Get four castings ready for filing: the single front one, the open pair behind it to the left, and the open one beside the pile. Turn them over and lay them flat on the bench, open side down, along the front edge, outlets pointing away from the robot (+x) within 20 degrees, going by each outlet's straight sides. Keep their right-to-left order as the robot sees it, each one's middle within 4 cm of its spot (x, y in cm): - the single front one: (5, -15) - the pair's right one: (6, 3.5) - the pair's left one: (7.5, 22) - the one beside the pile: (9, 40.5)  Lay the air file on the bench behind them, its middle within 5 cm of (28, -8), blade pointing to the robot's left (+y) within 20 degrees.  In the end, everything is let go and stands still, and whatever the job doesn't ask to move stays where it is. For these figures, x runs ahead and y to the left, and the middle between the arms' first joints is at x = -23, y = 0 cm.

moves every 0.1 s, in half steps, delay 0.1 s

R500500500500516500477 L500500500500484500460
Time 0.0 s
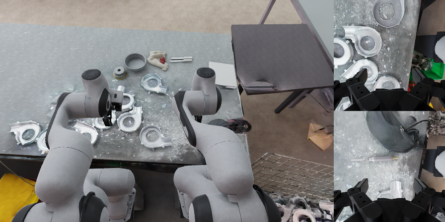C561 R541726367502600498505497400085e545637251 L434725363500600497503497400085e439638247

R500502500500532500477 L502502501500468500460
R501508503502546501479 L506506500498454499460
R501512504502552501493 L508512501499446497468
R500524506502554501500 L516524502499444497484
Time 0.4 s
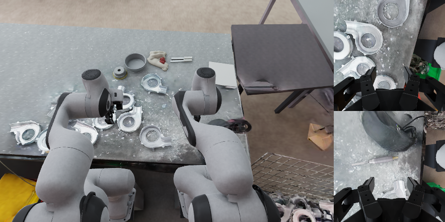C561 R542725368502600498487498401062e544637251 L435725363500600497521497402044e440638247

R502538507499556502500 L523536502499442497491
R502556511499556502500 L532554501499442497500
R503570514499556502500 L538568501497442497500
R504586518497556501500 L544584501497444497500
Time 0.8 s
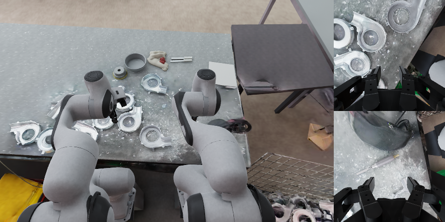C561 R542729369502600500464501407061e541637252 L438728363501600498545498411036e443637248

R503596520497558503500 L548594503495444496500
R503602522497556503500 L548600503495444496500
R503604522497552503500 L548602503495446496500
R502584518495540502500 L535584502494458498500
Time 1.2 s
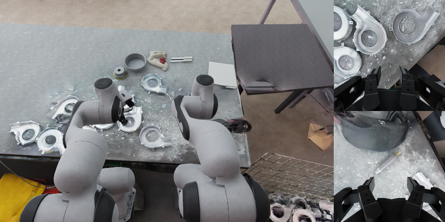C561 R543742372502600501437502423061e538634261 L447741364503600499570497428036e445636252

R503584516495540502500 L535584502494460498500
R502588518497542503500 L537586503495458496500
R501580515499538504500 L533578502497462497500
R502588513497540503500 L532588499496460499500
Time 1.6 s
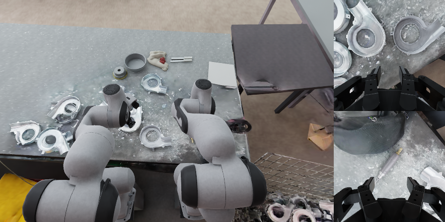C561 R544752375502600501423502436061e538631271 L452751365504600499582496443036e447633260

R502594513497544503500 L534594500494454498500
R500580511497536503500 L528580499495462496500
R498584510497540503500 L526584499495460496500
R498582510497542503500 L523582500495458496500
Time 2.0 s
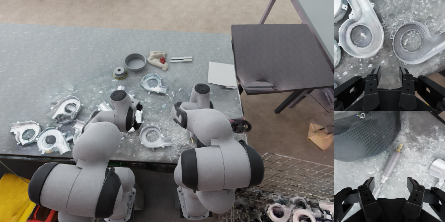C561 R544761377502600501413502450061e538630281 L457760365504600500590496458036e447632267

R499572508497536503500 L520572499497462497500
R501568504497534503500 L517568495494462498500
R501562503497534503500 L512562496494464498500
R501556503499532502500 L510556495497466497500
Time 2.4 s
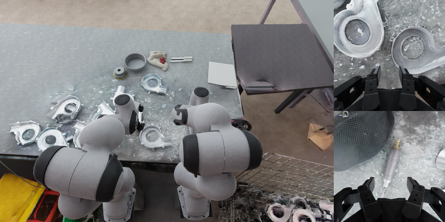C561 R544770378501600501406501467061e539630291 L459769365505600500597495475036e448630277

R499548502497526501500 L508548496497472497500
R500544500497522501500 L506544496497476497500
R501538498498518499500 L504538495496478499500
R503536499498516499500 L502536494496480499500
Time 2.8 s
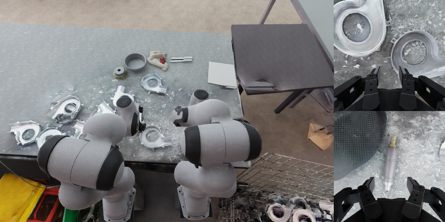C561 R544775378500600501402500480061e541630297 L461774365506600501599494487036e447630283

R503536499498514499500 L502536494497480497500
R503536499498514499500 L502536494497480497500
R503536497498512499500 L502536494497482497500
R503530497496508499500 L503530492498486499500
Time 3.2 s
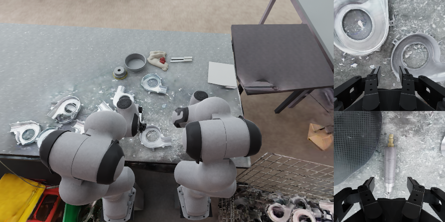C561 R544778379500600501401500488061e542631300 L461777366506600501600494496036e447630287

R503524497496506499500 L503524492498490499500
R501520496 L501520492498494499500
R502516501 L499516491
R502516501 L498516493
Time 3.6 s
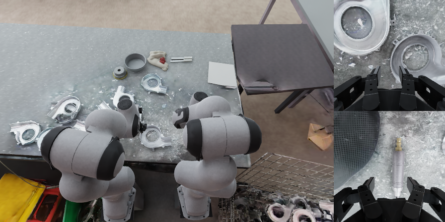C561 R544779378500600501400500490061e542631302 L461778366506600501600494498036e447630289

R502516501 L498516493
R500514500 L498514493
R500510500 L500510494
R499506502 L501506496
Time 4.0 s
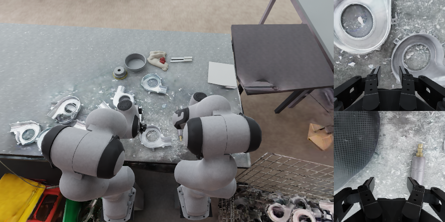C561 R544781378500600500400500491061e543632303 L461779365506600500600494499036e447630290

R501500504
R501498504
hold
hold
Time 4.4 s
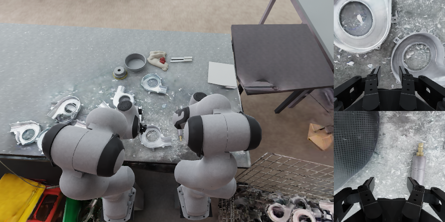C561 R544782379500600500400500491061e543632305 L461780365507600500600493500036e447631292

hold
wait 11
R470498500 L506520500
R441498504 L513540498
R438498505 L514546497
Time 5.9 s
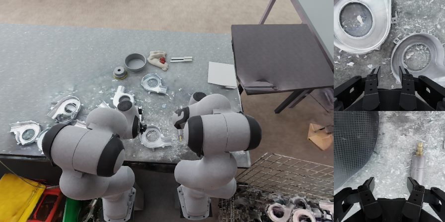C561 R542782379500600500400500491061e543632305 L462780365506600502600494500036e447631293

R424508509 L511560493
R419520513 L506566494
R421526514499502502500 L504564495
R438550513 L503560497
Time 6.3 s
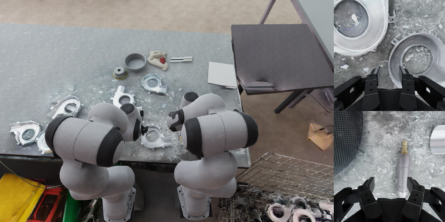C561 R533782379502600500400502491061e541632306 L463786365506600502600494500036e446632299

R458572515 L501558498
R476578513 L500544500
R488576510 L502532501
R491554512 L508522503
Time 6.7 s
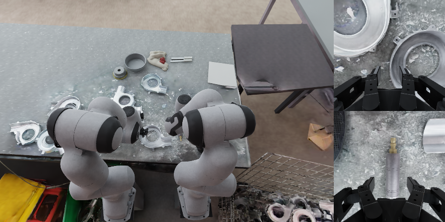C561 R527789379502600500400502491061e543635314 L462791364506600501600494501036e443634308

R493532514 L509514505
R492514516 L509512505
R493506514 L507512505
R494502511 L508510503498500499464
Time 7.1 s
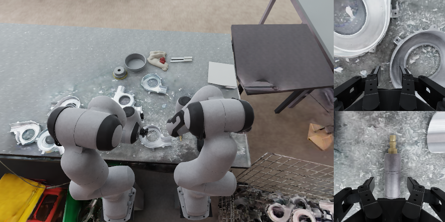C561 R527794380500600499400500492061e544638321 L463792364506600501600494501036e443634309

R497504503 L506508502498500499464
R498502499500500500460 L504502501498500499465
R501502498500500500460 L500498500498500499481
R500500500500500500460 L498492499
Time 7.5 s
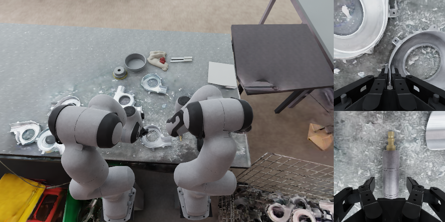C561 R526794381500600500400500492052e544638322 L463793364507600500600493501004e443635311

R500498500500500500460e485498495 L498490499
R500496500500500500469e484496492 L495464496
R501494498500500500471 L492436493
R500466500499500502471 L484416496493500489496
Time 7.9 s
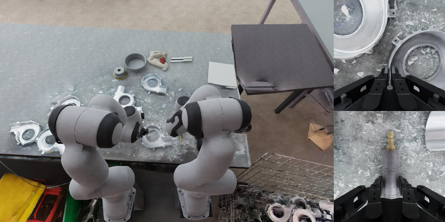C561 R526794381501600500400501492029e542638322 L464793364507600499600493502004e443635310

R499438502499500502471 L474402501488500481496
R497420508499484502490 L469400510484500469496
R497402514502468501490 L470406519480500461496
R497402520502454501490 L475414529477498453496
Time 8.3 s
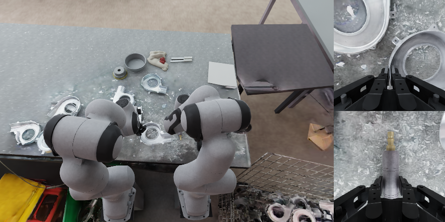C561 R525790382500600499401500487029e541636318 L461782365519598489598481505004e444632300

R498408523502448501490 L480422537475496451496
R495420526502446501490 L487424546475496446496
R491430531502446501490 L493428553476496444496
R487440536501444503490 L500434559474496442496
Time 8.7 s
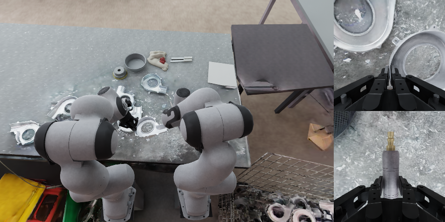C561 R524783386501600500407501464029e540634312 L456772369537590478593465511004e440632300

R484446539499444502490 L504438565473496441496
R480454544499444502490 L509440569473496439496
R478462547499444502490 L513440571474496437496
R475474551499442502490 L515442569476496438496
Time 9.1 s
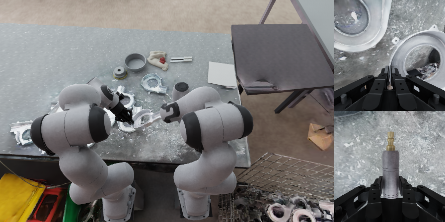C561 R522778392501600501420501439029e540634312 L453765376556575466583448522004e432635311

R476486555497440501490 L517442566476496436496
R476498555497440501490 L521444559476494436496
R478504556497440501490 L524444556479494435496
R480510554497440501490 L528446546479494435496
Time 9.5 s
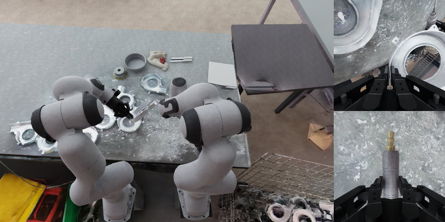C561 R518778400500600501444501417029e540636318 L453761383575550457565434536004e422645326

R482514551497440501490 L531446539479492435496
R483516547497440501490 L534450529479492435496
R484520543497440501490 L536450524479490435496
R486522538499440502490 L541452517479490435496
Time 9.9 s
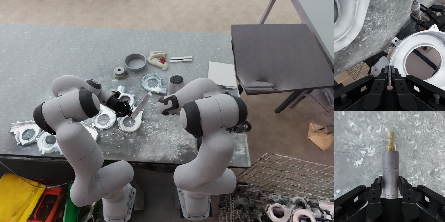C561 R516783405500600500466500406029e541640326 L455761384584527454549427548004e415655336

R488522534499442502490 L540450512480490437496
R490510526501456503490 L532448516489490449496
R492506523503466503490 L523446523498492463496
R493502519503474503490 L513440528506492472496
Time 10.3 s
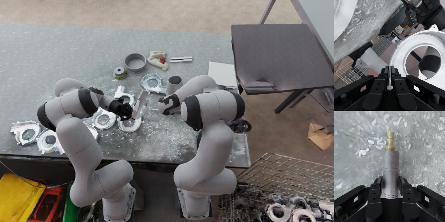C561 R515790408501600498490499400029e542645333 L459762382589503454533427560004e410665343

R494500517504478501490 L509434529510492478496
R494498517504480501490 L509430529511492481496
R496492516503484503490 L509432527511492481496
R496492516503488503490 L506446519509494486496
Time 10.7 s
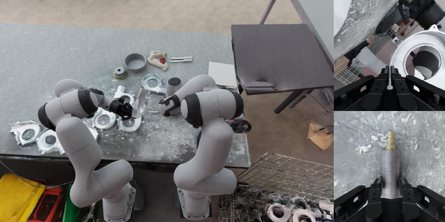C561 R515793409501600499499499400029e543647336 L460760384590497456528425560004e409667344

R498492516504490501490 L504464508507498492496
R499494515504492501490 L502480501
R500496513502494501490 L503492497
R500496511 L504500495
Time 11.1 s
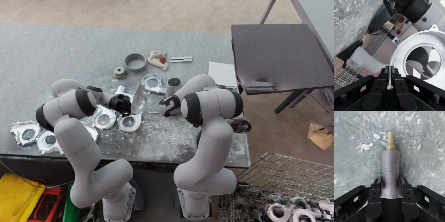C561 R514794410501600499502499400029e543648337 L460754387590495457523421557004e408665342

R500496511 L504504495
R500496511 L505504493
R500496511 L504504495
R499496508 L504504495
R500496506 L503504499
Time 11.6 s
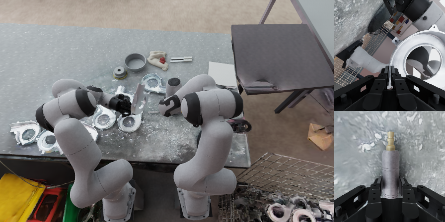C561 R514794410501600500502500400029e543648337 L461754386590494456523422558004e408665342

R501496504
R500496500
R500496500
R499496497
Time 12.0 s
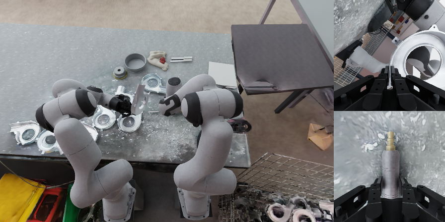C561 R514794411501600500504500400029e543648338 L461754386590494457523422558004e408665342

R499496497
R499496497
R499496497
R499496497
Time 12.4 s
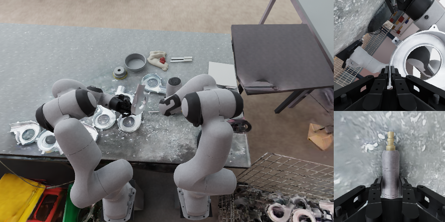C561 R514794411500600500504500400029e543648338 L461754386590494457523422558004e408665342

R499496497
R499496497
R499496497
R499496497
R501496498
R501496498
R501496498
R501496498
R501496498
R501496498
R501496498
R501496498
R501496498
R501496498500500500526
R501496498502500501526
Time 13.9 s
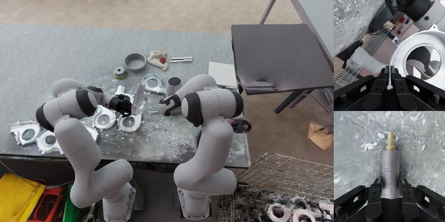C561 R514794411500600500504499400029e544648337 L461754386590495457523422558004e408665342

R500496500502500501526
R501498498500500500518
R500504494499500502506
R502510490
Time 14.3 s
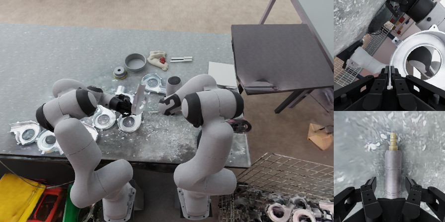C561 R514792412501600501504501400055e543647337 L461755386590495457523422558004e408665342

R501512492
R500510494
R498506499
R495504502
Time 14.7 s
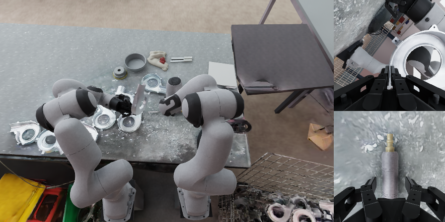C561 R515793411501600500504500400054e544647337 L461755386590495457523422558004e408665342

R496504505
R496504505
R497474503
R497444501
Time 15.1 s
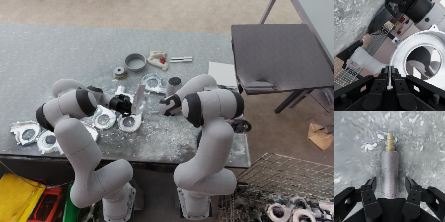C561 R514793411500600500504500400054e544647336 L461755386590495457523422558004e408665342

R500442500
R506420494499500496495
R509406486498500495495
R509394482
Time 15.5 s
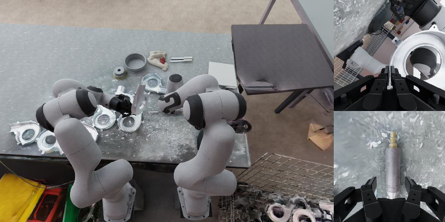C561 R513786412498600500504501400052e544644332 L461755386590495457523422558004e408665342

R509412480
R511410476501500498500
R508410471503500503500
R509412469
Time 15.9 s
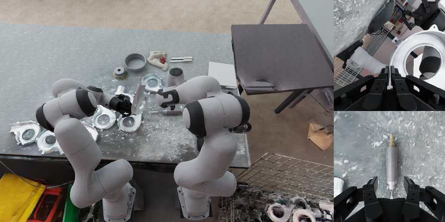C561 R513773412496600501504501400049e543639323 L461755386590495457523422558004e408665342

R509414469510498514500
R505418468516496527500
R506426466521496535500
R508430467524496539500
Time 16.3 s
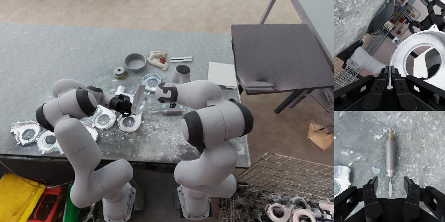C561 R511762409483598505504506400049e541634312 L461754386590495457523422558004e408665342

R506436466526496539500
R499438468526496539500
R495442468526496539500
R486444467523496542500
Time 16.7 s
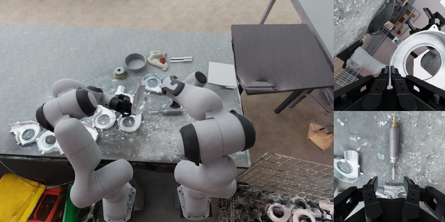C561 R511754406460590518503521402049e538631300 L461754386590495457523422558004e408665342

R477448468522494544500
R470450470523492547500
R468454471523492547500
R465456472523492549500
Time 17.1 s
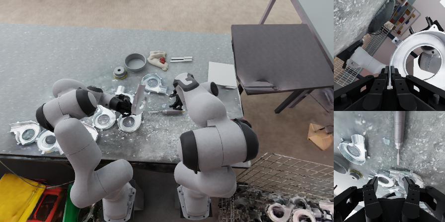C561 R509748403440575528498533406049e538630294 L461754386590495457523422558004e408665342

R462460476523492549500
R460462477525492549500
R456468480524492551500
R455474484524492551500
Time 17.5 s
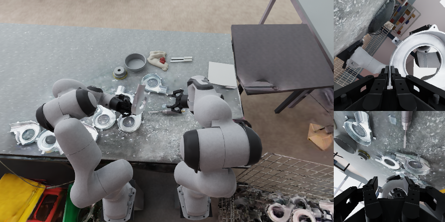C561 R505744400423553535490544411049e540630294 L461754386590495457523422558004e408665342

R455482490522492551500
R457490495521492552500
R457496501521490552500
R458500504521490552500
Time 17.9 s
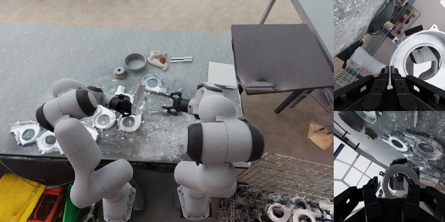C561 R499740398412528538481552417049e543631299 L461754386590495457523422558004e408665342

R462504510521492554500
R465502515521492554500
R476504519515494540500
R480504520514494537500
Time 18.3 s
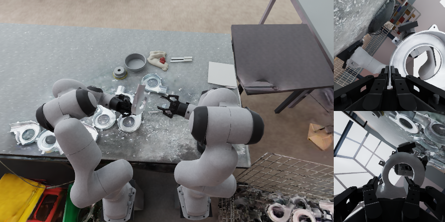C561 R493739397407501537470556423049e548635313 L461754386590495457523422558004e408665342

R481500518513494535500
R479494516514492537500
R479496516512492536500
R480500514513492535500
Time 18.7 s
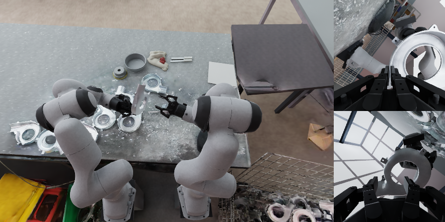C561 R491739398408483535462557427049e552641326 L461754386590495457523422558004e408665342

R480500514513492535500
R483502511509492527500
R486502508506492519500
R490500505502492513500
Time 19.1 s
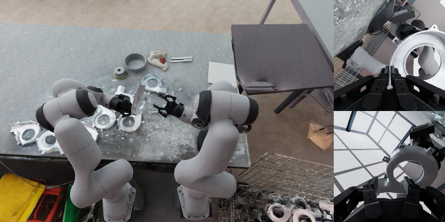C561 R489739400411470533455556430049e555647335 L461754386590495457523422558004e408665342

R494494500501492509500
R494492498499492508500
R495492496500492506500
R495496496500492506500
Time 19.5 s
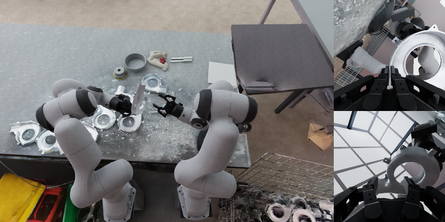C561 R488739400411467532454556431049e555649338 L461754386590495457523422558004e408665342

R497500497499494504500
R498504495497494503500
R499504496
R499502496
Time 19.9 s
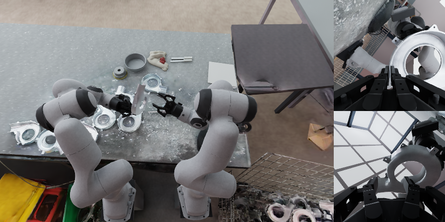C561 R487739400412465531454555430049e556650339 L461754386590495457523422558004e408665342

hold
hold
hold
hold
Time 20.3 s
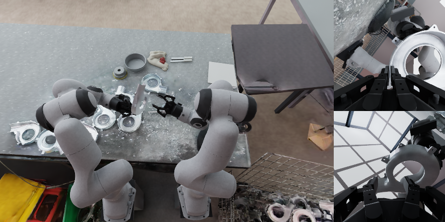C561 R487739400411465530455554429049e555651339 L461754386590495457523422558004e408665342

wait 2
R476488508
R451478518
R431470526
R419468534
R425474530498504495500
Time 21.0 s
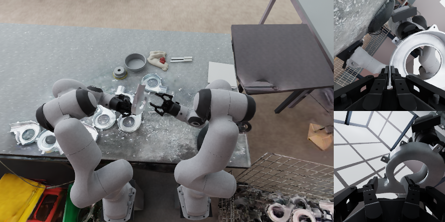C561 R481736402412463528455553429049e554650339 L461754386590495457523422558004e408665342

R437478526498506493500
R461486520498506493500
R478490513498506493500
R490496511496506494500
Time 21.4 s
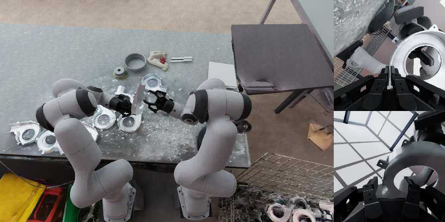C561 R474734404411463527455554429049e551650339 L461754386590495457523422558004e408665342

R494498511496508494500
R494498511496508494460
R492498510498508495460
R492496504498506495460
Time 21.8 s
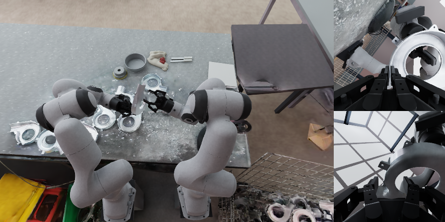C561 R474734405411463529455554429040e551649339 L461754386590495457523422558004e408665342

R492496497499502496467
R497496497499502496479
R499500496501502498479
R501502496501502498479
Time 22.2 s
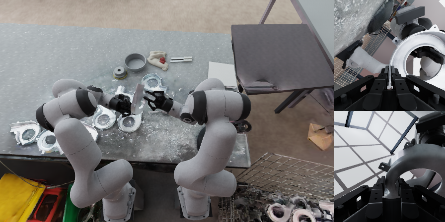C561 R473733406411465530455554429021e549648337 L461754386590494457522421557004e408665342

L500504500
L500504500
L500504500
L500504500
L500504500499500502532
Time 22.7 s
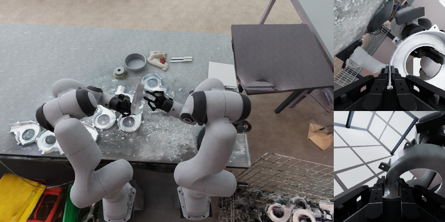C561 R473733406411466531454554429021e549648337 L461754386590494457522421558004e408665342

L500504500499500502532
L500504500499500502532
L500504500499500502520
R499494502 L500504500499500502507
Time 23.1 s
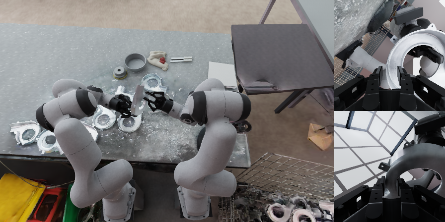C561 R473734405411467531455554429021e549648337 L461754386590494457523422558033e408665342

R499492504 L500504500
R499492504
R499492504
R501492504
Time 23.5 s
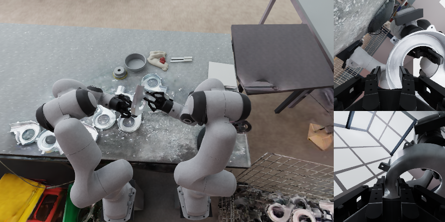C561 R473734405411467531455555430021e549647336 L461754386590494457523422558036e408665342

R501494504
R501496503
hold
R515506495494500494490 L486502503501496509500
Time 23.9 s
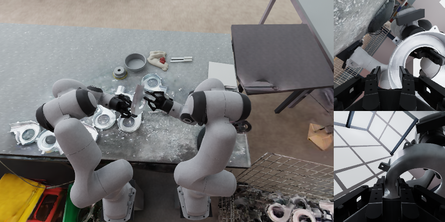C561 R473733405411466531454555430021e549647336 L461754386590494457523422558036e408665342

R528512489487500484490 L471504511500492517500
R539518480477502470490 L462504512500486530500
R547518470470504459490 L456498510502482541500
R554516456466504454490 L459490502502478548500
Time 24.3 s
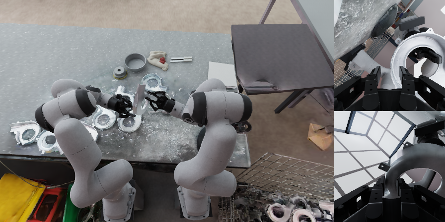C561 R477736406409477535458553426021e548644330 L456758389592504462528425560036e409662340

R560514445465506451490 L465486490502476552500
R571518434465506451490 L470486476502476554500
R578526426465506451490 L476488468502476554500
R560522441474506465490 L486488467501484539500
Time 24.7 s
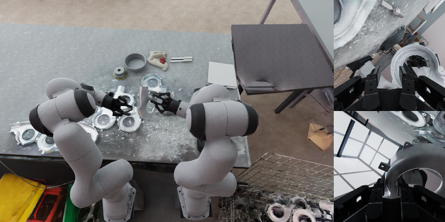C561 R484739401408502538468550420021e545636316 L450759391593525472538433563036e412654333

R562526442477506468490 L490492464502484535500
R565536439476506468490 L487500465502484537500
R563538444477504470490 L488504468501486532500
R570540442475506470490 L487502465500484534500
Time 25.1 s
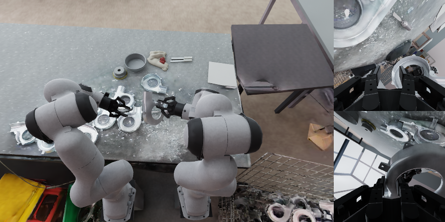C561 R492742394411522539474546415021e543631301 L447759389588542480544440567036e418645325

R575540440476508468490 L486502463500484536500
R574540442475508470490 L485502460500486536500
R578542439476508468490 L484502456500486536500
R580546438476508468490 L484504456501486539500
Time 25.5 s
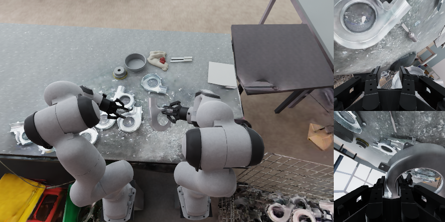C561 R501748387416539537478539411021e541630292 L444761387582556487548448571036e423639317

R578546439477508468490 L484504456502486537500
R578550439476508468490 L485506454501486539500
R578554439476508466490 L484508451501484539500
R572552443478508466490 L485508452500486536500
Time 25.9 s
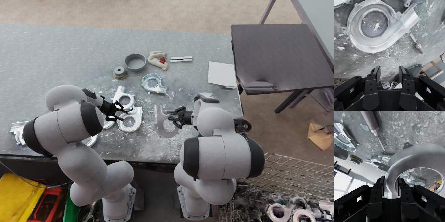C561 R512756379425557533482531407021e539630285 L441764384570571494550457575036e429635309

R571558445476508466490 L487512453499486538500
R569564444475508463490 L487516453500484540500
R560558452476508466490 L490514458500486536500
R558564453475508463490 L492516457501486539500
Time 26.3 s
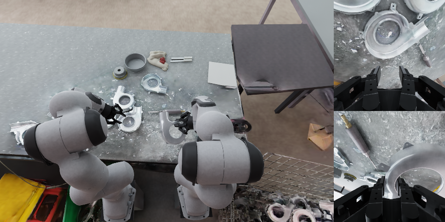C561 R521765372436572528484523404021e538630283 L438767381556583499550467580036e433632302

R558570453472508460490 L490520456499484542500
R548558462477506468490 L493514461500486536500
R542568466474506465490 L495518462499486538500
R541578470471506464490 L492520463500484540500
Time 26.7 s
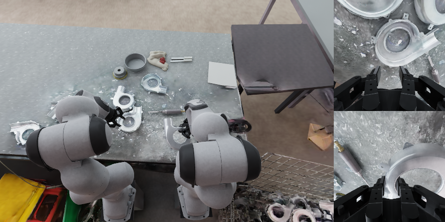C561 R526771368449583523484517403021e537630284 L437771378542591502549475584036e437631297

R532572476475504470490 L493516468501488532500
R521572482480502480490 L496516471502488530500
R517568489488502487490 L493514472501490528500
R514566497491502490490 L492512476501490528500
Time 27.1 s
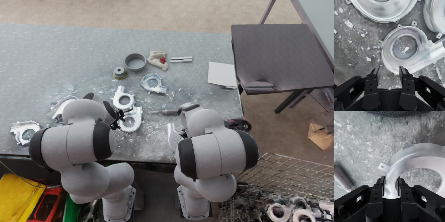C561 R530779364461591515483509402021e537630291 L436775376525597505546484588036e439631295

R511562500494502494490 L494510476500492523500
R506554502495500496490 L496506477501492520500
R504548501 L495508479500494517500
R503542503 L493510478500494517500
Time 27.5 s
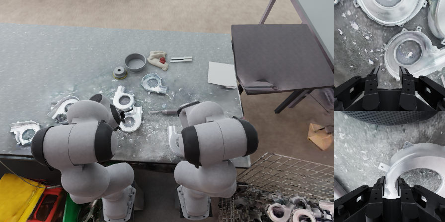C561 R531785363463592513483507402021e539631299 L436776376516599506543488589036e441631295

R505538504 L490512479499494519500
R506538502 L490516481499494519500
R506538502 L488518481500492517500
R506536500 L487518483500494513500
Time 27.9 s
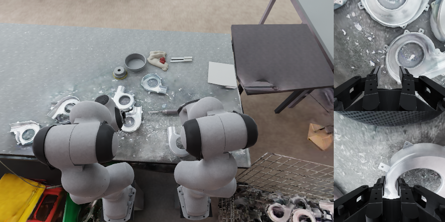C561 R531788363462592513483507402021e541632304 L436778375508600506542491590036e441631296

R506530500 L489516483499496508500
R506524500 L490514486
R506520502 L490512486
R506518502 L492512486
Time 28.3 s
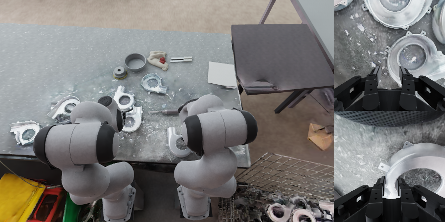C561 R531790363462592512483506402021e542633308 L436778375504600507540492591036e442631296

R506516500 L492512486
R504516499 L493510489
R503512499 L496508492
R500508500 L497504497
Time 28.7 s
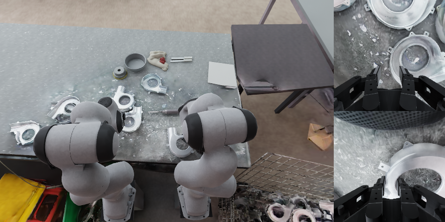C561 R532792363464592512483507402021e542633310 L435780373503600506540493591036e442631296

hold
hold
hold
R503498499
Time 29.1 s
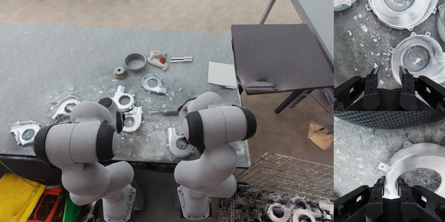C561 R531792364464592512483506402021e542634311 L435780373503600506540493591036e441631296

hold
hold
hold
hold
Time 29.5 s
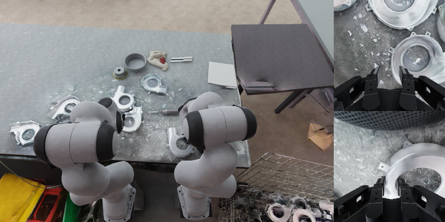C561 R532792364464592512483506402021e543634311 L435780373503600506540493591036e441631297

hold
R501496498500500500529 L509518505
R501494498500500500529 L517540511
R503490497500500500529 L517562511
R503488497500500500520 L516578508
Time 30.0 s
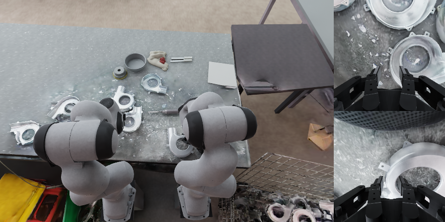C561 R532792364464592512483506402035e543634311 L435782374501600507540493591036e440632299

R508474496500500500508 L511576506
R510462495 L504566508498496495500
R510446495 L498542512
R506432494 L499522515
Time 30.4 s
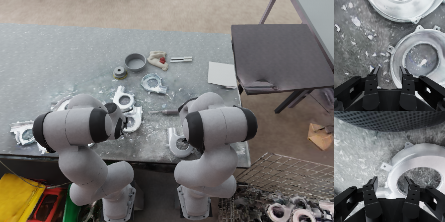C561 R532791365464592512483507402050e542633309 L437791373502600507540493591036e434635310

R499422496498500506500 L502508513
R492416497494500511500 L502500513
R486418503490502516500 L500498511
R482422508489504519500 L499498508
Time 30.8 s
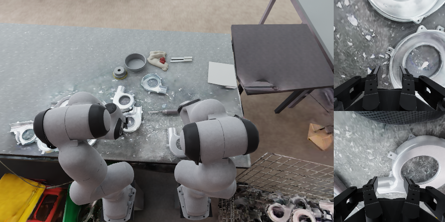C561 R531782367460591511484505401050e540631299 L437793374503600506539493592036e432636314

R477428517487504519500 L499498504499500502464
R471432526487502519500 L498498499497500501464
R467438533487502519500 L499496497497500501464
R464442536485502518500 L499494497498500499480
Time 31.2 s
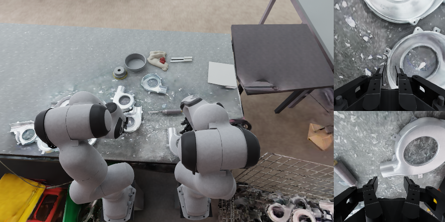C561 R527772371451587508483500401050e538630292 L437793375503600507539493592013e433636314

R462448535486502516500 L499492497498500499494
R462452535486500516500 L499490497498500499494
R461458537484500515500 L498464493498500499494
R460462539482500515500 L498436489
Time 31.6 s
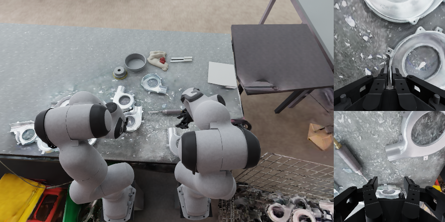C561 R520764378443582506482495402050e538630292 L437793375503600507539493592006e433636313

R460470539483500513500 L498408487499502497494
R461476537483498513500 L494386487499502496494
R466486528484498509500 L490390488
R462486529483498511500 L495398490502500484494
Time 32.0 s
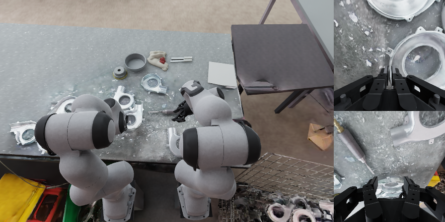C561 R515758385437578504482491402050e539630295 L439785375507600504538494592006e438633304

R456484533483498511500 L505412493501498468494
R450480539483498513500 L516420497499496455494
R444478543483498513500 L522424504500496449494
R441478546482498515500 L529424513500496447494
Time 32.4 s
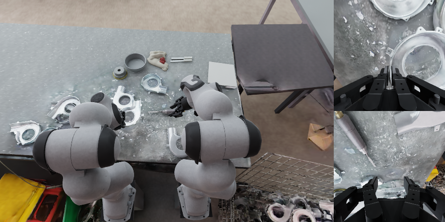C561 R509754391432573502483486402050e541631300 L439773374521598502534491594006e443630292

R438480548482498515500 L536424517501496445494
R436482547481498517500 L543424522502494443494
R435482549481500517500 L547426523504494442494
R433482550481500518500 L548430526504494442494
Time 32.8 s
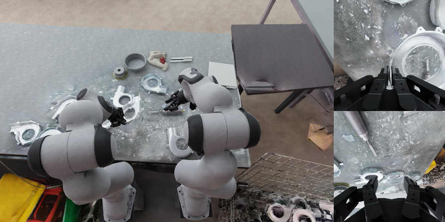C561 R502751398427568498485481403050e543632307 L443764376545589500526487596006e440630290

R433482550482500519500 L547434530504494442494
R431482549482500521500 L546442532504494442494
R429484549482502521500 L545448535503494439494
R430486545479502522500 L540456536504494437494
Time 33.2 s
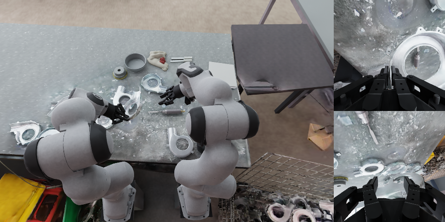C561 R494747406421561495487475404050e545635315 L449755377566575500518484597006e438630292

R432490541478500524500 L536460536505492440494
R447494528483500517500 L526470533506494453494
R451496523483500517500 L524470532508494454494
R455496518481500517500 L525466530509492452494
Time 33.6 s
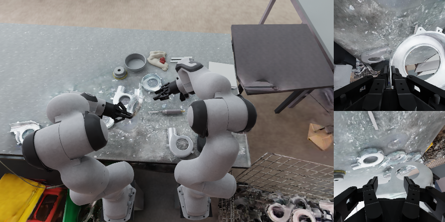C561 R486746412414551493489468406050e547639324 L454752380583556500510484598006e433632300

R460494511482498515500 L524466528509492457494
R461496509483498517500 L520468526510492455494
R462498505483498517500 L518470526510492455494
R465500502484498515500 L518470528512490455494
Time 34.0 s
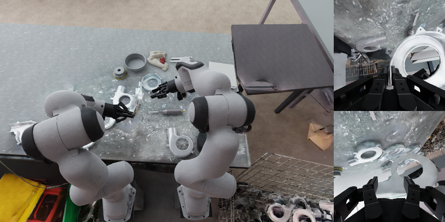C561 R482745415410543491492463407050e549642328 L457750380592540501505486599006e429634306

R468502501484498515500 L516472527510490455494
R468502499484498515500 L514472526511488453494
R471502498486498514500 L512472526512488455494
R478500496488498510500 L509474527511486451494
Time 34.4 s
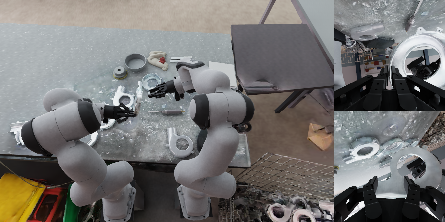C561 R479746415408537489494459409050e550644332 L459749380597525503500488599006e425637313

R483498494491498507500 L509474527510486444494
R488496493492496504500 L508474526512486455494
R489496494493496502500 L502478529514488469494
R489496494493496502500 L498476529516490480494
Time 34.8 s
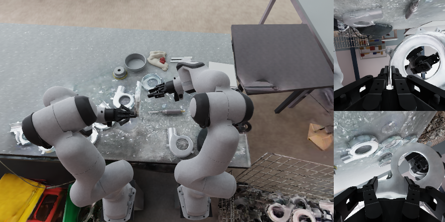C561 R478746416407534489495457410050e550645333 L461750380600506506495491599006e419642320

R490496492493496502500 L498468529516490487494
R492498493493496502500 L499464527517490489494
R493502495 L499464525517490489494
R497504497 L500470517514492490494
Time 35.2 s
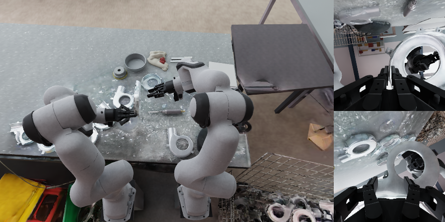C561 R477745415406533488497456410050e550645334 L460749382600503507493489599006e418643322

R498504499 L501480509508494495494
L503490503
L504496499
R501502496 L503498497
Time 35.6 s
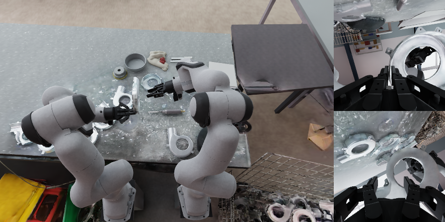C561 R476745415406532487497454411050e550646334 L460746384599499510489485598006e417643322

R504502495 L503498497
R503502497 L501500496
R505502498 L501500496
L501500496
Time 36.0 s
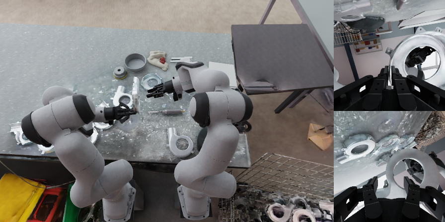C561 R476746415406533486497455411050e550646335 L460746384599499510490484598006e417643322

L501500496
hold
hold
hold
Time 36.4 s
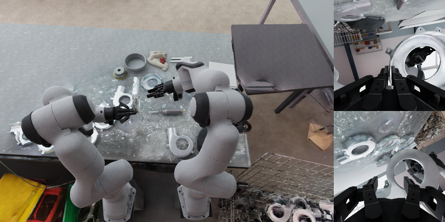C561 R476746415407533486497455411050e550646335 L460746384599498510490485598006e417643322

hold
hold
hold
hold
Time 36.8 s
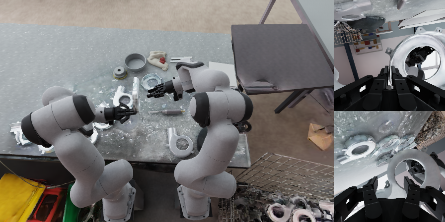C561 R476746415407533486497454411050e550646335 L460746384599499511489484598006e417643321

hold
R472504494
R446510491501502498500
R427518490
R417526493
R427526497500506500500
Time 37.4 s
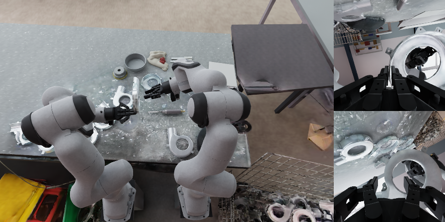C561 R470747413408534484499455411050e548646335 L460746384599499511489484598006e417643321

R442524500499508502500
R466518507499510504500
R481510510499510504500
R491506514499510504500
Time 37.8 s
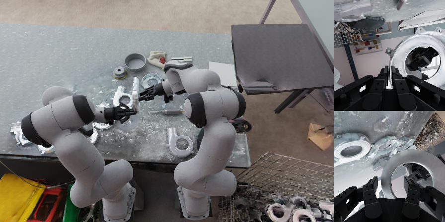C561 R463750411408536483499455411050e545647336 L460746384599499511489484598006e417643321

R493504514501510504500
R493504514501510504460
R493504514501510504460
R493504508501508504460
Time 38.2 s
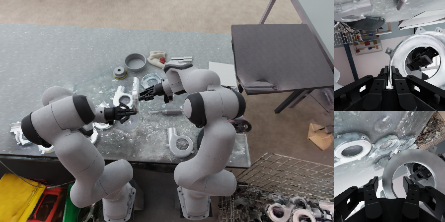C561 R462750412408535484498455411040e545647336 L460746384599499511489484598006e417643321

R494504504501504503467
R497500497501500504479
R499498497501500503479
R499498496501500503479
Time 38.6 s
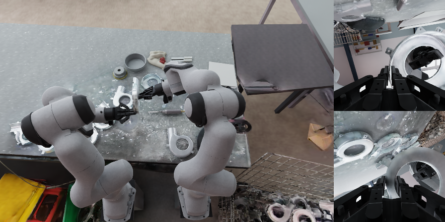C561 R462750413407534487496454411021e546648337 L460746384599499511489485598006e417643321

R501498496
R501498496
R501498496
R501498496
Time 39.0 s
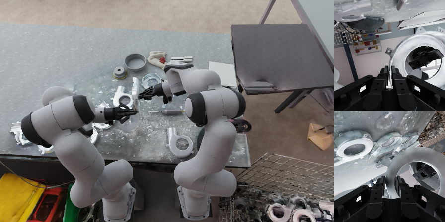C561 R461750413407534487496455411021e546648337 L460746384599499511489485598006e417643321

R501498496 L500500500500502500530
R501498496 L500500500500502500530
R501498496 L500500500500502500530
L500500500500502500518
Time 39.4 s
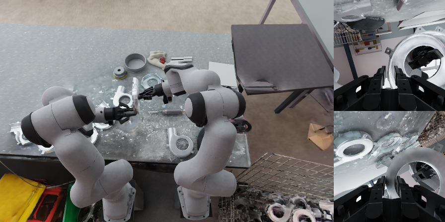C561 R461751412407534487496455411021e546648337 L460746384599499511489485598024e417643321

R501494503 L500500500500502500506
R501494504
R501494504
R501494504
R501494503
R499494502
R499494502
R499496502
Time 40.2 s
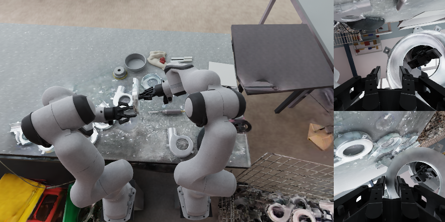C561 R462751412407533487496455411021e546648337 L460746384599499511489485598036e417643321

R516492502502498488490 L482502498497500508500
R532488501504496478490 L463504495495498515500
R544490495505494462490 L450508492491494531500
R553494488507494447490 L440510491490490545500
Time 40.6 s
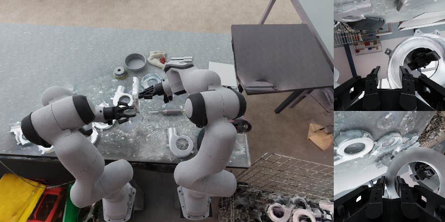C561 R463749413408536487496457410021e546646335 L458746384599502511489486598036e418642320

R554500475507494439490 L435510487487488553500
R550506461506494436490 L437510479488486557500
R546514444507494434490 L436514472487486559500
R547520434509494435490 L433522469486486557500
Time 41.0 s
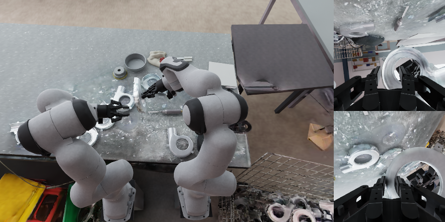C561 R469747411420559485489462408021e543641327 L448748386595526515487490599036e422637312

R547528423511496436490 L429528468486486557500
R549532418511496436490 L424534468486486557500
R549538412510496438490 L422540469486486555500
R548540409512496438490 L422544469487488553500
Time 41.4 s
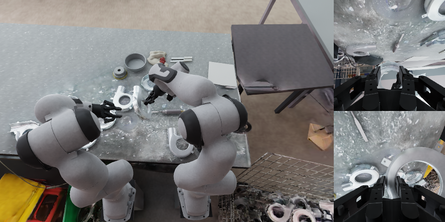C561 R474751401442580485483470406021e538635316 L437751384583552518483493598036e428633301

R537530433510498455490 L444534471490490539500
R532532435512498455490 L448536473488492538500
R533536433513496454490 L444542473488492540500
R528532446512498460490 L453538477489492536500
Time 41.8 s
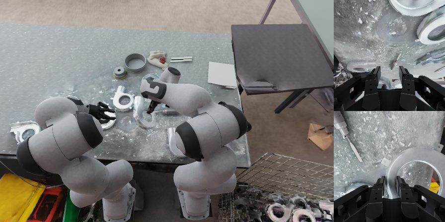C561 R479756390462592486480477405021e535633306 L427756383569569519479495598036e431631297

R524536441512496460490 L451540476490492539500
R525540437514496456490 L449544475489492543500
R520532450514496462490 L458538474491492537500
R517538449515496459490 L460540475490492539500
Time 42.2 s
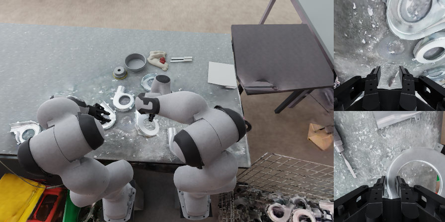C561 R482764379484598488478484404021e533632302 L417762382553583517475496597036e432631296

R515544446516494455490 L456544473489492543500
R512534462515496465490 L466536477491494535500
R504544461513494464490 L470540478490492539500
R503552463515492459490 L468546478488490545500
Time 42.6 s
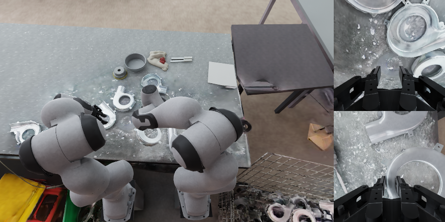C561 R484769371503600491478492403021e532632301 L412767381538591515472496596036e433631296

R500566466513492452490 L470552478486490550500
R490576464511492453490 L477556481488490551500
R480562478505494468490 L487546484491494535500
R475562493502496484490 L492544486494494528500
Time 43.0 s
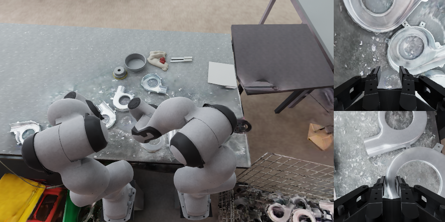C561 R488776364528596499481505402021e530633305 L408772380514598510467495594036e434631297

R478556507501498492490 L492542486494496521500
R484554513502498494490 L491540488494496521500
R487552512 L495540490496498518500
R484544509 L496534492497498514500
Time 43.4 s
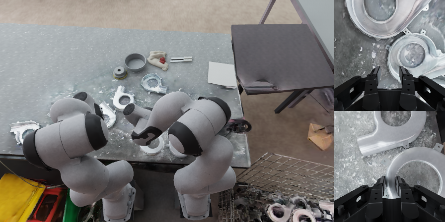C561 R487783363534594499482505402021e529636314 L407776379502600507465494594036e433632299

R482538508 L498528493499500508500
R481534510 L498522493
R481534512 L499518491
R481534512 L499518491
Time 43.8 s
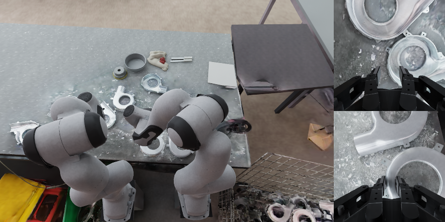C561 R487787362535594498482505402021e528638319 L406778379498600506465494593036e432632301

R481536512 L499518491
R479534511 L499516491
R479530511 L498512493
R479524511 L497506497
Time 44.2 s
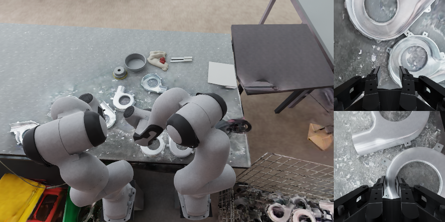C561 R487789362535593498482505402021e527639321 L407779378497600506465493594036e432632302

R481520512
R481518512
R481518510504496501490
R483516506
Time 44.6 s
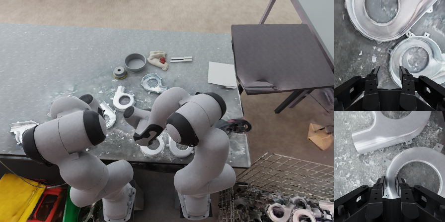C561 R487790363535594499482506402021e527640322 L406780378497600506465493594036e432633303

R488514504
R493508502
R498506499
R501504498
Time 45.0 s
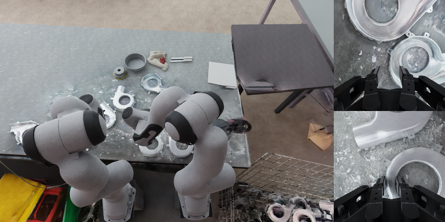C561 R485792364535594500483507402021e526641324 L406780378497600506465493594036e432633303

R503504497
R503504497
R503504497
R503504497
R503504497
R503504497
R503504497
R501500498500500500529 L506518506500498500500
R498496499500500500529 L512538513
R498492499500500500529 L512560513
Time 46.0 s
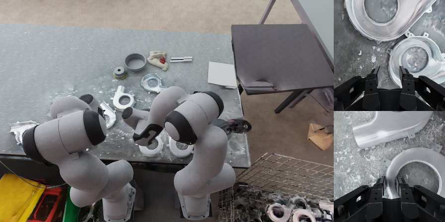C561 R485792364535594500483507402025e526641324 L406780378496600507465493593036e431633303

R496486501500500500520 L512580513
R490460503502500501508 L509582510
R486438503 L503576510498498495500
R483410505501500503500 L500554511
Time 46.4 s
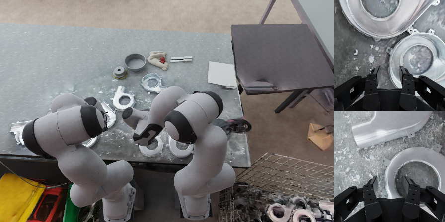C561 R484792364534594500483506402050e526641324 L408788379496600507465492593036e428635310

R490384505499500504500 L498534510
R501392504 L499518508
R508396507500504511500 L500510506
R511404504498508523500 L501510504
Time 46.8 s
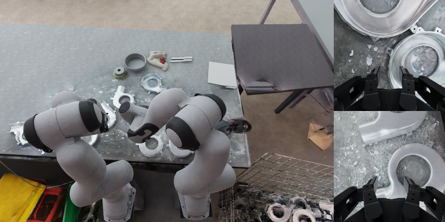C561 R479782366531595499482505402050e527638317 L408792380498600506464493593036e425638315

R512408502495510530500 L501510504
R515408505496510535500 L501510504
R514410509499510538500 L501508503498500499464
R511414510499510538500 L501504503498500499464
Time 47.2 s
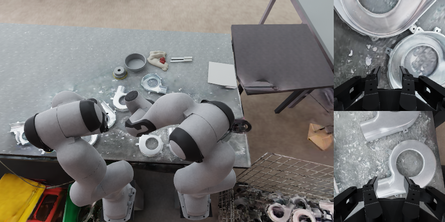C561 R477771368515599492476496403050e530634307 L408792380497600506464493593036e425638315

R508418514501510539500 L499500502500500500465
R505422517501510539500 L500496500500500500480
R499428519500510540500 L499492497500500500494
R495432519498510540500 L499490497500500500494
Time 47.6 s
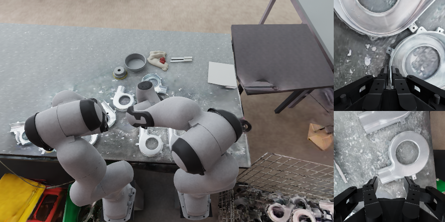C561 R476762373494599489471488405050e532631298 L408793380498600506464493593006e425638316

R489436519498510540500 L502464494500500500494
R482436521498510542500 L505438491
R476440519496508541500 L510410489500500494494
R472442518496506539500 L512384485502502488494
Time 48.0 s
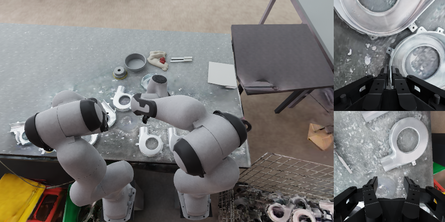C561 R475755379472595488467479408050e534631297 L409791381499600506463494593006e427637313

R472448511497504533500 L509382482503504486494
R467452514496504535500 L509376476506506479494
R462454516495504537500 L513378471507506469494
R465460515497504533500 L515396471507506469494
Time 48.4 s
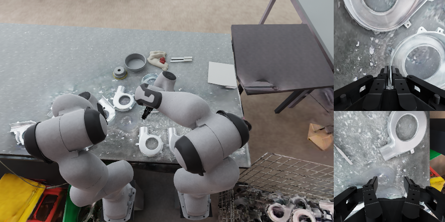C561 R473751383460591488466473410050e535631297 L410778381507600506463497593006e432633303

R463464519496504535500 L520396475509508465494
R458466523496504539500 L526394480510508461494
R461470520498502535500 L526406486510508465494
R461470524497504537500 L534400489512506462494
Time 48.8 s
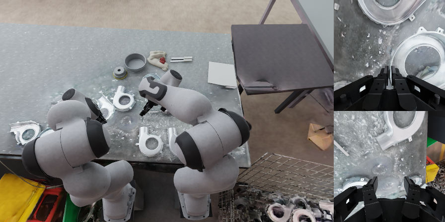C561 R470749386447584487467466412050e535631300 L412766378523597507465502594006e436630292

R458468527496506539500 L545396489514506456494e516496427
R462468522498504535500 L542412490514506462494e512498438
R461468524499504538500 L548408492515508459494
R458466527499506542500 L562404493517508453494
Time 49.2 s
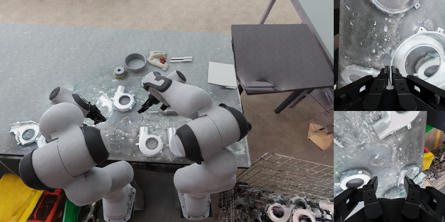C561 R467748390435575487468458415050e536632305 L414755376539592508466506594006e437630286

R455464530497508548500 L572400494519510447494
R456466533499510551500 L574398495521510444494
R458468534499510551500 L573404497521510442494
R458468534499510551500 L573410497523508442494
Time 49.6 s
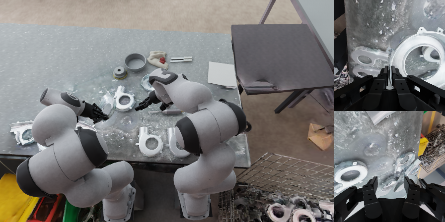C561 R462748393422561488472449418050e536634312 L421745374560580509470512595006e436630283

R459466532500510551500 L568420499523508442494
R459464530500512551500 L563432502522508444494
R468464524503508539500 L549448507520506456494
R470464523505510540500 L542456513521506454494
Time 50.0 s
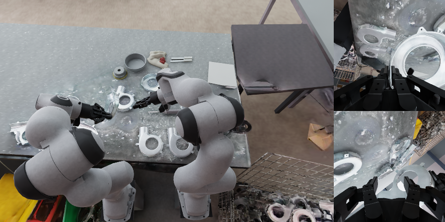C561 R458748396411544491479440422050e537637320 L429737372578562511475514596006e434630283

R468458523504512542500 L539458514520508450494
R472458519506510536500 L532462516519506458494
R474460518505510538500 L525466518520506456494
R474458520506512543500 L525466520520506450494
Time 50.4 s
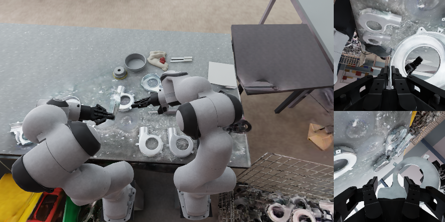C561 R455749397405530493484435425050e538640325 L432736371588547511479517596006e431630289

R472458519504514546500 L521466518522506444494
R472460519504516546500 L515470518523504442494
R476462519506512536500 L508474520522502453494
R481462518508510526500 L501474522522500451494
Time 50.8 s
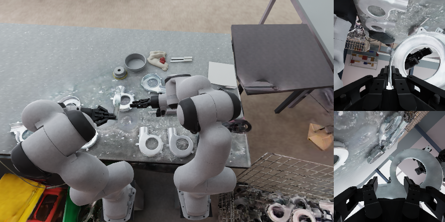C561 R453748397401514497492431428050e539643331 L435735370596527509486518597006e425633299

R485456518511508517500 L496470522524500447494
R487450519512508515500 L496466522524498458494
R488448517512506513500 L494466523522496470494
R488450515512506513500 L496464524520494480494
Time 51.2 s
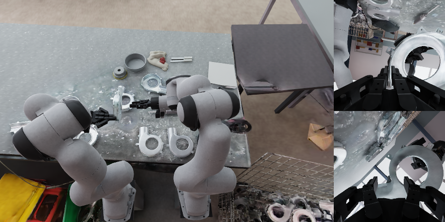C561 R452748398400508499495430428050e539645334 L434738370599508507492519598006e418638311

R492460510510504508500 L500454523521494484494
R498472506507504505500 L501450520520492486494
R502482501 L503450520522492487494
R503490497 L503460514517494489494
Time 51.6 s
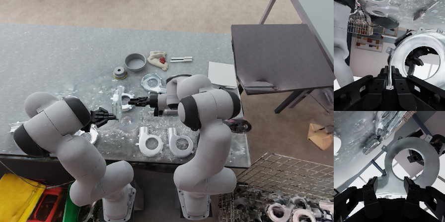C561 R450744400400504501496433426050e540645333 L434736372600505508492517598006e417639313

R503496492 L504474508511496493494
R502500490 L506484502505498498494
R502502490 L504492499
R503504492 L505494498
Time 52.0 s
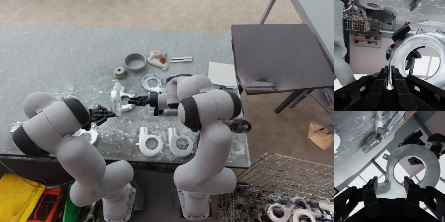C561 R450743400400504502496434425050e540644332 L434732373600500510490511599006e416639313

R501502496 L503496497
L503500497
L504502495
L504504495
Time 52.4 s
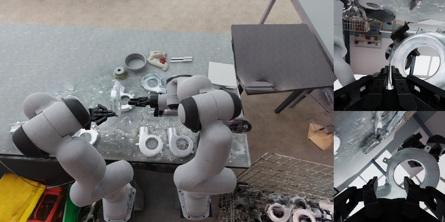C561 R451743399400504502496433426050e540644332 L434731373600500510490510599006e417639312

L503504497
hold
hold
hold
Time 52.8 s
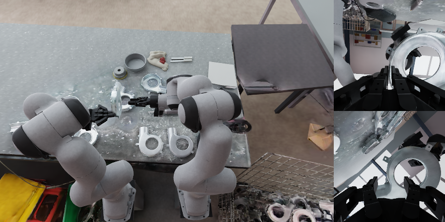C561 R451743399400504502496433426050e539644332 L434732373600500510490511599006e417639312

hold
R471500502
R444498501501500498500
R423502500
R410506501
R420510505
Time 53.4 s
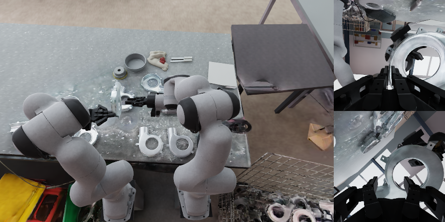C561 R445742399400504503495433426050e538644332 L434732373599500510490511599006e417639312

R433514510
R457516512
R475520516
R484520515
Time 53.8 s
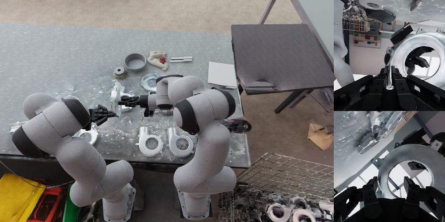C561 R437741398400505502495434425050e535644331 L434732373599501510490511599006e417639312

R488522517
R486520516500500500460
R486520516500500500460
R487516512500500500460
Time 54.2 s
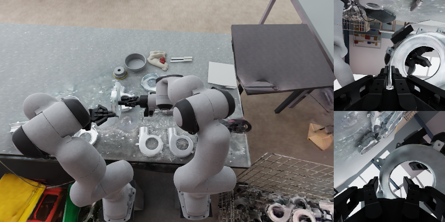C561 R437742399400506502495434425041e535645332 L434732373599501510490511599006e417639312

R488510504499498502466
R489502494499496502479
R492496493499498502479 L503498497
R496494494500498500479 L503496497
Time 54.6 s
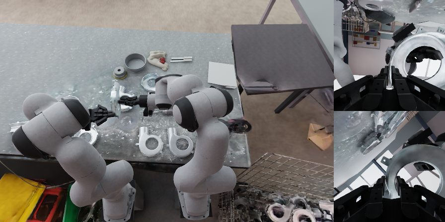C561 R435744400400506503494434425021e535646335 L434732373599502511489512599006e417638312

R496494494 L505496498
R496494494 L505496498
R496494494 L505496498
R496494494 L505496498
R496494494 L505496498503502499530
R496494494 L505496498503502499530
R496494492 L505496498503502499530
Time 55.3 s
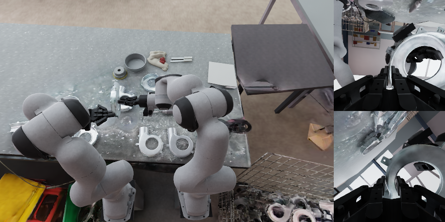C561 R435744400400506502495434425021e535647335 L434732373599501511489512599012e417638312

R501496498 L503502499502502501518
R511496506 L498506499502500501505
R514496509 L498506499
R514496509 L496506499
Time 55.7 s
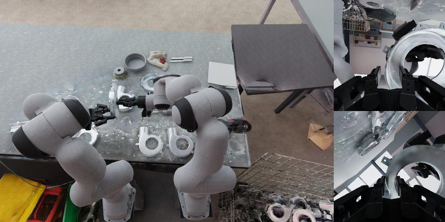C561 R433744399400505501496434425021e534647335 L435731373600500510490511599036e417638311

R512496507 L496506499
R509498503 L496506499
R506498500 L496506499
R503498497 L496506501
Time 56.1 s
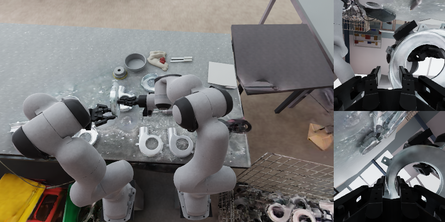C561 R435744400400505502495434425021e534647335 L435731373599500510490510599036e417638311

R501498496 L496506501
R517496495502496490490 L479508499497498509500
R532496495505494481490 L463508495494496517500
R539498491510490467490 L450512490488492532500
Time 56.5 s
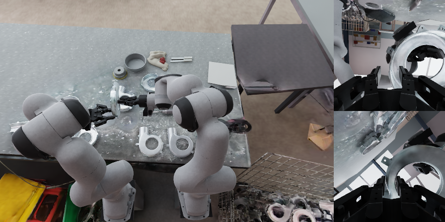C561 R436744400400507502494435424021e535645333 L433732373599502512488510599036e417638310

R543496488511488457490 L446510485484492543500
R538498478514486450490 L442508479479490552500
R532502469515486448490 L444506471478488554500
R525510460515486446490 L443514462478486554500
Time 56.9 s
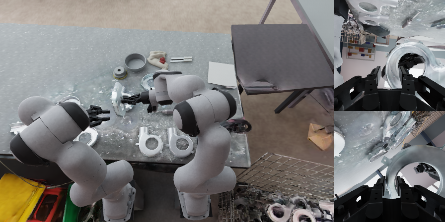C561 R442744401404529497485443419021e534641326 L423736372595525517479514597036e420635304

R520518452513486447490 L442522455478486554500
R514526445513486447490 L439534452478484554500
R510532442515486448490 L436542449478484554500
R506524455512490462490 L453528459484488537500
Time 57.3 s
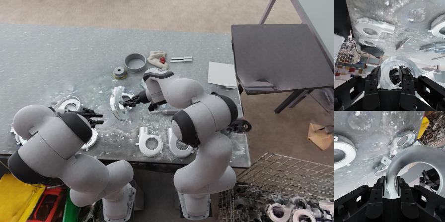C561 R444747395415553493478453414021e533637318 L414742367584551520468515594036e425631293

R503528452511490464490 L453532459485488535500
R503534450512490462490 L446540455482488538500
R504530459510492467490 L452536461483488534500
R498534452510492465490 L450538461484488537500
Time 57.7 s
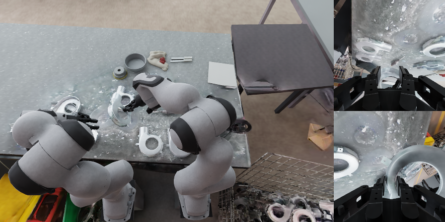C561 R444751390425566493475461411021e531636314 L408748363574564521462514591036e428630287

R498536448512490462490 L447542457483486541500
R499532457510492465490 L456534463485488535500
R493536450511490464490 L455538460484488537500
R491542448514490461490 L449546458482486543500
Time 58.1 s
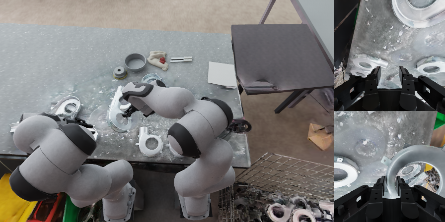C561 R443757383439579492473470408021e528635311 L400756358559578520454512588036e430630284

R494536457512492468490 L459536466485488535500
R489544455512490466490 L461540467486488539500
R489552454514488461490 L457546465484486543500
R487564455516488455490 L455552466482484551500
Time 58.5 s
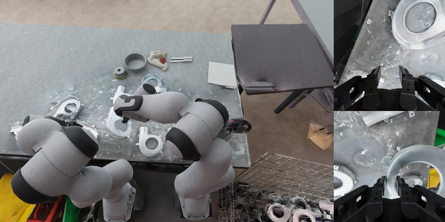C561 R442761377454588494473479406021e526635310 L394764354545588518448509585036e432630282

R478574454516488455490 L459554466481482553500
R476582461516486455490 L467550473483482553500
R475586470516486455490 L472546477483482553500
R473586480516486457490 L478544484484484550500
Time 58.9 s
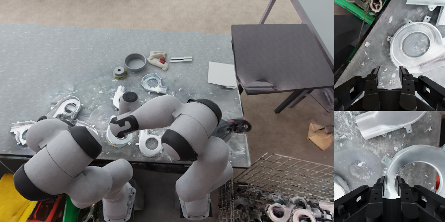C561 R441770369478598500476494403021e521637311 L388773350519597512440502580036e434630284

R470584489514486456490 L482544491485486546500
R473562499509490469490 L486532497491490531500
R476558506505492481490 L489522502495492515500
R481554510503494491490 L486512503498496506500
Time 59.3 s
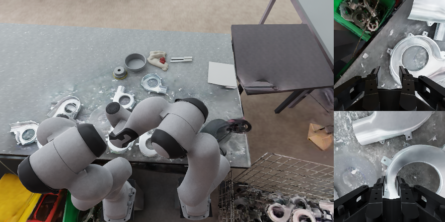C561 R439780365498600505480505402021e513641314 L388779348498600505436495577036e436630287

R488552510502496494490 L483506506499496504500
R488550509 L485504507
R485542507 L486504510
R481538506 L488504509
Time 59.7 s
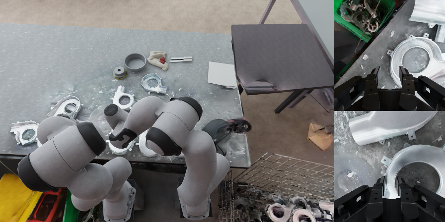C561 R439786365501600505481505402021e509644317 L387779347496600505435494576036e435630288

R481534506 L493504508
R481534506 L495504509
R481534506 L495502507
R481536506 L497500503
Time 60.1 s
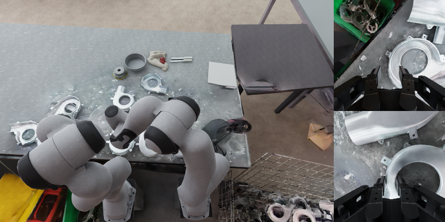C561 R439789365502600505481505402021e508645318 L386780348496600505435494575036e434630289

R481530506
R482526504
R484524503
R484524503
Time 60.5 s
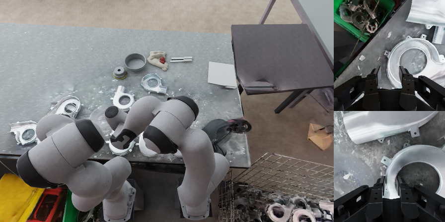C561 R439790366501600505481505402021e507646319 L386780348496600504435494575036e433630290

R486524503
R486524503
R487524502
R492520499
R496516499
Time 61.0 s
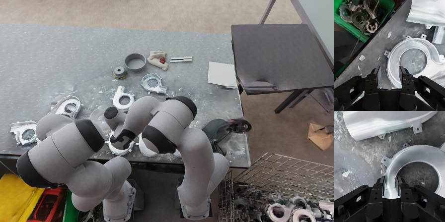C561 R437791366501600507482507402021e506647319 L386780348496600504435494575036e434630290

R501514498
R501514496
R501514496
R501514496
R501514496
R501514496
R503514497
R501514496
R501514496
R503514497
R501514496
R501514496
R501514496
R503514497
R501514496
R503514497
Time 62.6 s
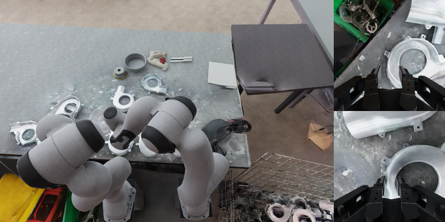C561 R437791366501600507483507402021e506647319 L385780348496600505434494575036e434630290

R501514496
R501514496
R503514497
R503514497
R501504498500500500529 L513516511500496500500
R500496500500500500529 L527532520500494500500
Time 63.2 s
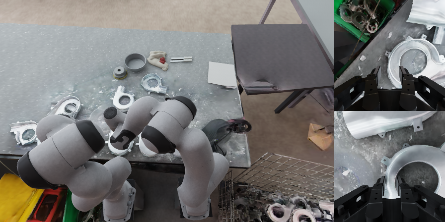C561 R437791366501600507483507402021e506647319 L386780348496600504434494575036e434630290

R500492500500500500529 L524556522500492500500
R500486500500500500520 L519580524502492501500
R499458502500500500508 L510586521503494499500
R500434500 L505586517501494496500
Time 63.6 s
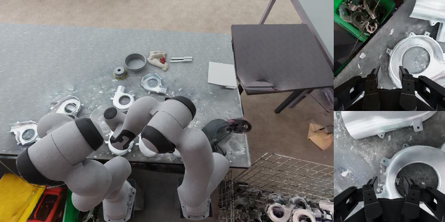C561 R437792366501600507483507402050e506647319 L388783349493600504434492574036e431631293

R502406501 L499568515502496494500
R506382500 L493546519501496496500
R511382498 L493530525
R515380501 L494520528
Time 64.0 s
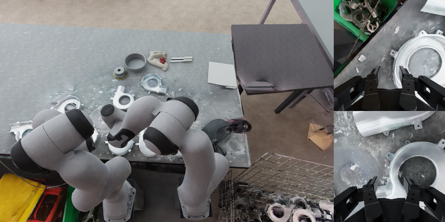C561 R435784368501600508482509402049e508645317 L389791348495600503433494574036e424633300

R518382504 L497518526
R519394505 L499518525
R517396511491500507500 L501520520
R514396514484502513500 L502520511e490510533
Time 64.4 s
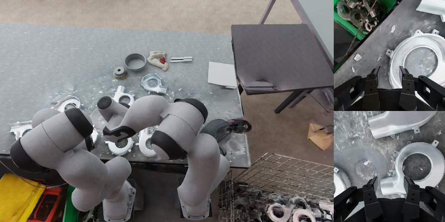C561 R435770371501600509481509402049e514640312 L388791350494600505433492573036e423634301

R513402517477506522500 L502514505499498497464e497508525
R514406520473508526500 L502506501499498497464
R512414519471510532500 L503496499501502498465
R508420518471510534500 L499490496500502500481
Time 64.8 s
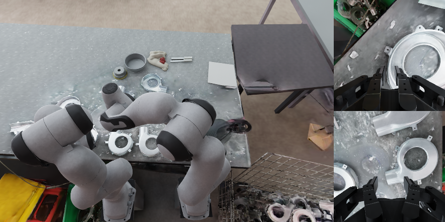C561 R435759377491600500475498403049e519637311 L389793352495600504431494572013e421635305

R503426516471510534500 L498486493500502500494
R498428516471510534500 L500484494500502500494
R494432517470510536500 L503456491500502500494
R489436517471510538500 L509428488
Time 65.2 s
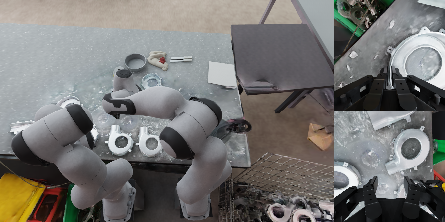C561 R436751383475596488468481407049e522637312 L389793352495600504431494572006e422635305

R485444518472508537500 L514400490504500489494
R483450517474508535500 L518374496508500477494
R481462512478504530500 L523380500511502476494
R476466513480504531500 L529378508514502469494
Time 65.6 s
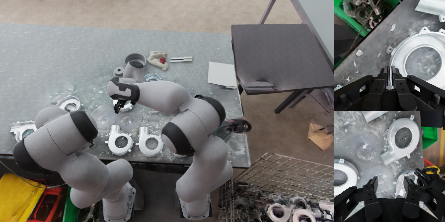C561 R436745388459588479465463414049e524637315 L388783351502600503430500571006e428632295

R472468513479504533500 L534382512516500463494
R472468511480504531500 L532398512515500465494
R472470513480504531500 L535398521516500461494
R471468515479504533500 L541394528518500457494
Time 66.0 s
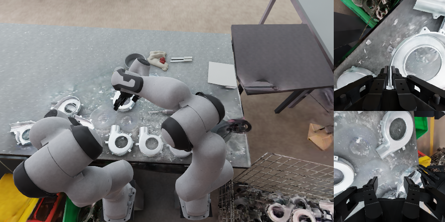C561 R434744391448581473465451420049e524639319 L390771353518598506428508569006e434630283

R470468512482504532500 L543402528518502462494
R468470512483504534500 L542396537519502460494
R465470513483506536500 L547392541520502456494
R467468509483506534500 L548398539521502459494
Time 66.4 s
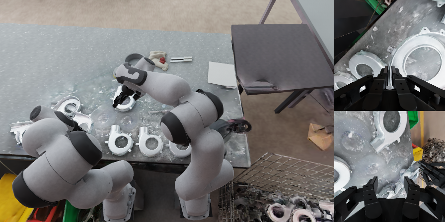C561 R432744394440574470466442426049e524641323 L392761356533594509429518568006e434630279

R466470511483506536500 L548394543522502457494
R464470510482506538500 L551390546523500455494
R465468509485506535500 L548400543521502459494
R462470510484506537500 L546398549522502457494
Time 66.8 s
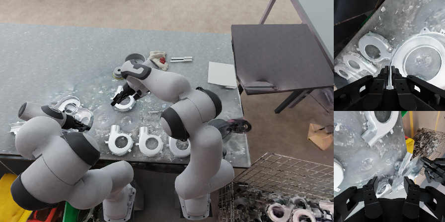C561 R429745396430563467469431435049e524644328 L396750361550586514431529567006e433630278

R459470508481508540500 L547398553523502453494
R464468506485506535500 L539416544521504459494
R463470508484508537500 L536418547523502455494
R461470509484510539500 L535418549524502451494
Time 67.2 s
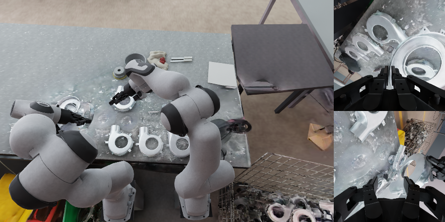C561 R425746398421550465475421445049e524648333 L400738367565573520436539566006e431630281

R466466507489508536500 L532428541523504460494
R464468504486510538500 L525428541524502458494
R464466504486512539500 L525426541525502456494
R467462503489510536500 L523430536523502460494
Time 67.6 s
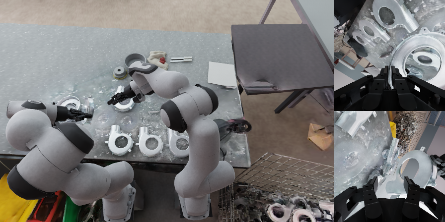C561 R421747398414537466481413454049e524652338 L403732371578558525443548566006e427631287

R467464503488512538500e503516520 L517434534527502456494
R466464505486512539500e503518520 L514434531527500455494
R473462505490510535500 L514440526527500461494
R476466506493510531500 L507444522527500461494
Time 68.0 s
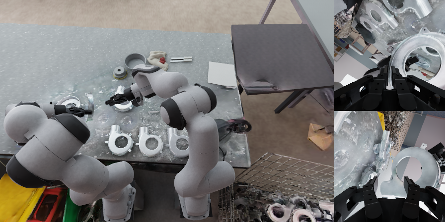C561 R417748397408523467490407464049e523655341 L404728374586542528451556567006e423632294

R476462508493512531500 L504444518527498461494
R474458508492512533500 L500442517528498457494
R480458508496510528500 L499446515527498467494
R485458507502508524500 L491448512530496464494
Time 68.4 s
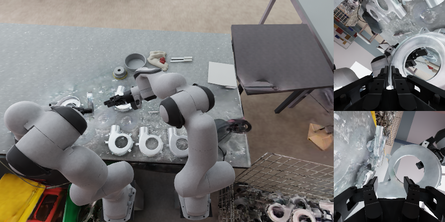C561 R415749397406514470495405471049e523658344 L404727375592527529460562568006e418635302

R490454511504506518500 L490448511530494458494
R491450512506506517500 L490446509531494460494
R491450512506506517500 L490450509528494470494
R492450510506504517500 L492450510526496482494
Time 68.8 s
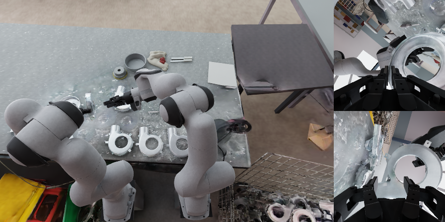C561 R414749397405512471497404471049e523658344 L403727375594514532467565568006e414638308

R496460505506504513500 L498444512526496488494
R499474502504502508500 L500438513527496491494
R503486499 L500436511527496491494
R501492496 L503438510527496491494
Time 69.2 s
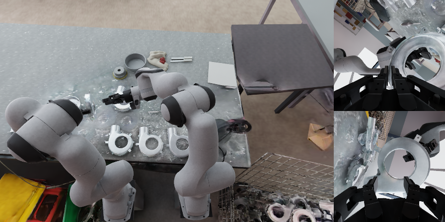C561 R413745398404506473503405469049e524658345 L402728376594511532469565569006e412639310

R502496494 L502448505522498493494
R502498494 L504464501514498497494
R502500494 L506478500507498498494
R502502494 L506488500
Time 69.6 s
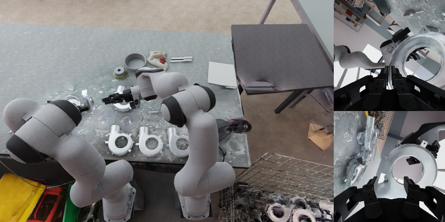C561 R413744399404506473504405468049e524658345 L401722377594504534470560575006e412639310

R502504494 L509494499
R502504494 L507500498
L507502498
L505504498
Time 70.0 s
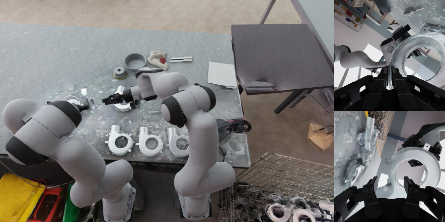C561 R413744398404506472503405469049e524658344 L401720377594504534470558576006e412639308

L503504499
hold
hold
hold
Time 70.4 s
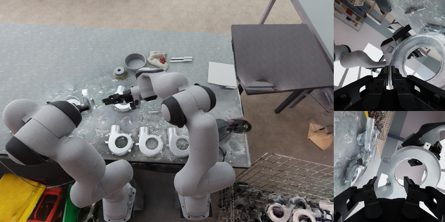C561 R413744398404506472503405469049e524657344 L402721376594503534471559575006e412639308

hold
hold
hold
hold
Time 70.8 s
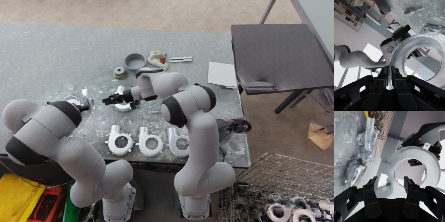C561 R413744398404506472503405469049e524657344 L402721376594504534470559575006e412638308

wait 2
R470500495506502500500
R440500489512502502500
R420500481514500503500
R410500478512498502500
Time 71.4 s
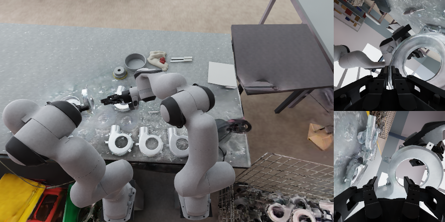C561 R409744396404507474502406465049e522657343 L402721376594504534470559575006e412638308

R421500484508498503500
R436504496
R459506506
R476508515
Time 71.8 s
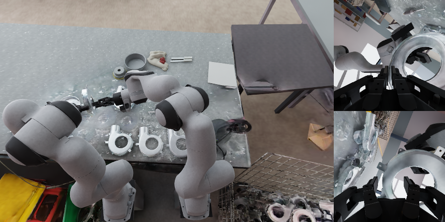C561 R400743392404509473502407462049e518657342 L402721376594504534470559575006e412638308

R485510518500502506500
R487510519498502506500
R488508517500500506460
R488508515500500506460
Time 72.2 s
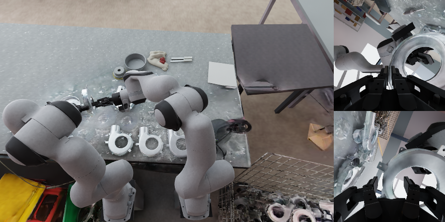C561 R398744392404509474502407462048e517658342 L402721376594504534470559575006e413638308

R492504510499500504460
R496500505499500502467
R501498503500500500479
R504498499500500500479 L503498499
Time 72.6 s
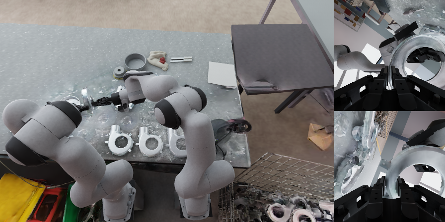C561 R397745394404506474504407463021e517661344 L402721377594504535469559575006e413638308

R504498499501498498479 L503498497
R504498499 L503498497
R504498499
R504500499
R505500498
R505500498 L503498497500502500530
R505500498 L503498497500502500530
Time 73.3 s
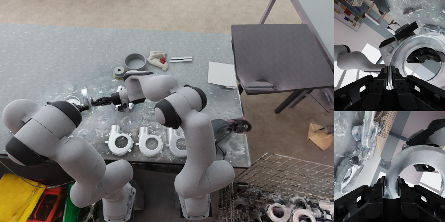C561 R397744394404506474504407463021e517661344 L402721377594504535469559575006e413638308

R505500498 L503498497500502500530
R501498496 L500504500499500502518
R498496493 L498508499499500502505
R496496492 L498510499
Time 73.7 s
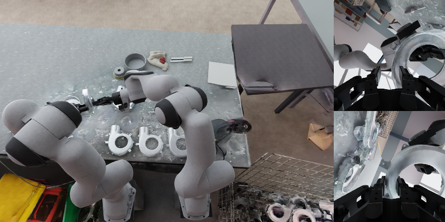C561 R398745395404507474504408462021e517661345 L402720376594503534470559575036e413638308

R496496492 L497510501
R496496492 L497508501
R496496492 L497508501
R498496495 L497508501
R499496497 L497508501
R500496500 L497508501
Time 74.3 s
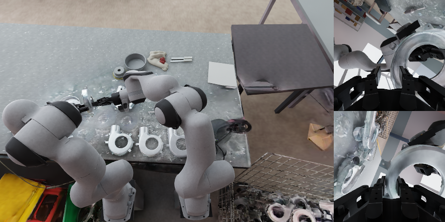C561 R397745394404507473504407462021e517661344 L402720377594503535470559575036e413638307

R517494506506498494490 L472504490499494502500
R533496510512494485490 L447502481500486500500
R536496511516492478490 L430496459500478500500
R533498510520490473490 L419492443500474500500
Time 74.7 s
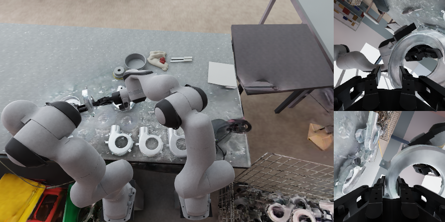C561 R399745394405511471502409460021e518660344 L399721376592505538467559574036e412638307

R525500507521490471490 L419488430501472498500
R512502502516494478490 L448486443501480498500
R506506500516496478490 L464480436503482499500
R507514498519494477490 L470472430503482499500
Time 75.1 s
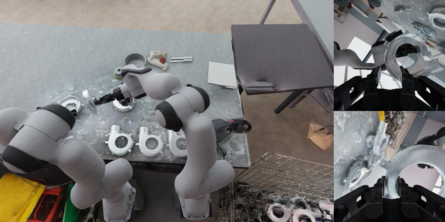C561 R403743395409525467494413451021e518656340 L387721368586506550457560568036e410638303

R510518497520492475490 L468468418503478499500
R508512501516494480490 L475470429504482499500
R505512498516494480490 L477468423504480499500
R503514497519494477490 L476468419503480499500
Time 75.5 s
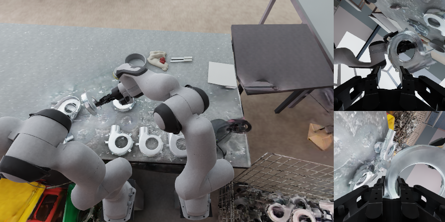C561 R404745394414538466487418444021e517653337 L381719359580505559450559563036e411636297

R502518494520492473490 L474468414503478499500
R497522484526490469490 L472468407503474499500
R491526478529488466490 L471466404503472499500
R492520482522492474490 L486470429503480499500
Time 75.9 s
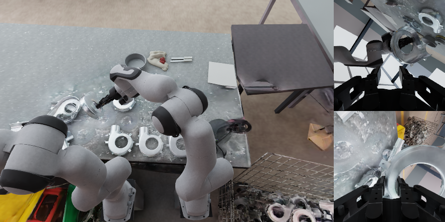C561 R405748392424555466479429433021e514651333 L375716345571505570441559556036e414634289

R487526476522490474490 L497476456501490498500
R489536472526488469490 L507482481
R487548465530486464490 L508488495
R477552458531486462490 L508492496
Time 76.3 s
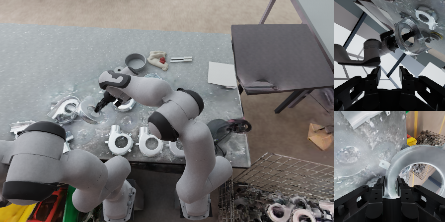C561 R403752388435569468474440424021e511650329 L374714340568504574439559553036e416633285

R471556451533484461490 L508494496
R471560451533484461490 L508494496
R470566455533484463490 L506492496
R470572459533484463490 L503494497
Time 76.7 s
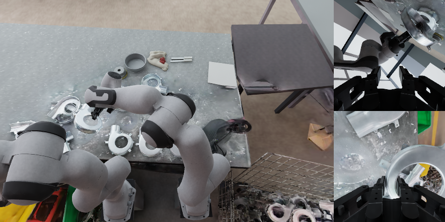C561 R399759379454585476471459413021e504651324 L374714340568504573439559553036e416633285

R470580466533484463490 L501494496
R466584471533484463490 L501498496
R463586480533482463490
R459586485533482463490
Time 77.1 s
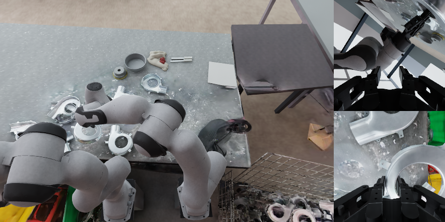C561 R395769370478597489473484405021e495654317 L375713340568504573440559553036e417633284

R460586492531482462490
R465586496529482462490
R471582502521486471490
R476576506512490483490
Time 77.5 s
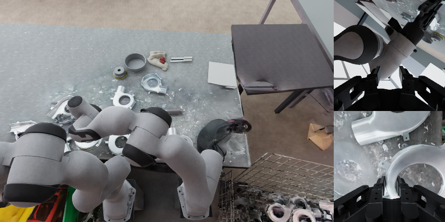C561 R391779367497600503480503402021e485661312 L375713340568504573440559553036e417633284

R483568511508494490490
R491558514505496493490
R493544514
R490538509
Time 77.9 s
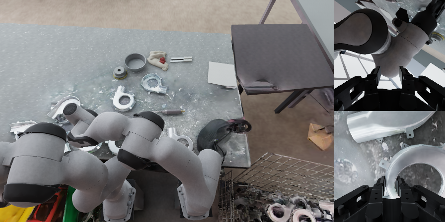C561 R391786367501600506482506402021e481666312 L375713340568504573440559553036e417633284

R489536507
R489536507
R489538507
R489540507
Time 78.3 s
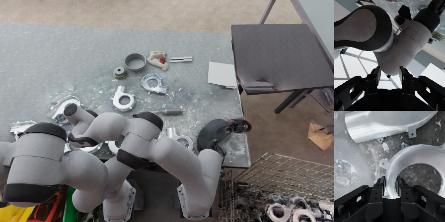C561 R391788367502600506482506402021e480668312 L375713340568504573440559553036e417633284

R487536506
R487530506
R487526506
R487522506
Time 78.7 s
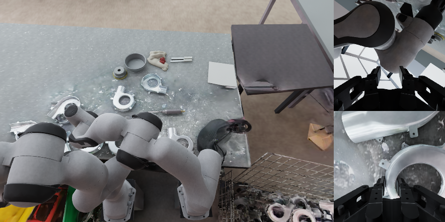C561 R391791367502600506482506402021e479669312 L375713340568504573440559553036e417633284

R487520506
R490518505
R492514504
R497508503
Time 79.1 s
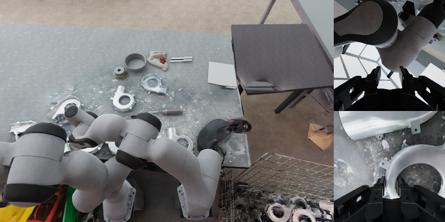C561 R389792368501600507482507402021e478671313 L375713340568504573440559553036e417633284

R502504501
R504502499
R504502499
R504502499
R503498499500500500529
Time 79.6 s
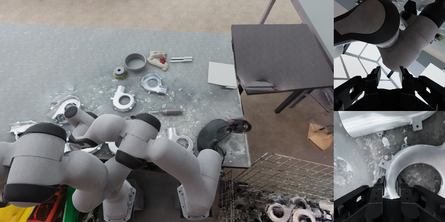C561 R389793368501600507483507402021e477672313 L375713340568504573440559553036e417633284

R500496500500500500529
R500492500500500500529
R500488500500500500520
R499464497500500500509
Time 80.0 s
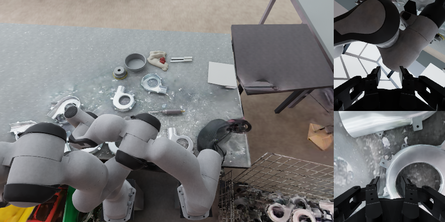C561 R389793368501600507483507402050e478671312 L375713340568504573440559553036e417633284

R499440496
R503408492
R508380490
R512370491
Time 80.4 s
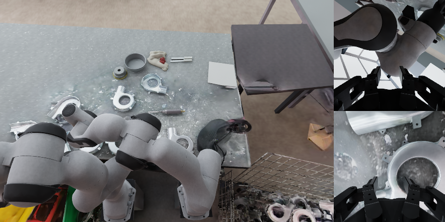C561 R387785369500600508483508402050e479668311 L375713340568504573440559553036e417633284

R515372493
R518410492
R518450492
R517480489
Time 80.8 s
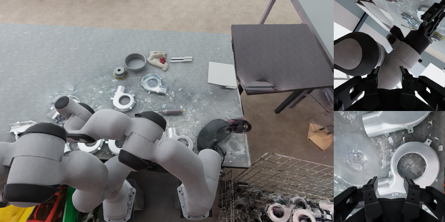C561 R386770369500600508482508402050e483663310 L375713340568504573440559553036e417633284

R517496489
R517498489
R517496489
R514496490
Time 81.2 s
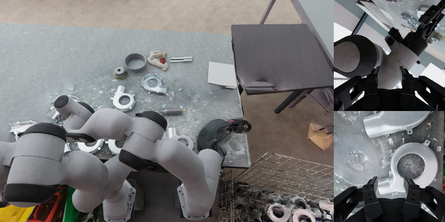C561 R387770369500600508482508402050e483662310 L375713340568504573440559553036e417633284

R512492491
R508490495
R506490496
R503492497
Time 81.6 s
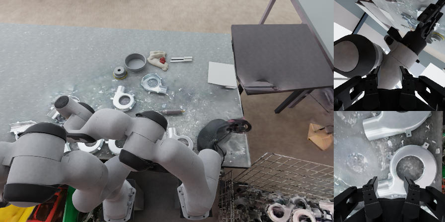C561 R388769368501600507482507402050e484661310 L375713340568504573440559553036e417633284

R501496498
hold
hold
R498504499
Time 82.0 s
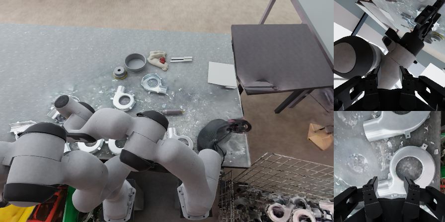C561 R389769368501600507482507402050e484660309 L375713340568504573439559553036e417633284

hold
hold
hold
hold
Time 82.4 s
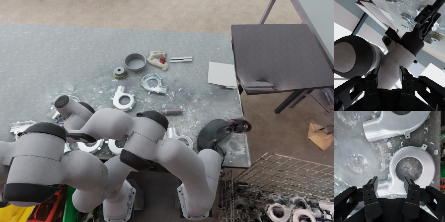C561 R389769368501600507482507402050e484660309 L375713340568504573439559553036e417633284

hold
hold
hold
hold
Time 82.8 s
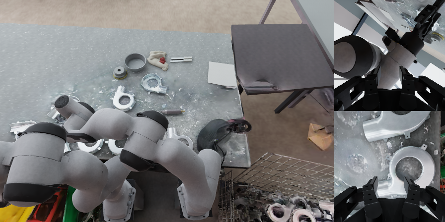C561 R389769368501600507483507402050e484660309 L375713340568504573439559553036e417633284

hold
hold
hold
hold
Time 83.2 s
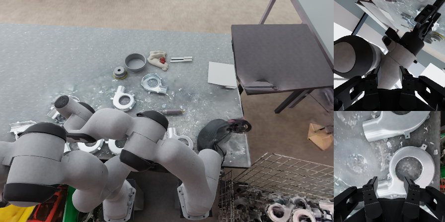C561 R389769368501600507483507402050e484660309 L375713340568504573439559553036e417633284

done
